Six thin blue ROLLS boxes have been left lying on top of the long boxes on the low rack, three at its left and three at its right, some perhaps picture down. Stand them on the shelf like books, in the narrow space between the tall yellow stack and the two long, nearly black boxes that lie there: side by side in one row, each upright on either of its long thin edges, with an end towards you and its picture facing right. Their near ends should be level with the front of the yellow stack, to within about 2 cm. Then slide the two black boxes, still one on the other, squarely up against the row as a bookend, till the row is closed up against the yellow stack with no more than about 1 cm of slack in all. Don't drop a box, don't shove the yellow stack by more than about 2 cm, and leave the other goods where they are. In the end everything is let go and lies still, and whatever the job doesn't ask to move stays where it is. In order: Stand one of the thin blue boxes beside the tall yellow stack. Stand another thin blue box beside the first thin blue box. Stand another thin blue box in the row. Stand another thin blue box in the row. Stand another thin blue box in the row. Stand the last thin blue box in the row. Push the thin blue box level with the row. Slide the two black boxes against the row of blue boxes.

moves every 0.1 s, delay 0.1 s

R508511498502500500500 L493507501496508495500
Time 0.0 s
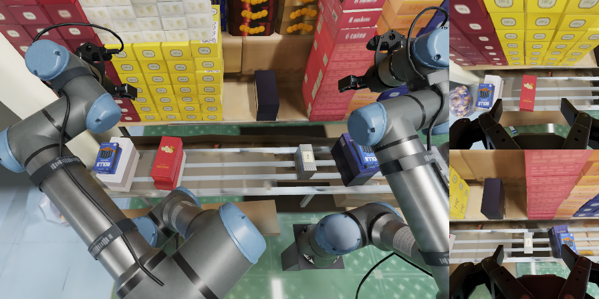C559 R598643388499586551600501501088 L416646386501587549600498500087

R517522497504500500500 L486515502493516490500
R531541494507500500500 L476523505494523483500
R538550492508499500500 L472528506497524479500
R544558490510499500500 L466532507505525474500
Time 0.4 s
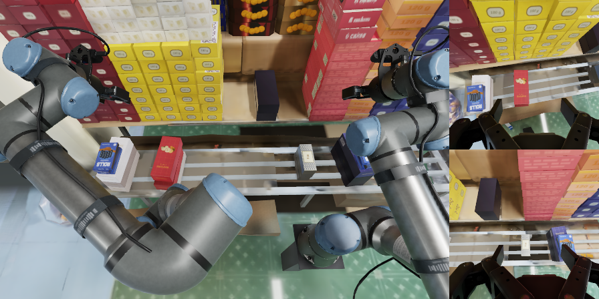C559 R605653387499583556600501501088 L411652387523589540597484481087

R545559491510499500500 L464534508512525471500
R546560491510500500500 L461536509523520471500
R546560491510500500500 L461536510528515472500
R545560490510499501500 L461537508534505475500
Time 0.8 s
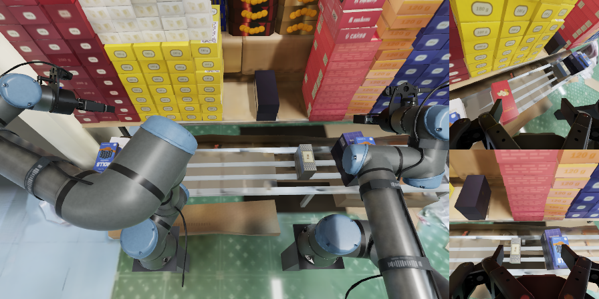C559 R621674383498575566600501502088 L398665390563566541576459450087

R545560490510499501500 L461537507537500477500
R545560491509499500500 L462538505539490482500
R545561491510500500500 L463538504538485486500
R543560492509500500500 L466539502534477491500
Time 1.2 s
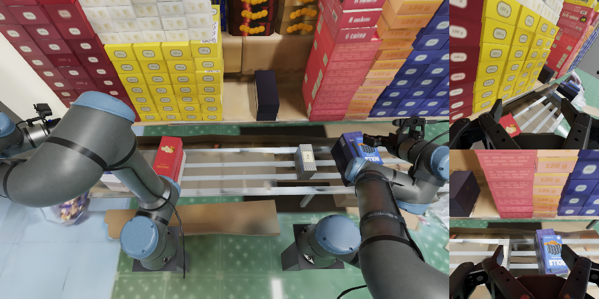C559 R638696379497566575600500503088 L384678393574522563567467433087

R540559493509500501500 L466539500531473494500
R534556496507499500500 L468541498524468498500
R531556497507499500500 L469542496519466500500
R526552500506499500500 L473542493510465503500
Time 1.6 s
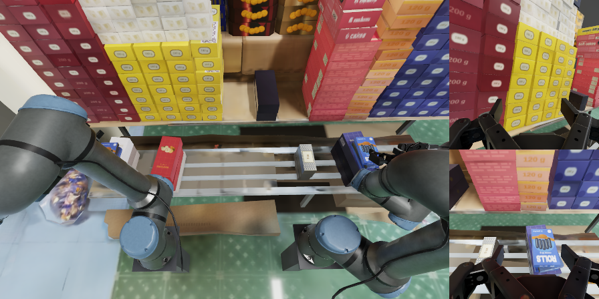C559 R651717377497558581600500503088 L373693393548489587585483451087

R525550501505500500500 L475542491505466505500
R521546503504500500500 L478543489497469506500
R519545503504500500500 L480542489493473506500
R511528503 L487528492494483503500
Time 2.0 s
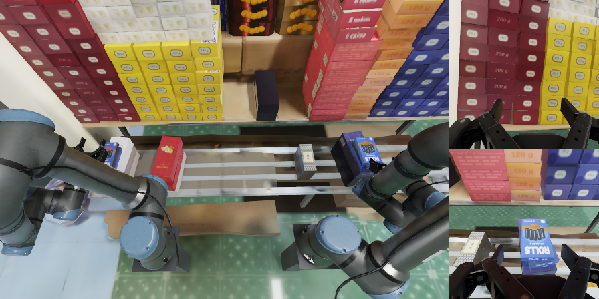C559 R660735377497553585600500504088 L364708391510487599599491489087

R509523502 L489528491486487502500
R508521503502500500500 L488533488477486500500
R507519502 L487539484473490501500
R503508501 L492527488482497501500
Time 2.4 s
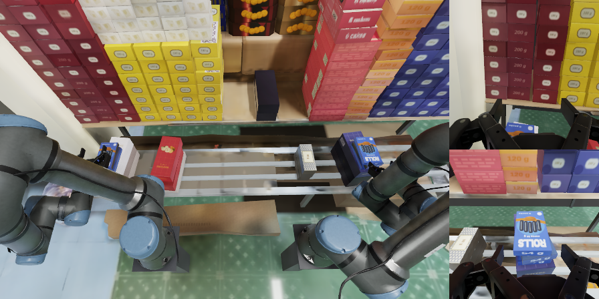C559 R663745378497551586600500504088 L359720387490507599599494510087

L494527488485503502500
L494532485485505502500
L493539481485508502500
L495536482489510501500
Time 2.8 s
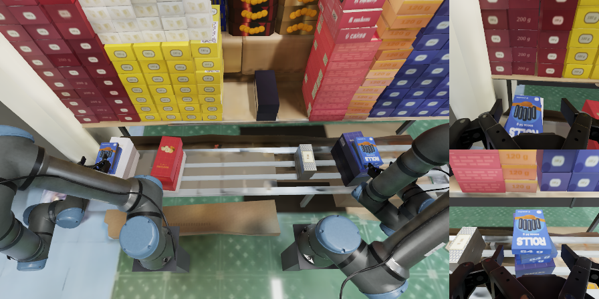C559 R664746378496550586600500504088 L357731382493528596600499508087

L496533483491511501500
L498529484495506501500
L498525486497502500500
L499514491
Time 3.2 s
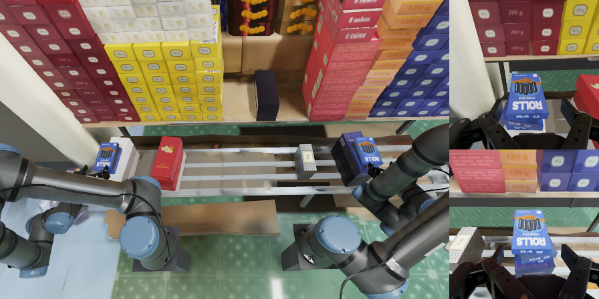C559 R664745378497550586600500504088 L355742376502537593600500498087

L499506497
hold
hold
hold
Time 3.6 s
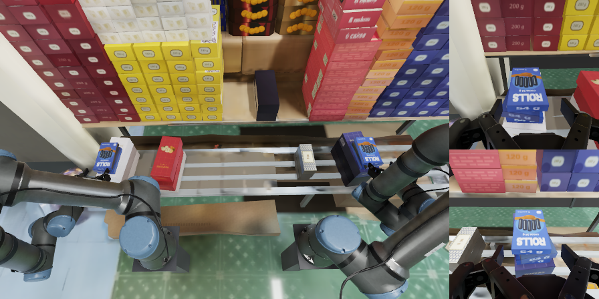C559 R664745378497550586600500504088 L355745375502538593600500498087

R500509503
R500518505
R500526508500501500500
R500526509
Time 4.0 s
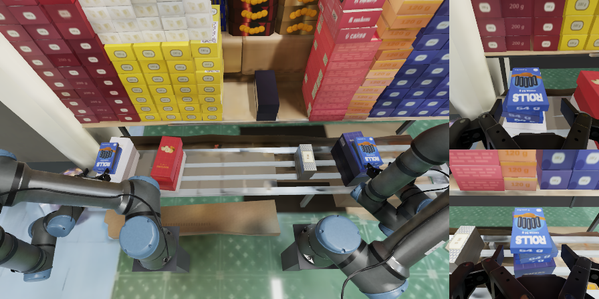C559 R664749379497550587600500504088 L355745375502538593600500498087

R499521512
R499515514
R498508515
R499505515
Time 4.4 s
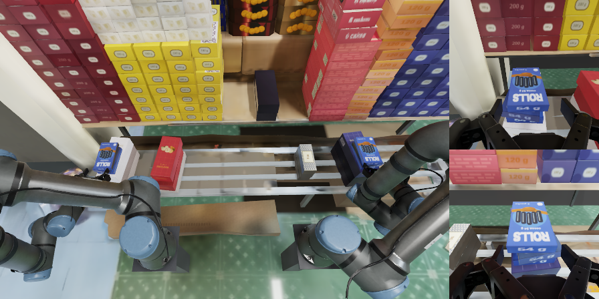C559 R664756383497550587600500503088 L355745375502538593600500498087

R498503514
R499503514
R498502508499501500460
R499502503499501500460
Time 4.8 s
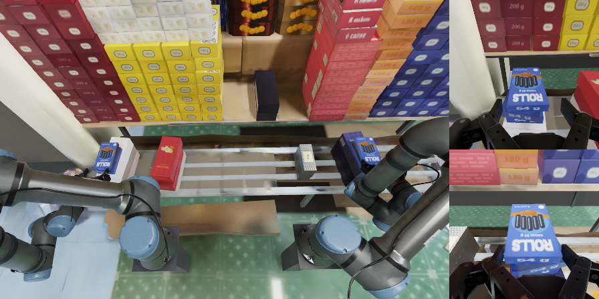C559 R664757388498550587600500503088 L355745375502538593600500498087

R499501499500500500460
R500500500500500500460
R500492499500500500460
R499483499500500500460
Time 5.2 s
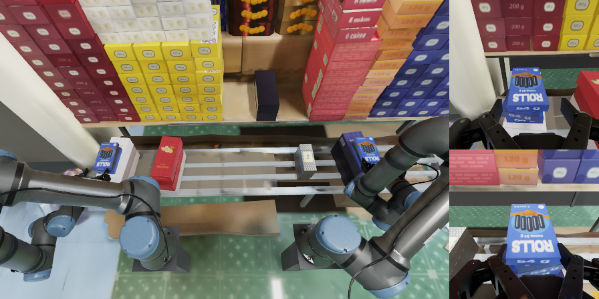C559 R664756389498550586600500502077 L355745375502538593600500498087

R499471500500500500460
R500465500
R500468500
R500475500
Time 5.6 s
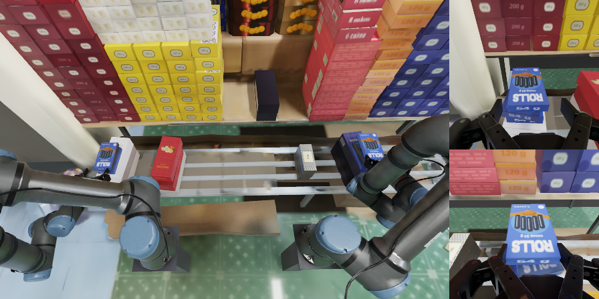C559 R664747389499551586600500502077 L355745375502538593600500498087

R499488500
R500494500
R499500500
hold
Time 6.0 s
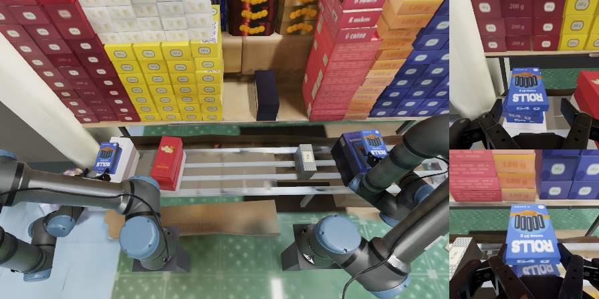C559 R664742389499551586600500502077 L355745375502538593600500498087

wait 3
R485497502498500503490
R471494505496501506490
R448488509492503511490
R437484511490505513490
R425481512488506516490
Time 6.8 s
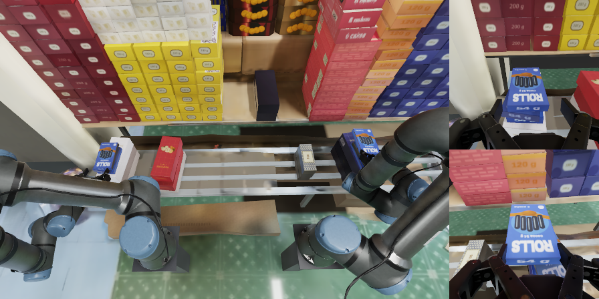C559 R652740391495556583600509499077 L355745375502538593600500498087

R425482512488506516490
R424482512488505516490
R425482512488505516490
R424483511489505517490
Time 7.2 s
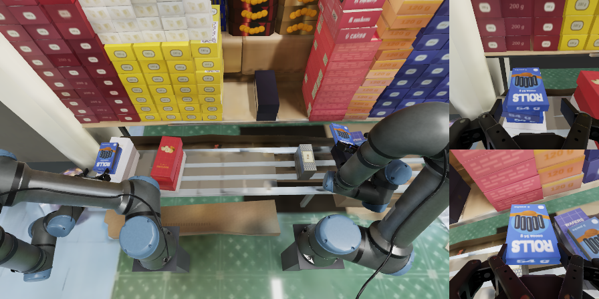C559 R624733396488566574595529490077 L355745375502538593600500498087

R424484510490505517490
R423486509492505518490
R422486509493506519490
R421490507494506521490
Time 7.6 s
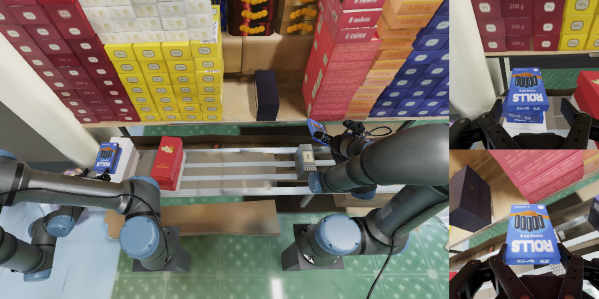C559 R596728400477570567586547479077 L355745375502538593600500498087

R421491506496506522490
R421493504498506524490
R421495503500507525490
R421498501502507526490
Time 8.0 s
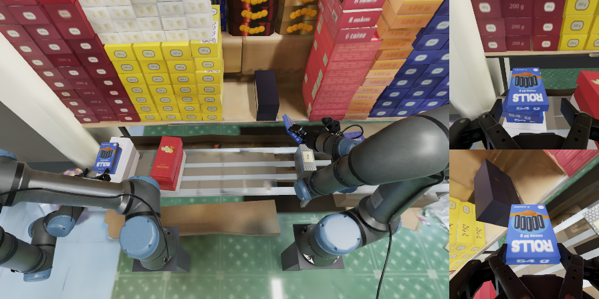C559 R568724403463564567567569471077 L355745375502538593600500498087

R421500500504508527490
R422503498507509528490
R422506496509510529490
R425510495512510530490
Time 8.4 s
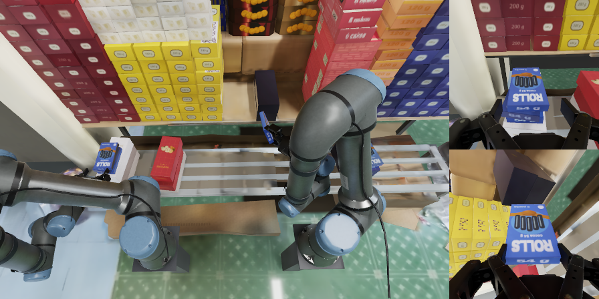C559 R539724404452544576536589472078 L355745375502538593600500498087

R429512495514510530490
R447520505515507521490
R460525515515505513490
R478525522513502505490
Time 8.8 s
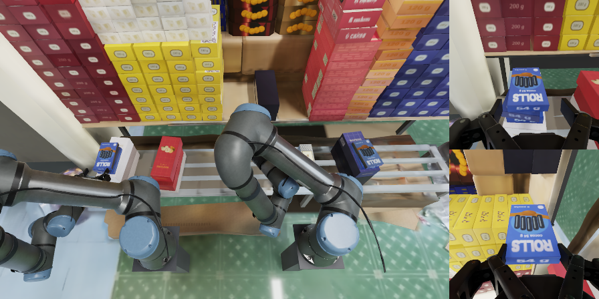C559 R515729404451513586504599487078 L355745375502538593600500498087

R485522520511501502490
R494512512506500500490
R497506506
hold
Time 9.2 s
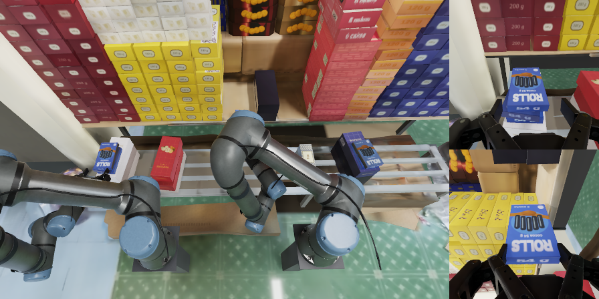C559 R510736410452501588501600499077 L355745375502538593600500498087

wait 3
R496501510 L499509502
R491502519 L498517504
R486502529 L497523507
R484502530500501500490 L497523509
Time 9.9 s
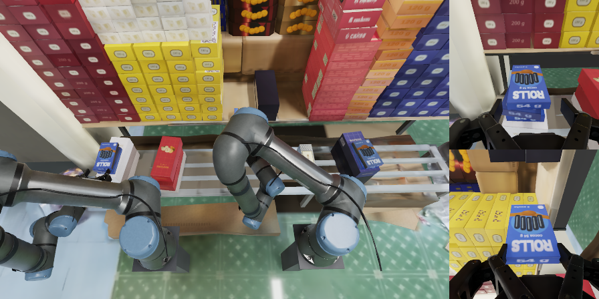C559 R508737415452501588501600499077 L355749376502538593600500498087

R484502532 L498518512
R484502532 L499512514
R484502531500501501490 L500505514
R483502530 L499503514
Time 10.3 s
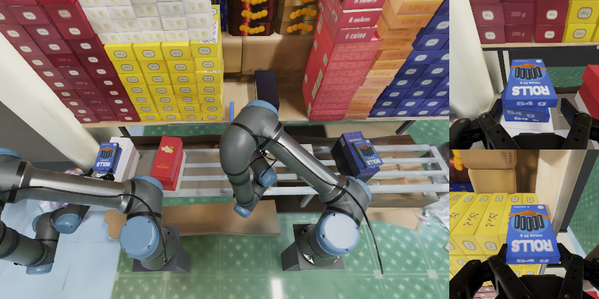C559 R503738426453501588501600499077 L354755380502538593600500498087

R484502524 L499501513
R486501519 L499500513
R489502511 L499499507500499501460
R492504508 L499499503500500501460
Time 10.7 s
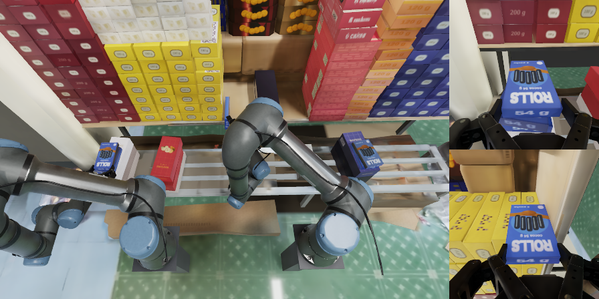C559 R498739435453501588500600499077 L355756385502538593600500498087

R496503503500501500514 L499499499500500501460
R499502501500501500511 L499499499500500500460
R500501499500500500511 L499491499500499500460
R500500500500500500508 L499482499500500500460
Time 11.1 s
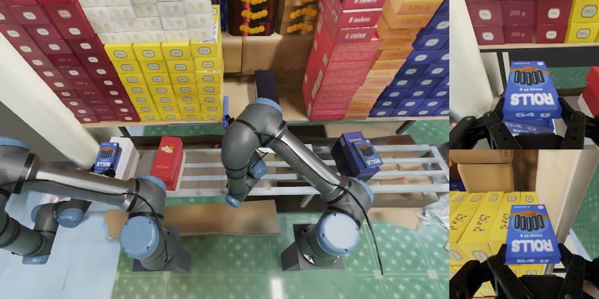C559 R496740436454501589500600499084 L354755385501538593600500498079

R500500500 L499470499
L500465500
L500467500
L500474500
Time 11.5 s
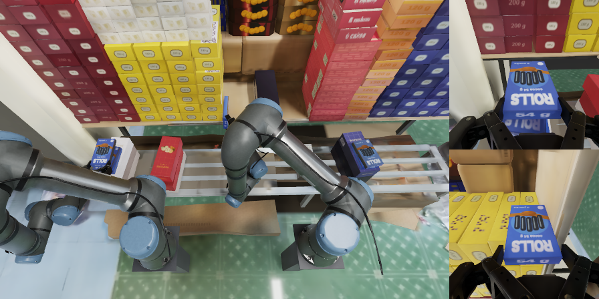C559 R496740436454501589500600499088 L354745385502538593600500498079

L500486500
L500494500
hold
hold
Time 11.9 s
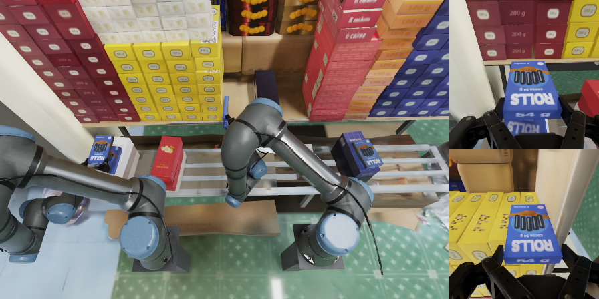C559 R496740436454501589500600499088 L354741385501538593600500498079

R500500495
R500499490
R500499483
R501499480
R500498484
R499496490
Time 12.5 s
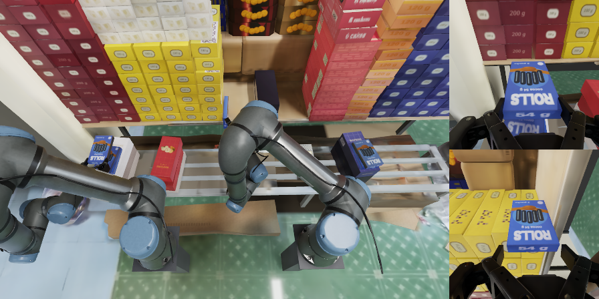C559 R496739430454501589500600499088 L354741385501538593600500498079

R495488498
R493480501
R494484510 L513495504497501504490
R497492517 L526491509494502509490
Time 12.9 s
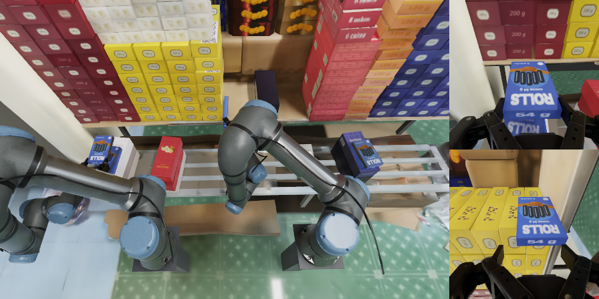C559 R494735429454501589500600499088 L355740385501538593600501498079

R500499524 L548484517489505516490
R501499526 L560481521486506520490
R501499526 L570478522485507523490
R500499524 L571479521486506524490
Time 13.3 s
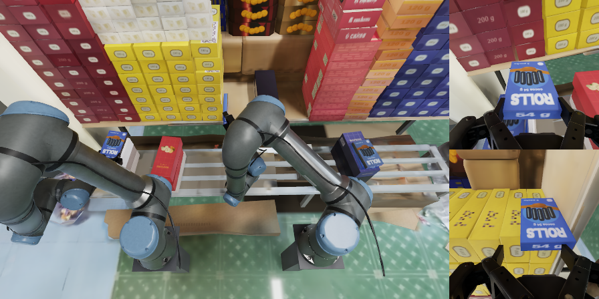C559 R494734437454501589500600499088 L372735390498550587598520491079

R500499518 L572482520488506524490
R501500513 L574483519490506524490
R504495493498500499500 L574486517492506523490
R507491476496500499500 L575487516493505523490
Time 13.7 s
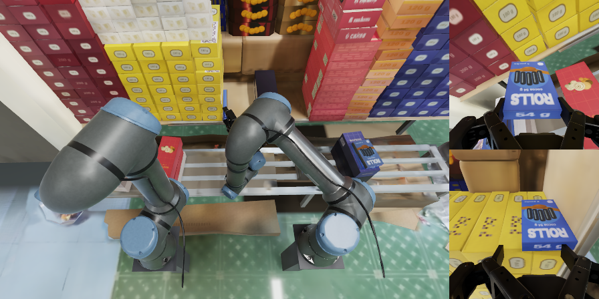C559 R494734443454501589500600499088 L399728397487560579586546479079

R520483455492498496500 L576490514495505523490
R532479448489496493500 L577490513497505523490
R553480455487493485500 L576493511499506523490
R563486467488491480500 L578494511501506523490
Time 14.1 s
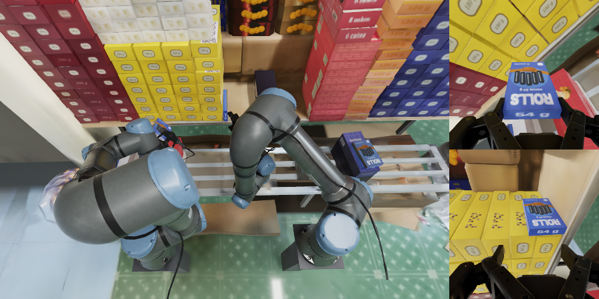C559 R502728428452514586507599488088 L426725401475559577567568470079

R574490477490490477500 L578498508502506522490
R574492477491489477500 L579500507504506522490
R576494478493490477500 L579503504505506521490
R576495479494490477500 L579504503507506521490
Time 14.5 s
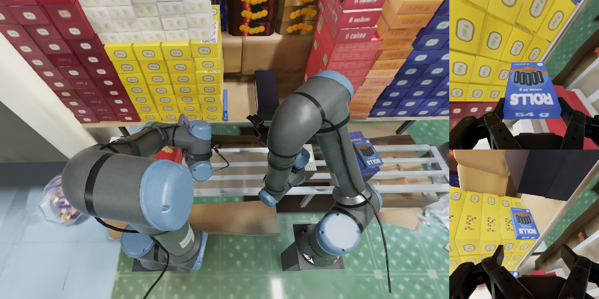C559 R527724417449539576536591477088 L455724403466547581543585469079

R576497479496492478500 L579506501509507520490
R576498479497492479500 L579508501510507520490
R576501478500492479500 L577511501511507520490
R576502479501492480500 L576512502511507519490
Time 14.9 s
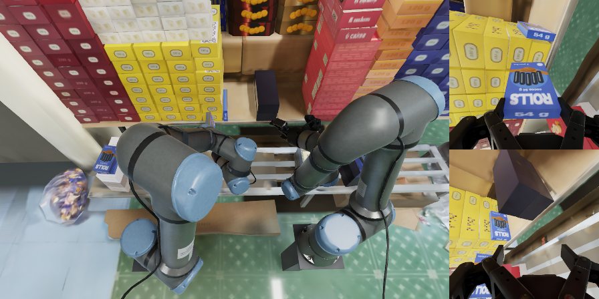C559 R554723409454557568562575478088 L483726403463527589517596478078

R576504479503493480500 L558518510512505514490
R576504479504493481500 L544523518513503509490
R576507478506493481500 L522525523512500504490
R576508478507493482500 L516522521510500502490
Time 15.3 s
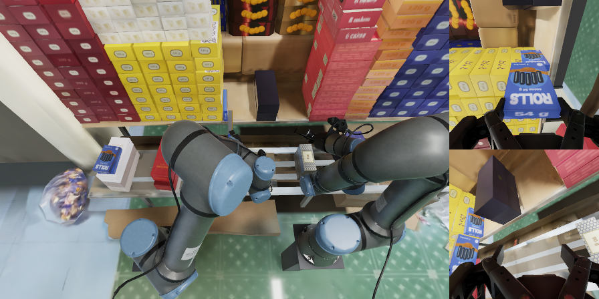C559 R582725401463566566580558487088 L504732407465507594501600493078

R576510479509493482500 L506513513505500500490
R576511479510493483500 L502507506
R575512479511493484500 L499502501
R575513479512494484500
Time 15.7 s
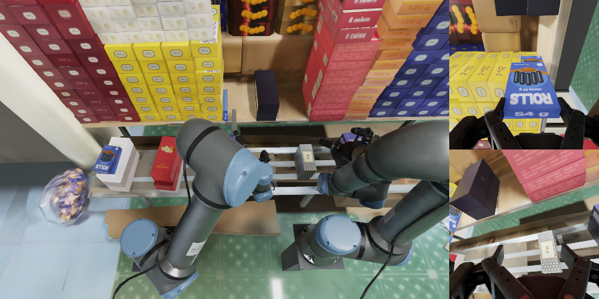C559 R609728392472565570592539500088 L506736411466501594500600499078

R575514480513494485500
R575514479514493485500
R574515480513493485500
R573516479513493485500
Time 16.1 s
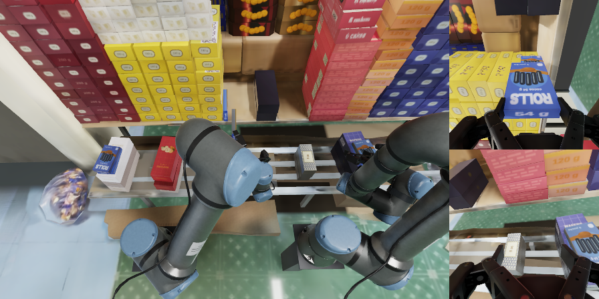C559 R635733384478558578597520513088 L506736411465500594500600500077

R564524483510495488500
R557530486509496490500
R541537492505497494500
R534539495504498496500
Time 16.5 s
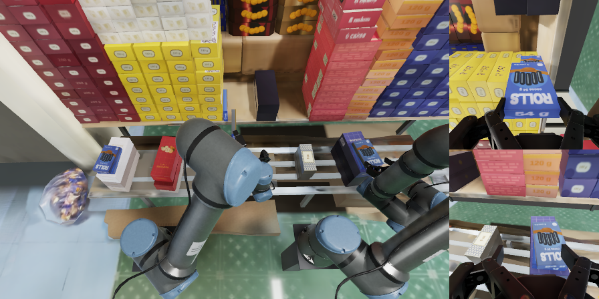C559 R658741378481551584598503521088 L506736411465501594500600500077

R522536498
R517533499
R508519500
R504509500
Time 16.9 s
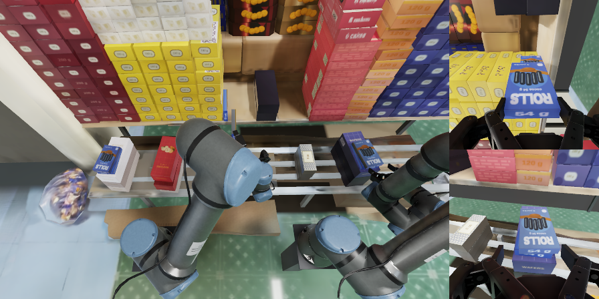C559 R666753377481550584597500522088 L506736411465501594500600500077

hold
hold
R504509505 L499501512
R507518510 L499503524
R507522515 L498504536500501500490
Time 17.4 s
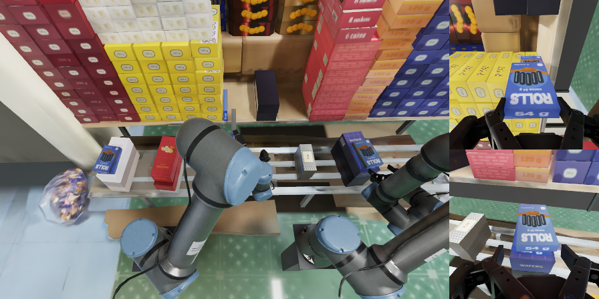C559 R667756378481550585598500522088 L506737413466500594500600500077

R504519517 L497505537
R500511518 L496505538
R498507517 L496505538499501500490
R496504515 L493504532
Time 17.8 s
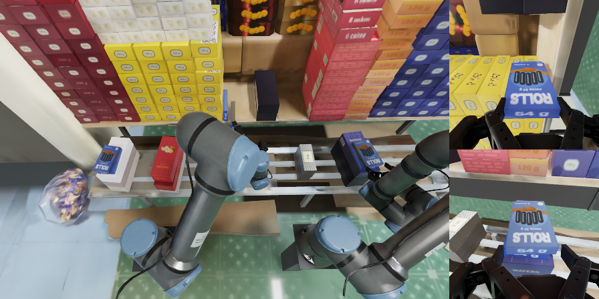C559 R668762384481550585598500522088 L505738427466501594500600500077

R497504515 L490504526
R498502509500501500460 L490505515
R499501504500501500460 L492505510
R500501499499500500460 L495503504500500500514
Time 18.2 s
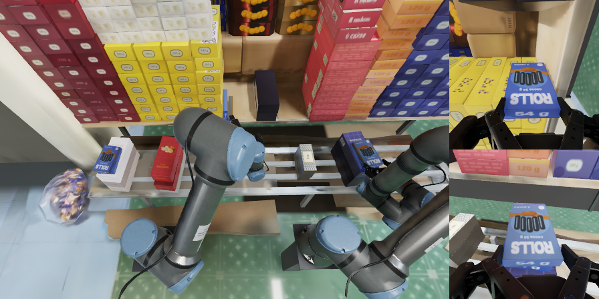C559 R668762388481550585598500522084 L503740435467501594500600499077

R499501499499500500460 L497502501500500501510
R500492499499500500460 L500501499500500501510
R500483499500500500460 L500500499500500500508
R500471500
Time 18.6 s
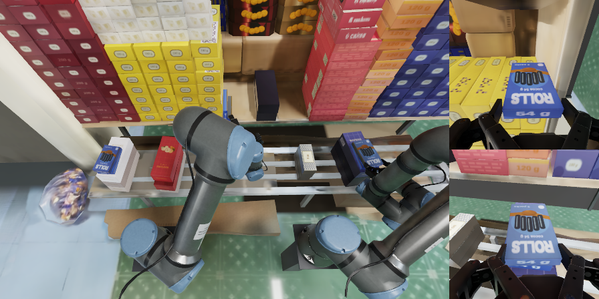C559 R667761388482550584598500521079 L502741436467501594500600499087

R500466500
R500468500
R500475500
R500487500
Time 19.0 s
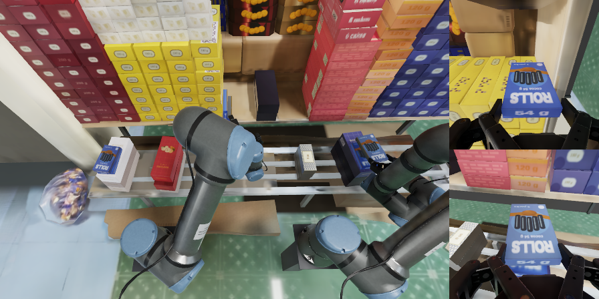C559 R667750388481550584598500522079 L501741436467501594500600499087

R501494500
hold
hold
hold
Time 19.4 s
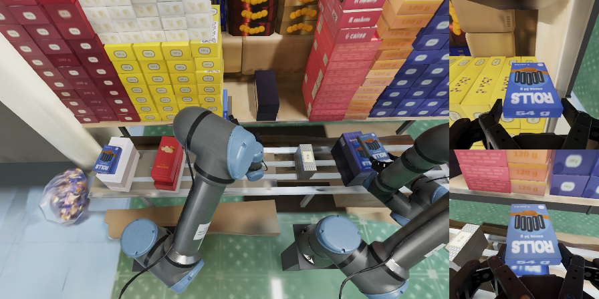C559 R667748388481550584598500522079 L502741436467501594500600499087

hold
L500500496
L500500491
L500500484
L500500481
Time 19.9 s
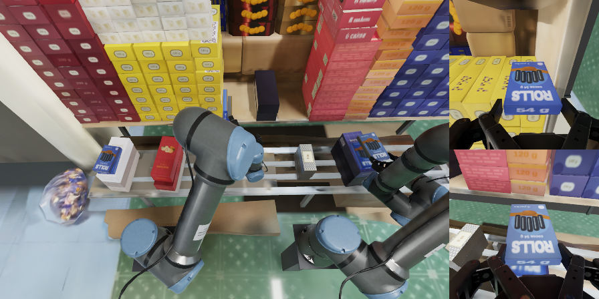C559 R668748388481550584598500522079 L502740434467501594500600499087

R487497502498502503490 L499498484
R473493504496503505490 L499495490
R450487508492504509490 L496487498
R439484509490505511490 L494481501
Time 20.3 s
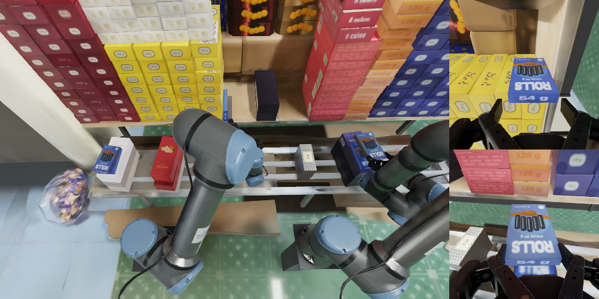C559 R662746389481552583598505519079 L501739429467501594500600499087

R429482511488506513490 L494485510
R429481511488506513490 L496492517
R428481511488506514490 L498499524
R428481510488506514490 L499502526
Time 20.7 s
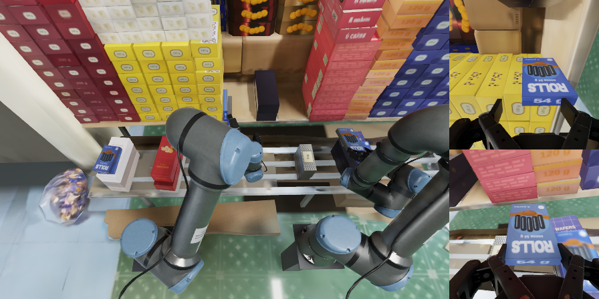C559 R637739394478560577597523510078 L500734433467501594501600499087

R428482510488506514490 L499503525
R427481511488506514490 L499503524
R427483510489506515490 L498502517
R426484509489506515490 L499503512
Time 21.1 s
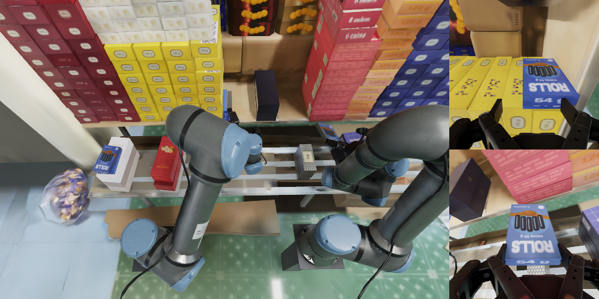C559 R611732398472566569591541498078 L500734441467501594501600499087

R426486508491506517490 L497498492497500501500
R426486509492507518490 L496493476495500501500
R426489508494508519490 L483485456491499497500
R425490507494508520490 L472481448489499493500
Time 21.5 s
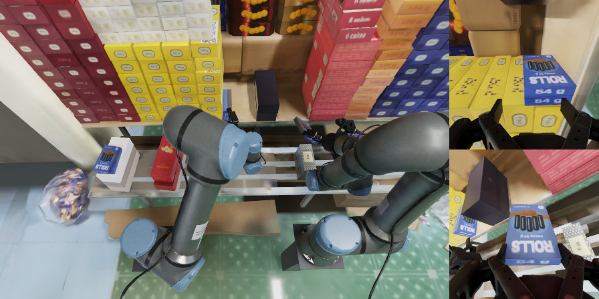C559 R585727402463566565580559486078 L499732438467505594500600495087

R425493505496508522490 L450482453486497486500
R425495505498509523490 L437486465486495482500
R425499503501510525490 L427491475486494478500
R424501503502511526490 L427493476487494478500
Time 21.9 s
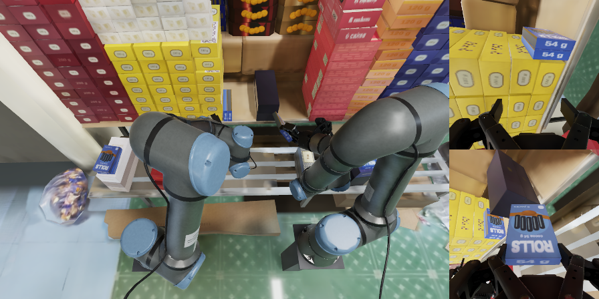C559 R557724405453556568558578477078 L481726423466526590518596479087

R426505501505512528490 L427495475489495478500
R427507500507513528490 L427495475490495478500
R433512500510513528490 L428497474492496478500
R438515501511512527490 L428498474493496478500
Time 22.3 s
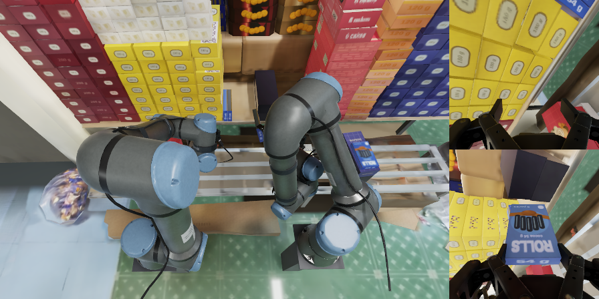C559 R531725407448532579524594477078 L454724414471548583544583467087

R454521510513508519490 L428501472495496478500
R466526517513505511490 L428502472496496478500
R482524521512502503490 L430503472498496478500
R487522519509501502490 L430504471499496478500
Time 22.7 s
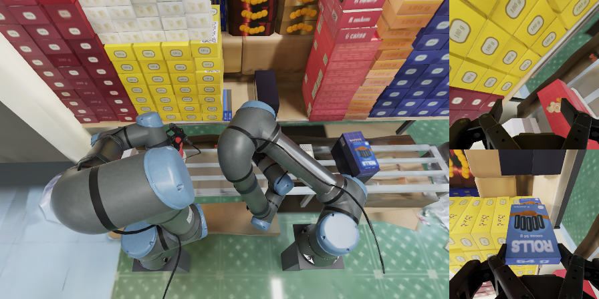C559 R514732411452507587501600492078 L428724405483560578567565464087

R495512511505500500490 L430506470502497477500
R498506505 L430508469503497477500
L431510469505496477500
L432511468506496478500
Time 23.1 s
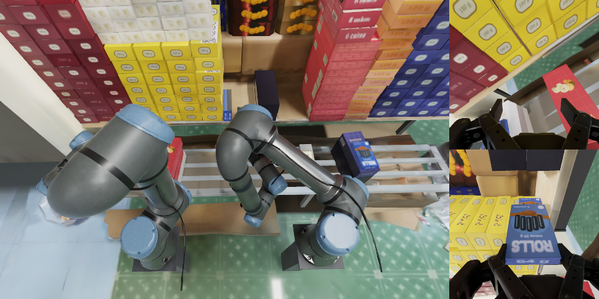C559 R512736415452502588501600499078 L403726395497562578584544468087

L431512468509496478500
L431513467510496478500
L433516468512495478500
L435519467512495478500
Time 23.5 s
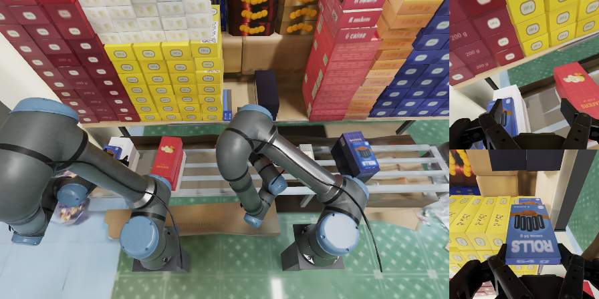C559 R512736415452502588501600499078 L378730384510553584595521476087

L443526473511495482500
L450532478509496486500
L463538487506498492500
L470540491504499495500
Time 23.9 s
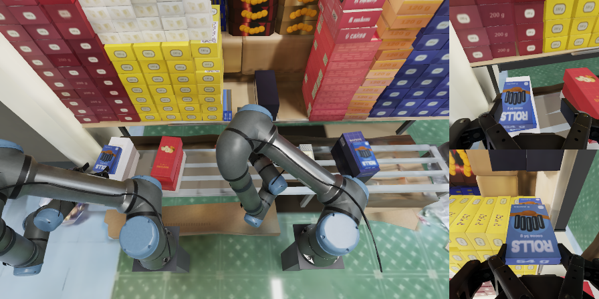C559 R512736415452502588501600499078 L357740375515540591598503483087

L480536497
L484531498
L492518500
L497509500
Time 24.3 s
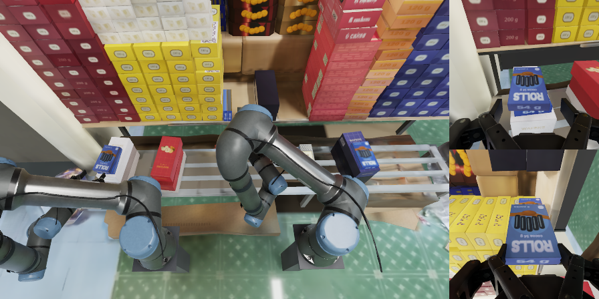C559 R512736415452502588501600499078 L350752374515537591599501483087

hold
hold
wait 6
R498502510 L501508504
R497503521 L502517508
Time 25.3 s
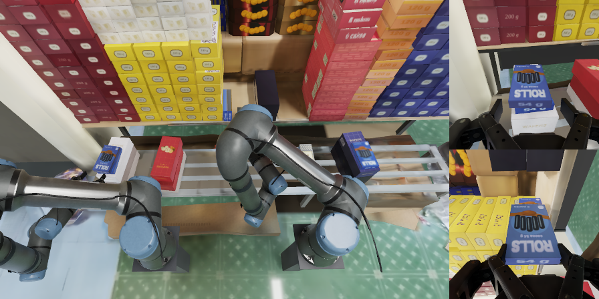C559 R512736415452502588501600499078 L349753374515537592599500483087

R495504532 L503519514
R494503534 L503515516
R493503535501501500490 L503508517
R493503534 L503505516
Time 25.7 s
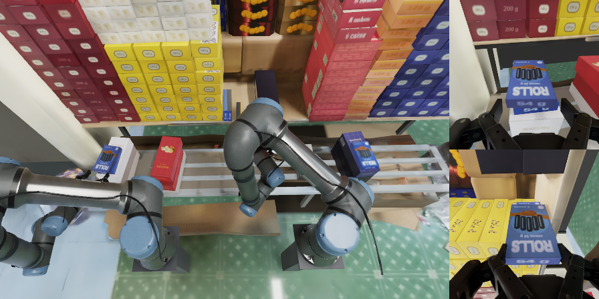C559 R511738426452502588501600498078 L350759378515537592599500483087

R491502528 L503502515
R489502522 L502501515
R489502513 L501500509500500500460
R491504509 L500499504500500500460
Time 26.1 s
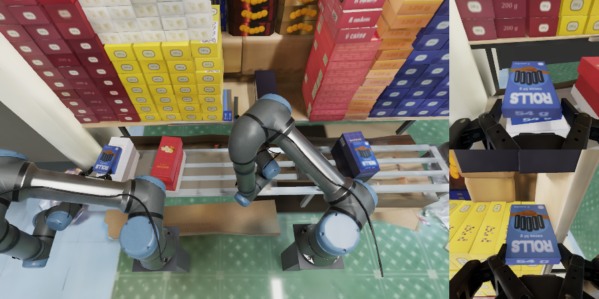C559 R508739435453501588501600499078 L351761383516537592599500483087

R495503503500500499514 L499499500500500500460
R498502501500500499510 L500499499500500500460
R500500499500500499510 L500490499500500500460
R499500499500500500508 L500481499500500500460
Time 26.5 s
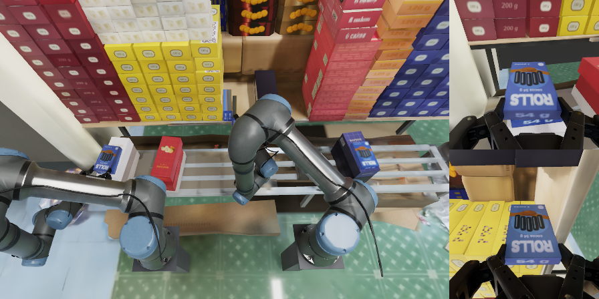C559 R507740437453502588502600499084 L351760384516537592599500483078

L499470500
L500465500
L500468500
L500474500
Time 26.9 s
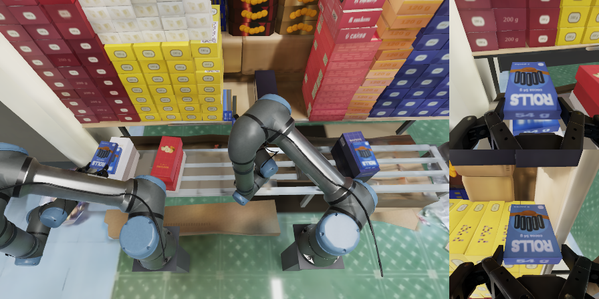C559 R507740437453502588502600499088 L351750384516537592599500483078

L500487500
L500493500
hold
hold
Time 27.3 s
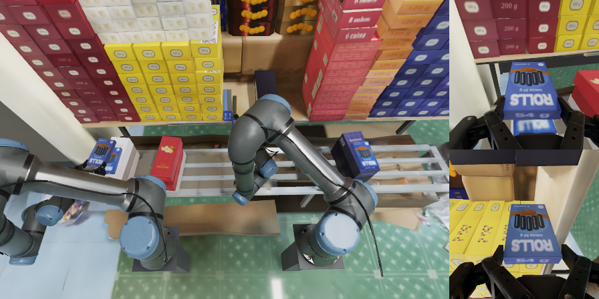C559 R506740437453501588502600499088 L351745384516537592599500483078

hold
R500499495
R500499490
R500499483
R501500479
R500498483
R499496489
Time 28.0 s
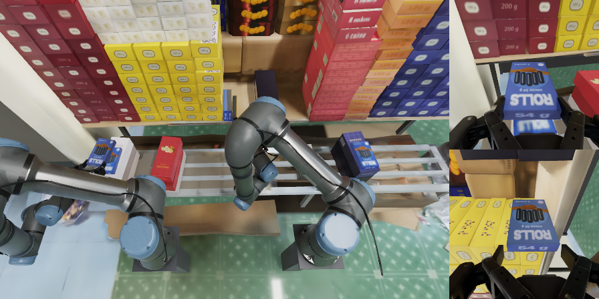C559 R506740431453501588502600499088 L351745384516537592599500483078

R496487498 L512496505497501504490
R493481501 L524491509495501508490
R495483511 L545484515491503514490
R497491517 L556479518489504517490
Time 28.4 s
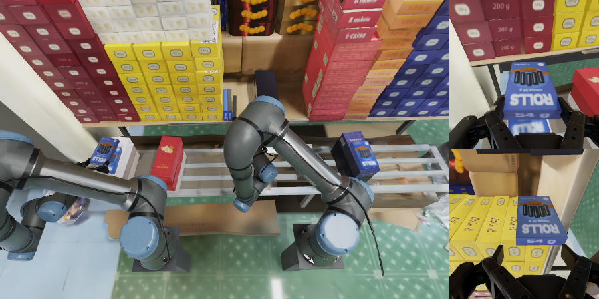C559 R504735430453502588502600499088 L357743386514542590598506482078

R500497524 L565477521488505520490
R500499525 L566477521488504520490
R501499526 L568479520490504520490
R501499524 L569480519490504520490
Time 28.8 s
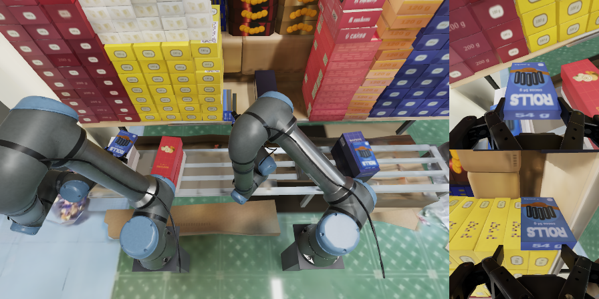C559 R504734437453502588502600499088 L379735392506556582593526475078

R501499518 L570482518492504521490
R501499512 L570483517493503521490
R504494493498500500500 L571485516495503521490
R506490478496500500500 L572487515496503520490
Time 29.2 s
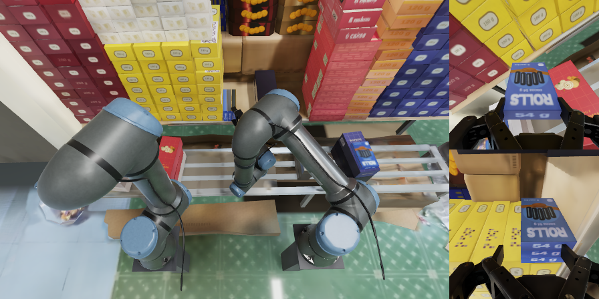C559 R504734443453502588502600499088 L405729398494564576582547467078

R518483457492498496500 L573490514498504520490
R527479449489497493500 L573491513499504519490
R548480453487494485500 L573493511501504520490
R558484464486492479500 L573495510502503519490
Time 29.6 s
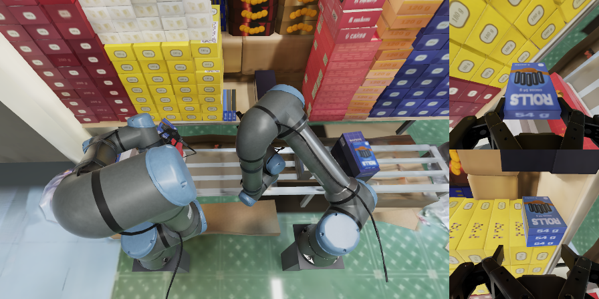C559 R511728428451514586508599488088 L431725402481563576566565463078

R570489474487491475500 L574498508504503519490
R571491475489491475500 L575499509504504519490
R573494477492492476500 L575502506506504519490
R574496477493492476500 L575504506507505519490
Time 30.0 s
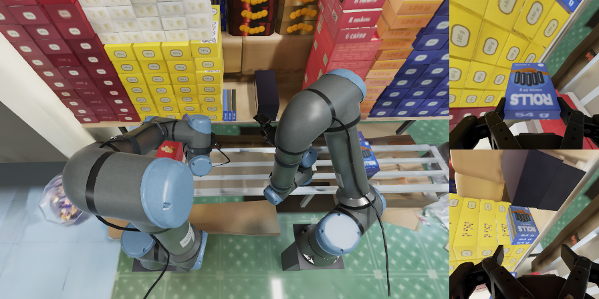C559 R534725417451542576538589475088 L458723405470552580547581464077

R574499477495492477500 L574506503508504518490
R573500478496493477500 L574507503509505518490
R573503478499493478500 L575508502510505518490
R573504478500494479500 L575509502510505518490
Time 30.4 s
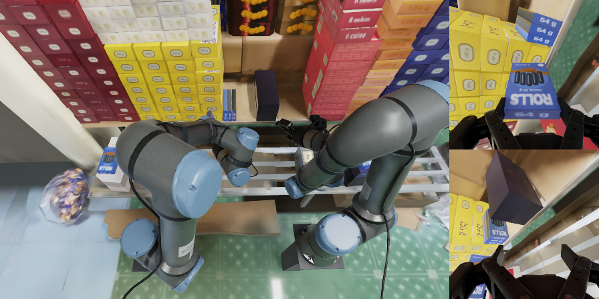C559 R561724409459561568565572474088 L485725406464535587525593472077

R574507477503494480500 L572511504510505517490
R573507478504494480500 L569514505511504516490
R573511478505494481500 L551519513512503512490
R573512479506495482500 L537523519512502507490
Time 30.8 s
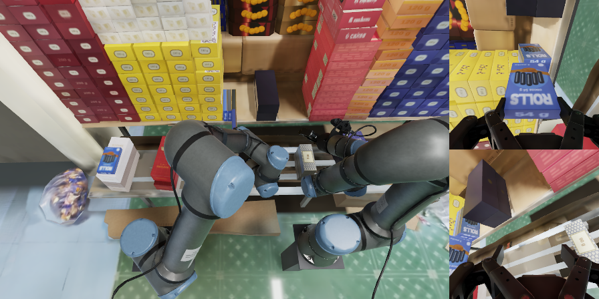C559 R587727400470568567583554482088 L510728407464515592504599486077

R573514478508495483500 L519524522511501503490
R572514479509495483500 L513522520509500502490
R571516479510494484500 L505514511505500501490
R571517480511494484500 L501508505
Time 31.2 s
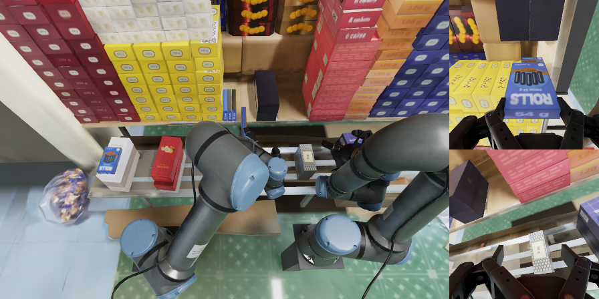C559 R613731392480567572593535492088 L518736414465501594500600499077

R572518480512494485500 L499502500
R572518480513495485500
R570519480512495485500
R568521480512495486500
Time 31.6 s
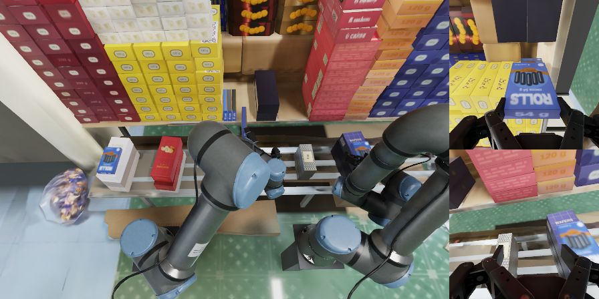C559 R638737384487559580599517503088 L519736415465500594500600500077

R559526485509496488500
R551532488507497491500
R537537493504498495500
R531538495503499497500
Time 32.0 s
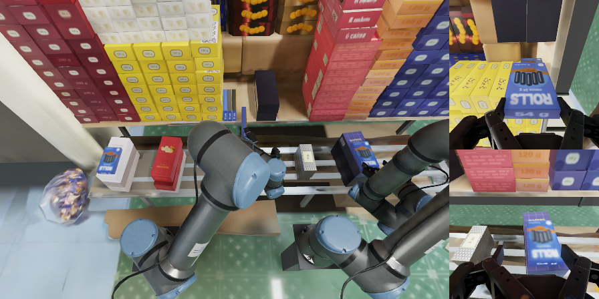C559 R659747379491551585600502509088 L518737415465500594500600500077

R520535498
R515531499
R507518499
R503508499
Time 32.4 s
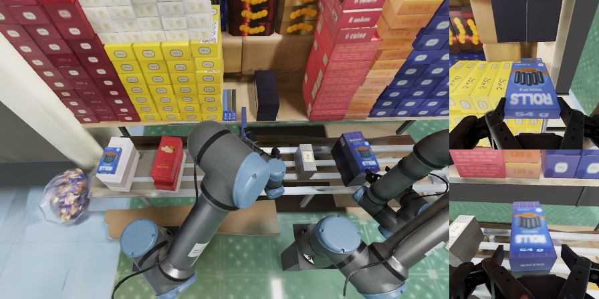C559 R666759378491550586599500510088 L518737415465500594500600500077

hold
hold
R500508504 L499502510
R499517509 L497503521
R497520515 L496504532
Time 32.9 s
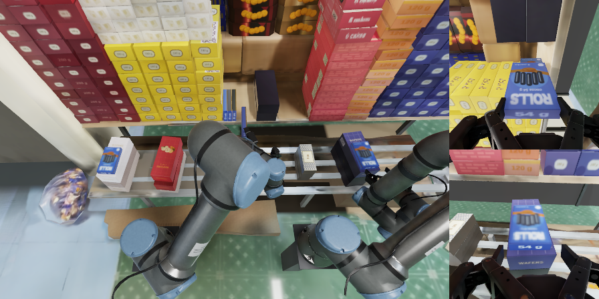C559 R667762379492550586600500510088 L518737417465500594500600500077

R496516516 L496504533
R497509516 L495504534500501500490
R498506516 L494504533
R498503515 L492504527
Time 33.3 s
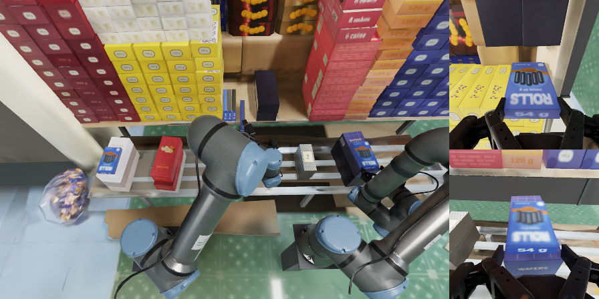C559 R666767384492550586600500510088 L517739428466500594500600500077

R498502515 L490504521
R499501509499500500460 L490504512
R499501504499500500460 L492504508
R500500500500500500460 L497503503500501500514
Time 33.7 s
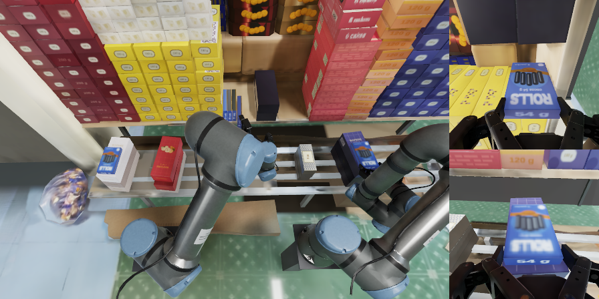C559 R665767388492550586600500510083 L514740436466500594500600500077

R500500500500500500460 L499502501500501500510
R500491500500500500460 L500500499500500500510
R500483500500500500460 L500500499500500500508
R500470500500500500460
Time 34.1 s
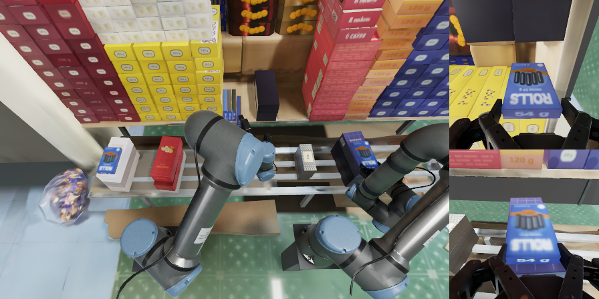C559 R665766388492550586600500510077 L513741436467500594500600500087

R500465500
R500467500
R500475500
R500487500
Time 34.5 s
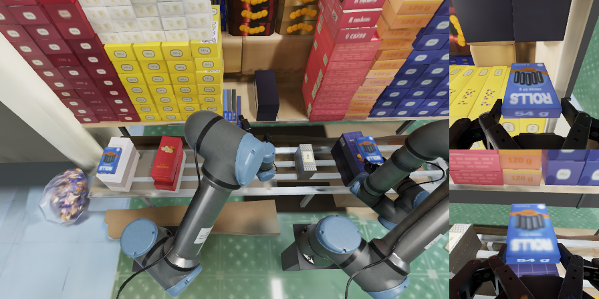C559 R665755388492551586600500510077 L513741436467500594500600500087

R500494500
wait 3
L500499496
L500499492
L500499484
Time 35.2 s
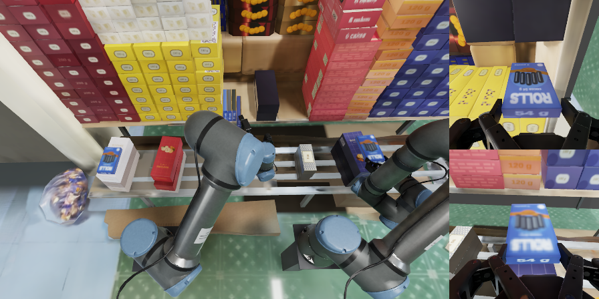C559 R665752388492551586600500510077 L513741435467500594500600500087

L500500480
L499497484
L498495490
L495486498
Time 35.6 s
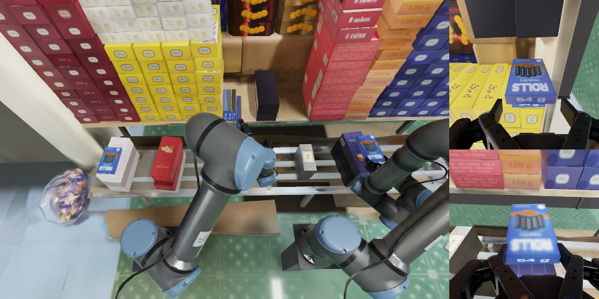C559 R665752388492550586600500510077 L513740429467500594500600500087

L492481501
R486496502498501503490 L493483511
R473491505496502506490 L495491517
R450484509492504510490 L498498524
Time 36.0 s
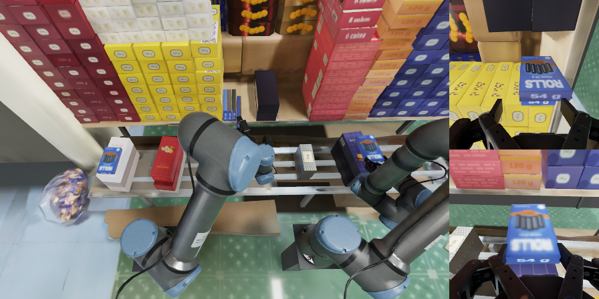C559 R663752388491551585600502509077 L511735431467500594500600500087

R438480511490505512490 L499501526
R427477512488505514490 L499503526
R428476512488505514490 L499502524
R427476512488505515490 L499502517
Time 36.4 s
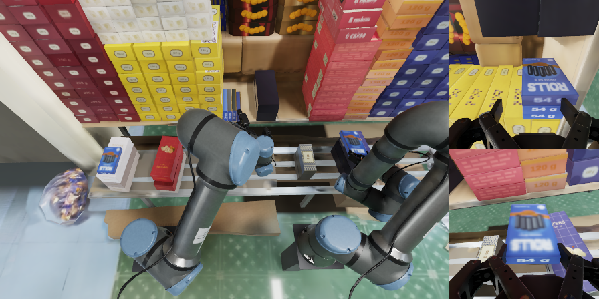C559 R641744393487560579598518502077 L511734440467500594500600500087

R426476511488505515490 L499502512
R426477511488505515490 L497498492498500500500
R426478511489505515490 L496493478496500500500
R425479511490506517490 L483485457492499497500
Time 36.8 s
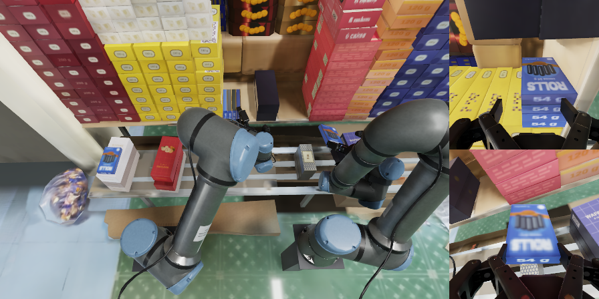C559 R614736397480568571593536492077 L510734441467501594500600499087

R425481511491506519490 L473480450490498494500
R424482510492506521490 L451482455488496488500
R424484509493506521490 L439487467489495485500
R422486508496507523490 L428491477489494483500
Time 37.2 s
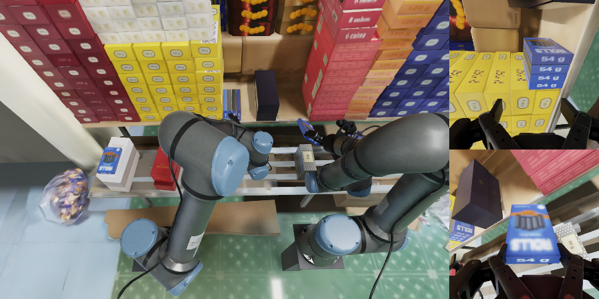C559 R587729402468569565580556480077 L498728426465516592509599486087

R422488508498508525490 L427492479489494483500
R423494506501509529490 L428493481489495482500
R423496505502509531490 L427494480490495481500
R428502502506510531490 L428495479492495481500
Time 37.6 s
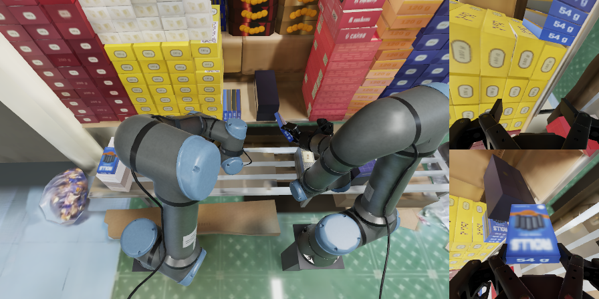C559 R559724405454556569555579473077 L472725418465537586531591473087

R433504501508511531490 L428496478493494481500
R442511500511511530490 L429499477494495481500
R447513500512511530490 L429500476495495480500
R460521509514508521490 L429503475497496480500
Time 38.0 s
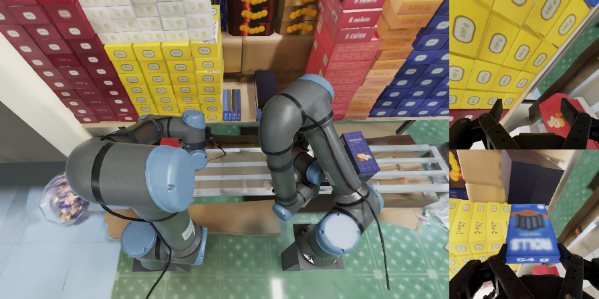C559 R536726407448526581517596479077 L446724411470553579554578468087

R468526518514505513490 L429503474498495480500
R480527523513502504490 L430506473500496480500
R485523520510500502490 L431507472502495479500
R494513512506500500490 L432510471504495478500
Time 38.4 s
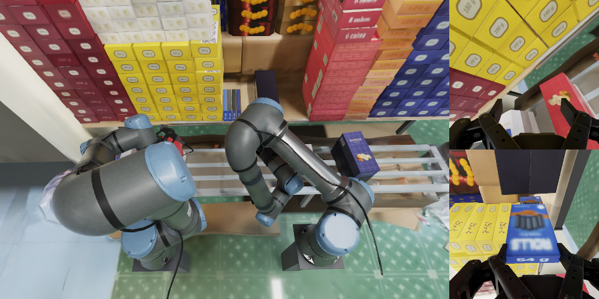C559 R525734413450504587500600496077 L420725402481561577573561470087

R498506505 L432511470505495478500
L433513469507495478500
L434514469509495478500
L435517468511495478500
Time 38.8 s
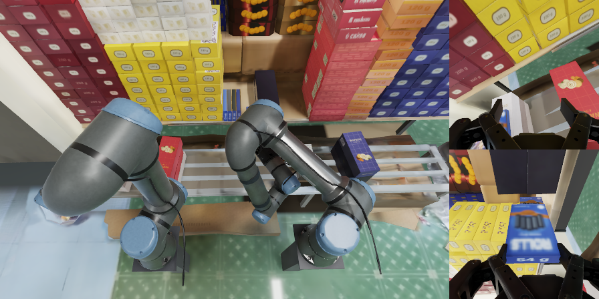C559 R524736415450500587500600500077 L396729392493560580589540478087

L435518467512495478500
L438522467513494478500
L439524467514494479500
L448530474512495483500
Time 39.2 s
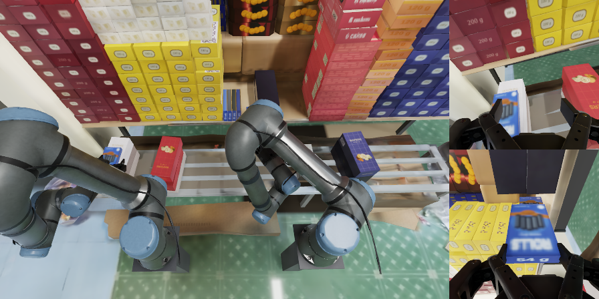C559 R524736415450501587500600500077 L373736381503548588598516488087

L454535479509496487500
L466539488505497492500
L472539492503498495500
L481534497
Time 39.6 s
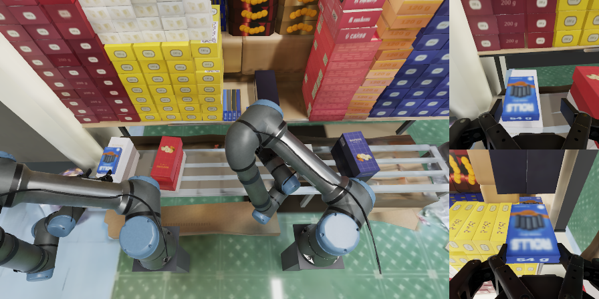C559 R524736415450501587500600500077 L357749374505538592600501494087

L485531498
L493518499
L497508500
hold
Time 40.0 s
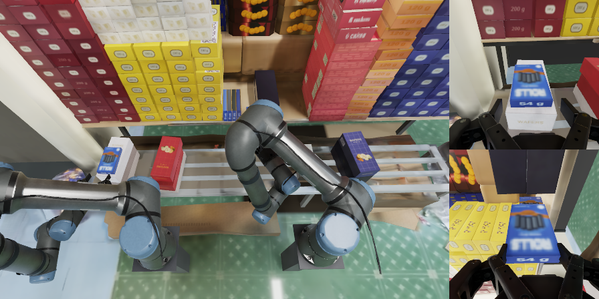C559 R524736415450501587500600500077 L352758374505538592600500494087

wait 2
R498501511 L501509505
R497503521500501500490 L502519510
R496503532 L503523516
R495503534500502500490 L502519517
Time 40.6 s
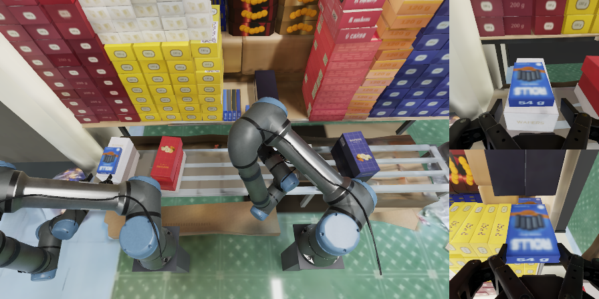C559 R523737419450501587501600499077 L352762376505538592600500494087

R494503535 L502511518
R494503533500502500490 L501507517
R492502527 L501503516
R490502521 L500502515
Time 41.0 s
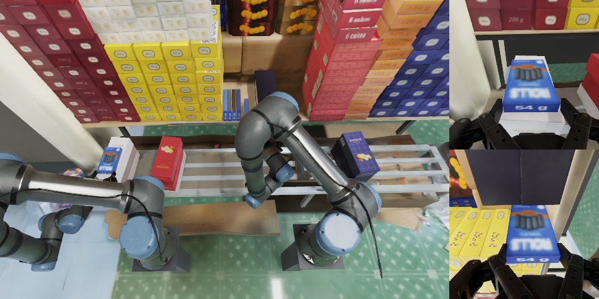C559 R521739431452501588501600499077 L353766382505538593600500494087

R490503513 L500501509500500501460
R493503508 L500500504500500501460
R497503503500500500514 L499499499500500500460
R499502501500500500511 L499499499500500500460
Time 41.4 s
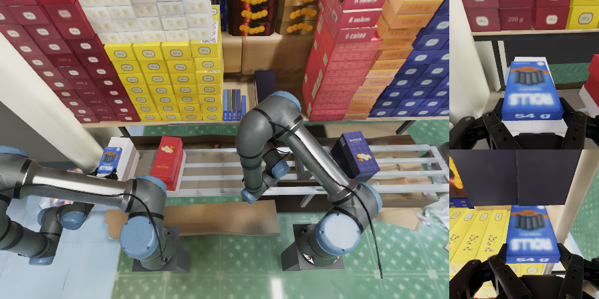C559 R518740436453501588500600500077 L353766385505538593600500494081

R500501500500500500511 L499491499500499500460
R500500500500500500509 L500483499500499500460
L500470499
L499465500
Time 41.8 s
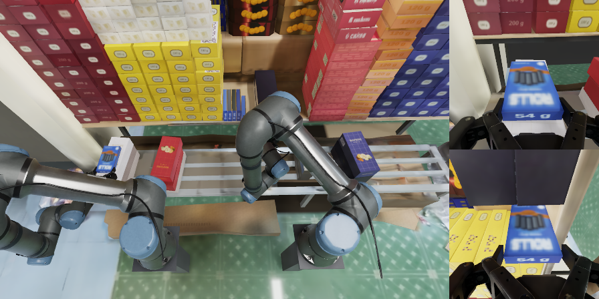C559 R518740436453500588500600500088 L353763385505538593600500495080

L499468500
L500475500
L501486500
L500493500
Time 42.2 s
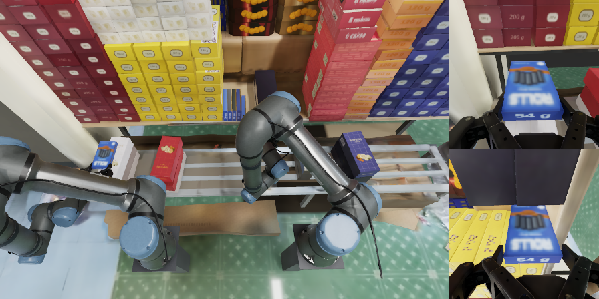C559 R518740436453501588500600500088 L353752385505538593600500495080

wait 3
R500500495
R500499491
R500499484
R501500481
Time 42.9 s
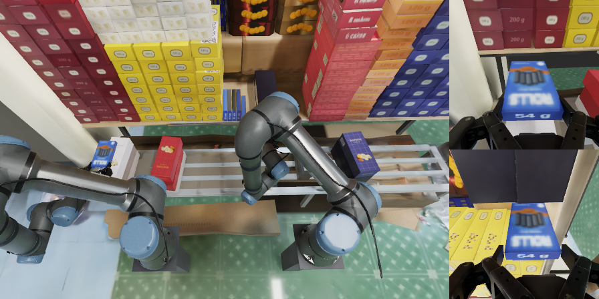C559 R518740434453501588500600500088 L353751385505538593600500495080

R500498483
R499495489
R495487498
R492479502
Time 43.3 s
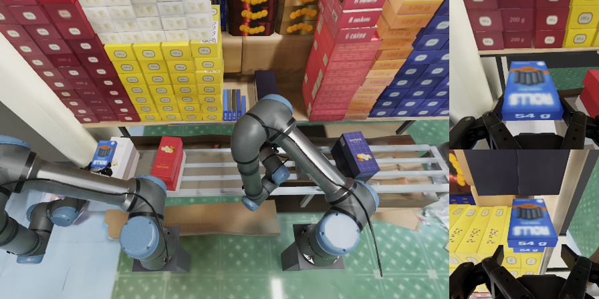C559 R517739429453501588501600499088 L353751385505538593600500495080

R493482511
R496490516
R499497524
R500498526
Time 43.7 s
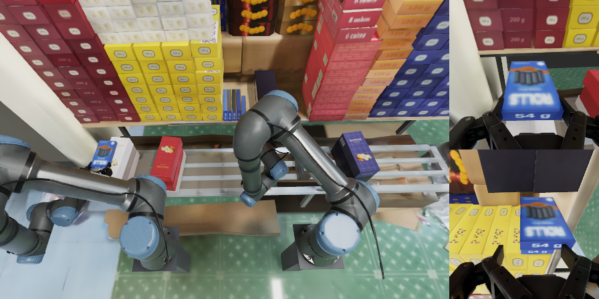C559 R515734433452501588501600499088 L353751385505538593600500495080

R501498526
R501498524
R500498518
R500498513
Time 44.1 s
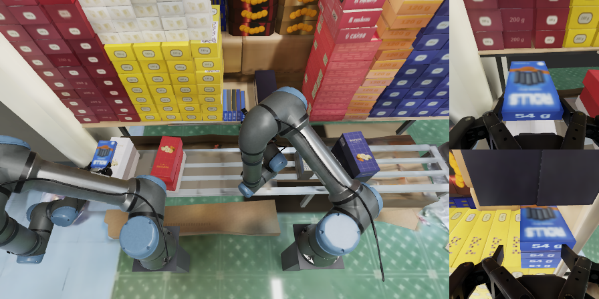C559 R515734442452501588501600499088 L353751385505538593600500495080

R503493493498500500500
R506488477496500500500
R515481456496498493500
R522477448498496487500
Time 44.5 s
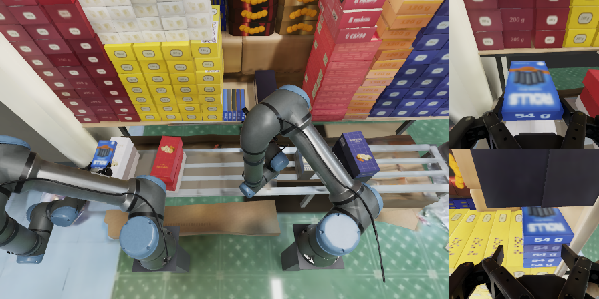C559 R517732438452504588502600496088 L353751385505538593600500495080

R530479458503493477460
R531484474507491473460
R533489487510490469460 L512494504497502504490
R533490487511490469460 L524488508494503508490
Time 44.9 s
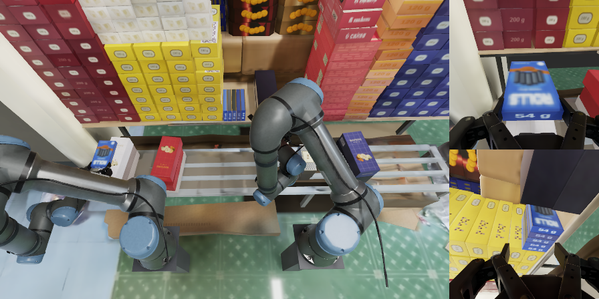C559 R526726424448516584530595501063 L353751385505538592600500495080

R532490488511490470460 L546478516489504515490
R532490488511489470465 L557473519487505519490
R533490488511489470479 L567470521486506522490
R533490489511490469495 L567471520486506522490
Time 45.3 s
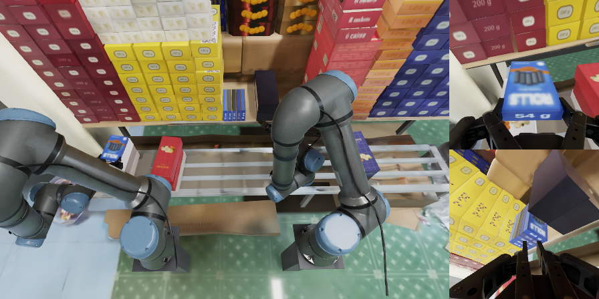C559 R538723419445527579563576518015 L370743390501550587598518488080

R533491490512490470500 L569473520487505521490
R532491491513490470500 L570474519489505521490
R533493493514489470500 L572477517491504521490
R532494495515490471500 L572479516492504521490
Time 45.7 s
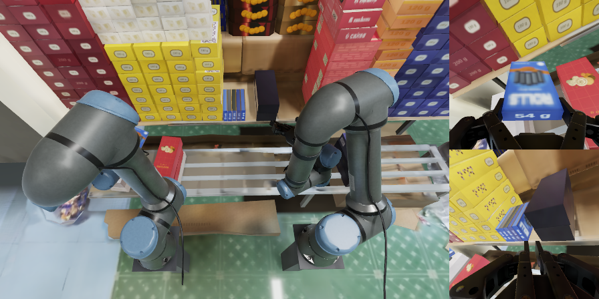C559 R549720415447537576583543537013 L395733397491561578588542477080

R532495497516490471500 L573482515493504521490
R531495498516490472500 L574484515494505521490
R531495500517489472500 L575486513497505520490
R531496501518489473500 L576488512498504520490
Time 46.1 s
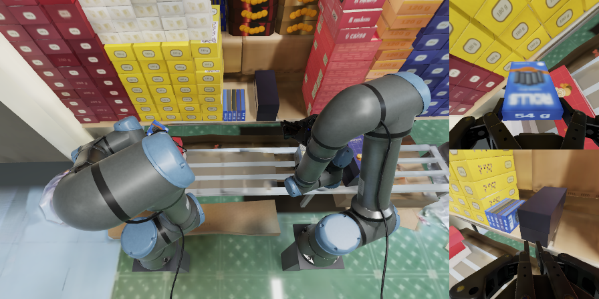C559 R560718414452541577585502552013 L421727401478563574572561469080

R530498502519488474500 L576493510500504519490
R529498504519488474500 L577494510501504519490
R529499505520488475500 L577498508503505518490
R529499505520488475500 L578499507504505518490
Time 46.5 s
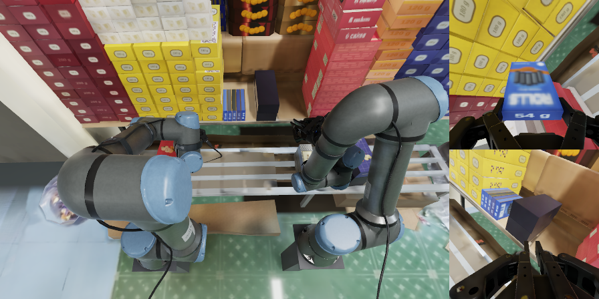C559 R571718415454540579570462560013 L449723405468556576554577466080

R530499505520488475500 L577504504505505517490
R530498505520488474500 L578505504506505517490
R529499505520488474500 L577507503507505516490
R529499505520488475500 L578507503508505516490
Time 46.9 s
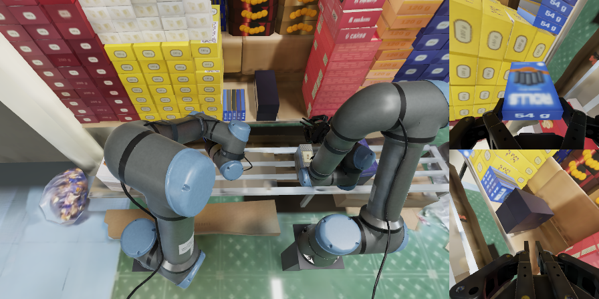C559 R582717416453535581543429556013 L477724406462543582534589469080

R528499505519489475500 L577508501509505516490
R528500505518489476500 L578509501509506517490
R522500503515491480500 L575511503509506516490
R518500503511493485500 L573512505509505515490
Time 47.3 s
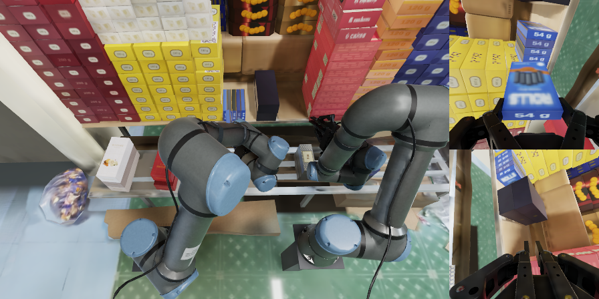C559 R591717417452531582510409541013 L505726406461525589513597479080

R508500501506497493500 L556518513511503511490
R504500501502499497500 L541523519512502507490
L521525522511500503490
L514523519509500502490
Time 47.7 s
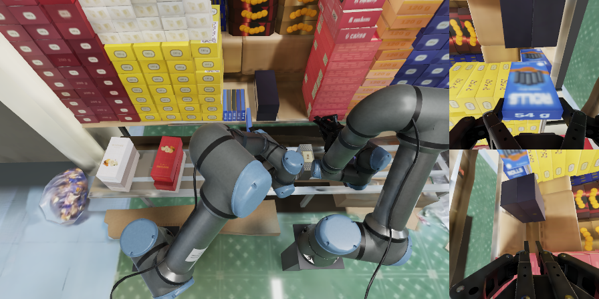C559 R595717418451530582499406534013 L525732411463507593501600493080

L505515511505500501490
L501508505
L499503500
L499502499
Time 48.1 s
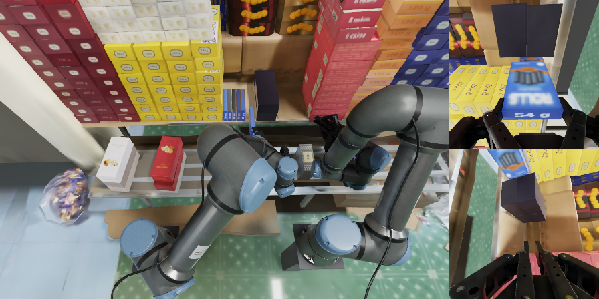C559 R595717418451531582499406535013 L527736415463501593500600499080

L499502499
L499502499
hold
hold
hold
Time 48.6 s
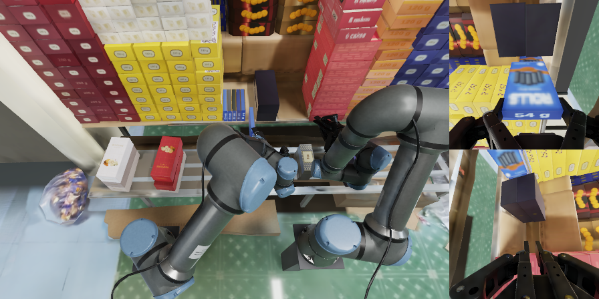C559 R595717418451530582499406534013 L527737415463501593500600499080

hold
L500501511
L500503522
L500504533500501500490
L499504534
L498504535500502501490
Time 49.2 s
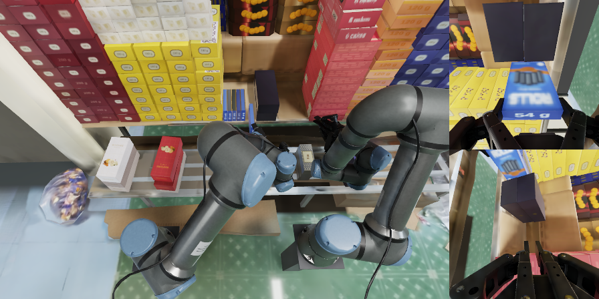C559 R595717418451530582499406534013 L527738423463501593500600499080

L497504535
L494504528
L491503522
L490503513
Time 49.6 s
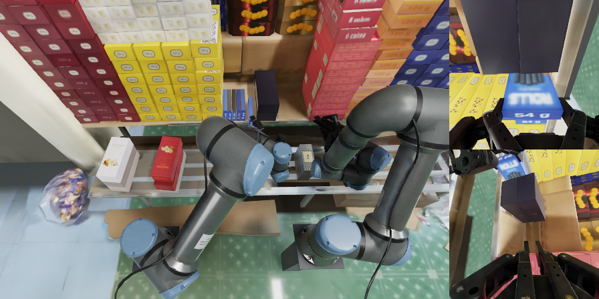C559 R595717418451530582499406534013 L526740434465500594499600499080

L492504509
L496503504499501500514
L499502501499501500507
L500500500500500500507
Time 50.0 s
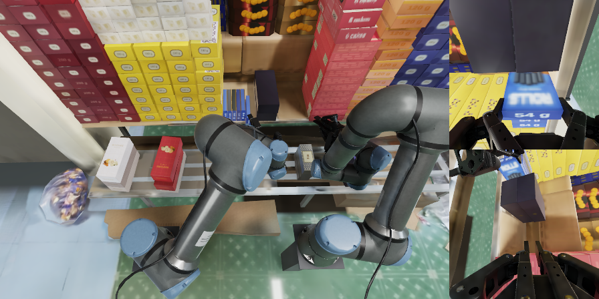C559 R595717418451530582499406534013 L524741437465501594499600499081

L500499500500500500505
hold
hold
L500498500
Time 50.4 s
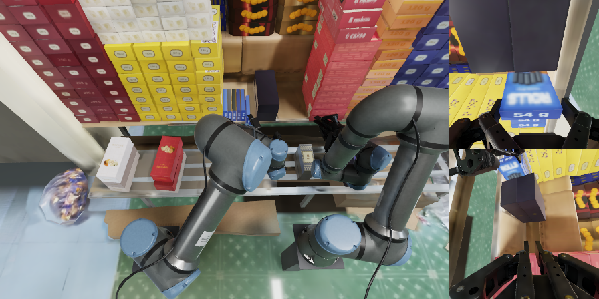C559 R595717418451530582499406534013 L524741437465501594499600498087

L500498500
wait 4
L500499495
L500499489
L500499481
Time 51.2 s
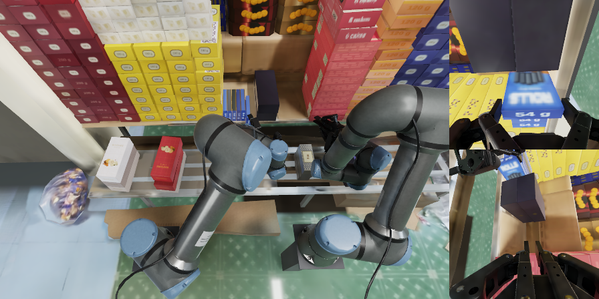C559 R595717418451530582499406534013 L523741436465501594499600498087

L501500478
L500497483
L499495489
L496487498
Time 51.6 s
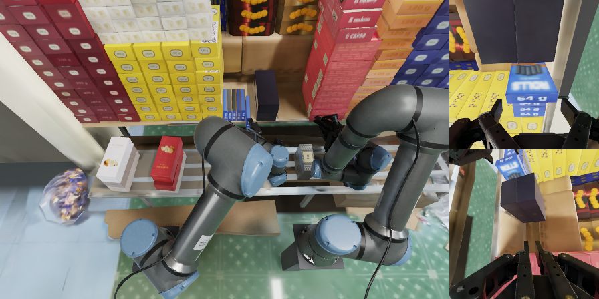C559 R595717418451530582499406534013 L523740429465501594499600498087

L495481501
L496484510
L497492516
L499499524
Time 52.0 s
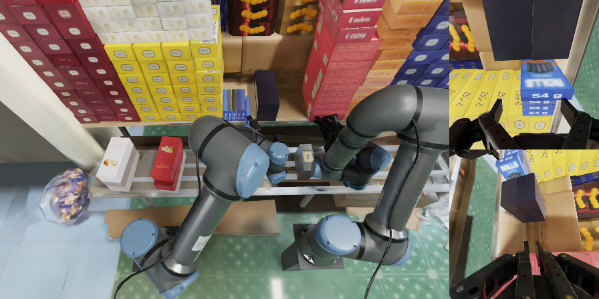C559 R595717418451530582499406534013 L522734431465501594499600498087

L499502526
L499503527
L499503524
L499503518
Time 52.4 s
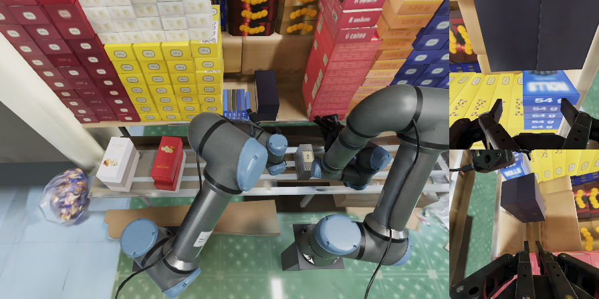C559 R595717418451530582499406534013 L522734440465501594499600499087

L500503512
R491501506 L498498493498500500500
R482503512 L497494478496500500500
R465506522 L484486458493499497500
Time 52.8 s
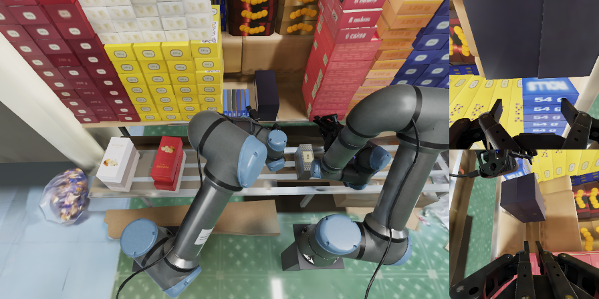C559 R593717419452530582499406534013 L522733442465502594499600497087

R457509528 L474481450490498495500
R450511531 L452483455489497490500
R452511531 L440488467490496487500
R461509524 L429493479491495484500
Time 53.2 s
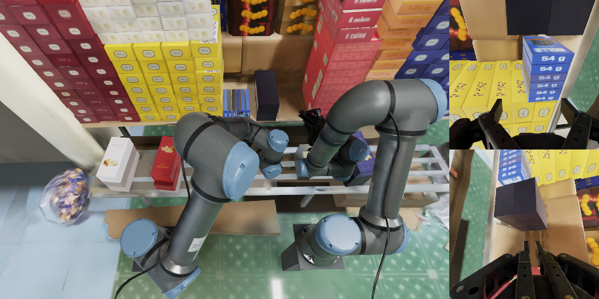C559 R578720429452530582499406534013 L510728426464516592507599485087

R471506518 L429493482490495484500
R486504508 L428493483490495484500
R494502504 L427493483490495484500
L428494483491494484500
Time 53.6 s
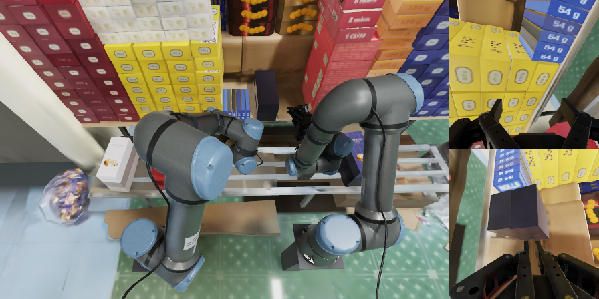C559 R569722435452530582499406534013 L483725420463535586527593474087

L428494483491495484500
L429494482491495485500
L428494482490495485500
L429494482490494484500
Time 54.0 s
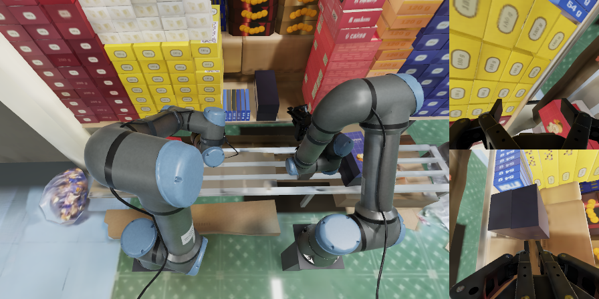C559 R569722435452530582499406534013 L457722414466552578546582466087

L428494483490494484500
L430494483491495485500
L431494483491495485500
L447496486493496488500
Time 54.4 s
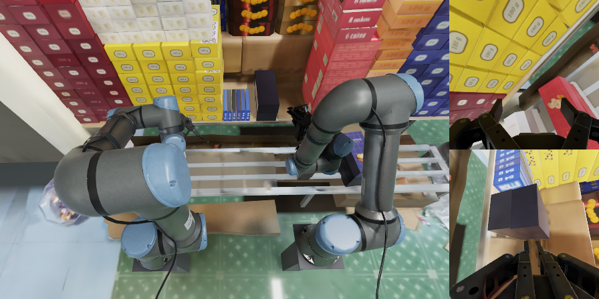C559 R569722435451530582499406534013 L431720408473568569563566460087

L460496490495497491500
L481498496498499496500
L491499499
hold
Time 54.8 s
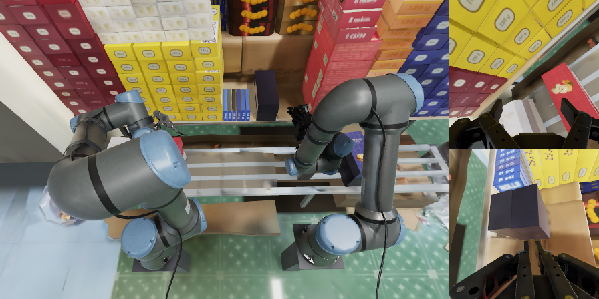C559 R569722435451530582499406534013 L418719405478574564571557458087

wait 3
R498505512
R496510524
R493515538
R492517542
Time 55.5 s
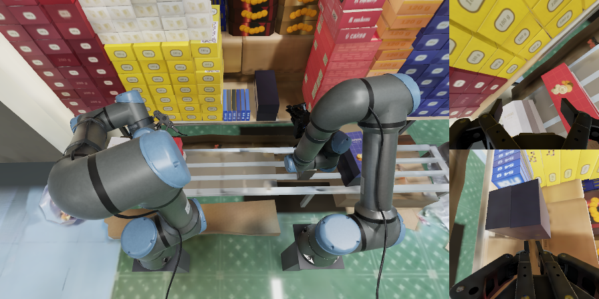C559 R568724441451530582499406534013 L418719405478574564571557458087

R492518546
R492518545
R492517545
R492517545
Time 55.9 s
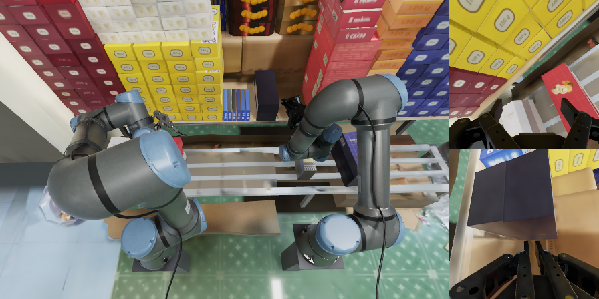C559 R566731457452530582499406534013 L418719405478574564571557458087

R488513534
R485510523500499500500
R482505508
R483502504
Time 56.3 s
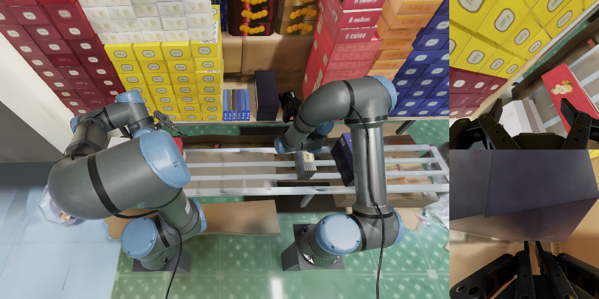C559 R562735468451530582499406534013 L418719405478574564571557458087

R483500499
R483499499
R483499499
R483499499
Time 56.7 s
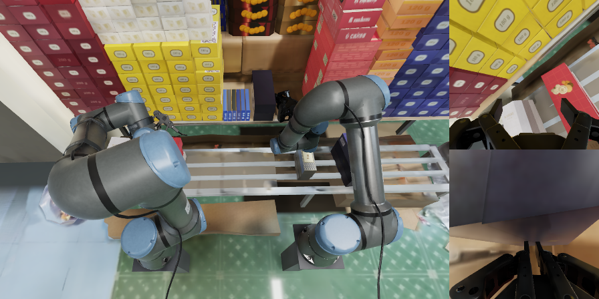C559 R556736469451531582499406535013 L418719405478574564571557458087

R484499499
R486499499
R489499499
R490499499
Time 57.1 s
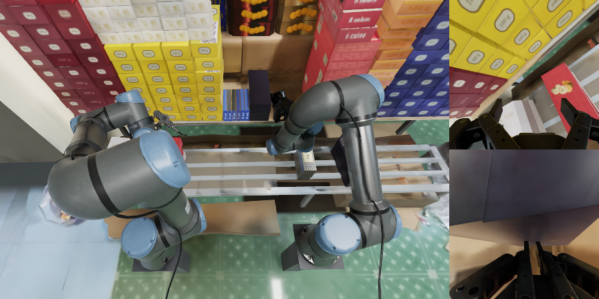C559 R552735469451531582499406535012 L418719405478574564571557458087

R493499499
R495499498
R497499498
R497499499
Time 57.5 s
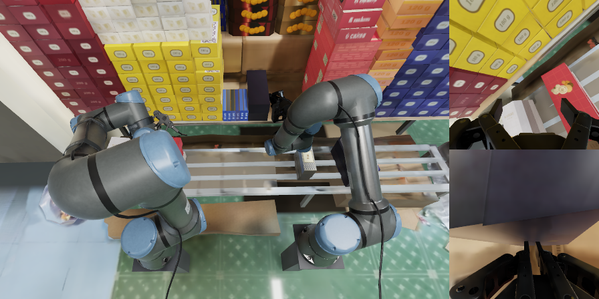C559 R550735469451531582499406535012 L418719405478574564571557458087

R497499499
R498499499
R498499499
R498499499
R498499499
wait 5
R507497494
R516496490
R522489472
R522484458
R520479443
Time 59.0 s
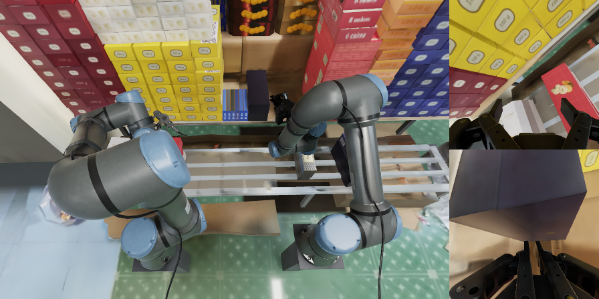C559 R555734463451531581499406535012 L418719405478574564571557458087

R520478440
R519477438
R519476438
R519476441501500500540
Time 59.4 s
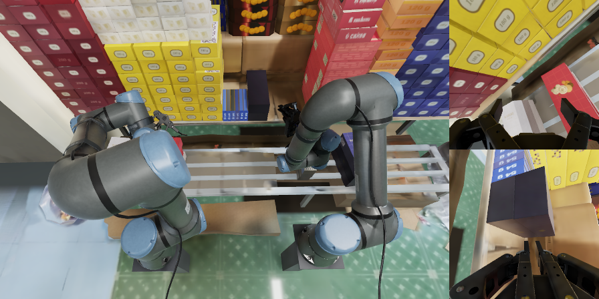C559 R561726441451531581499406535012 L418719405478574564571557458087

R519476443501500500540
R515481457501500500540
R511486468500500500540
R506493485500500500540
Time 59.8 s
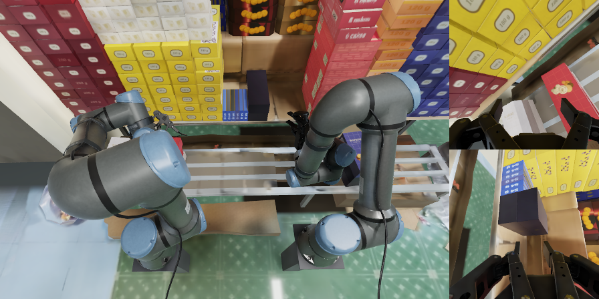C559 R566719422450530581499406534045 L418719405478574564571557458087

R503496493500501500536
R501498500501501500524
R500499500501500500510
hold
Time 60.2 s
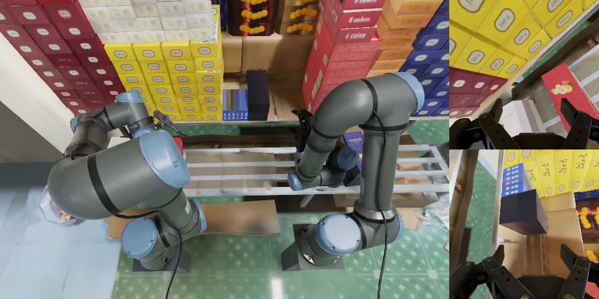C559 R567718419451530582499406534087 L418719405478574564571557458087

hold
hold
hold
hold
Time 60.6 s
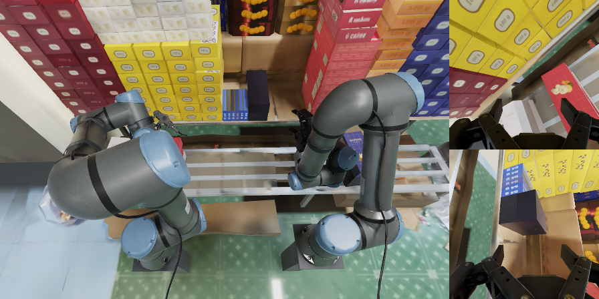C559 R567718419451530582499406534088 L418719405478574564571557458087

hold
hold
hold
hold
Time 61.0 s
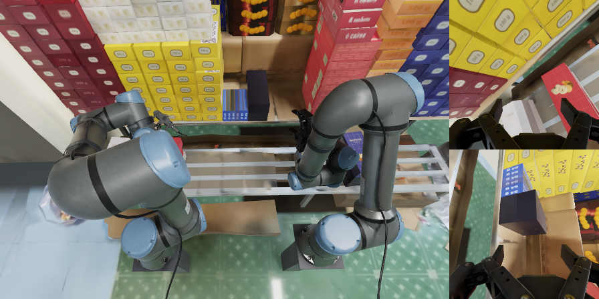C559 R567718419451530582499406534088 L418719405478574564571557458087

hold
hold
hold
hold
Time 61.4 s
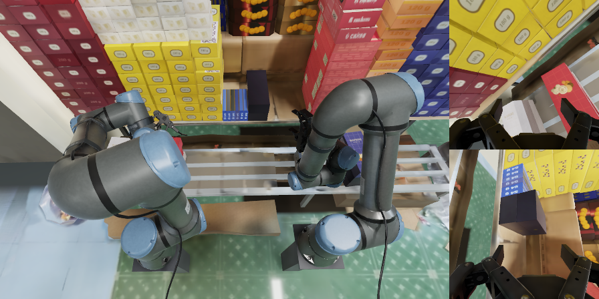C559 R567718419450530582499406534088 L418719405478574564571557458087

hold
hold
hold
hold
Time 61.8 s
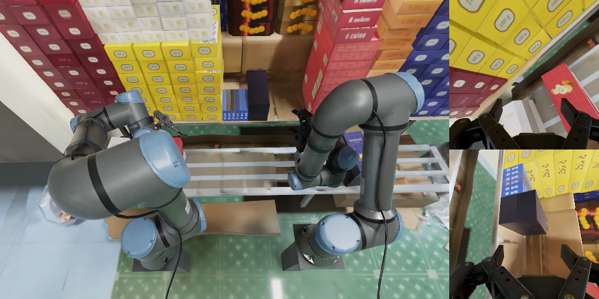C559 R567718419450530582499406534088 L418719405478574564571557458087

done
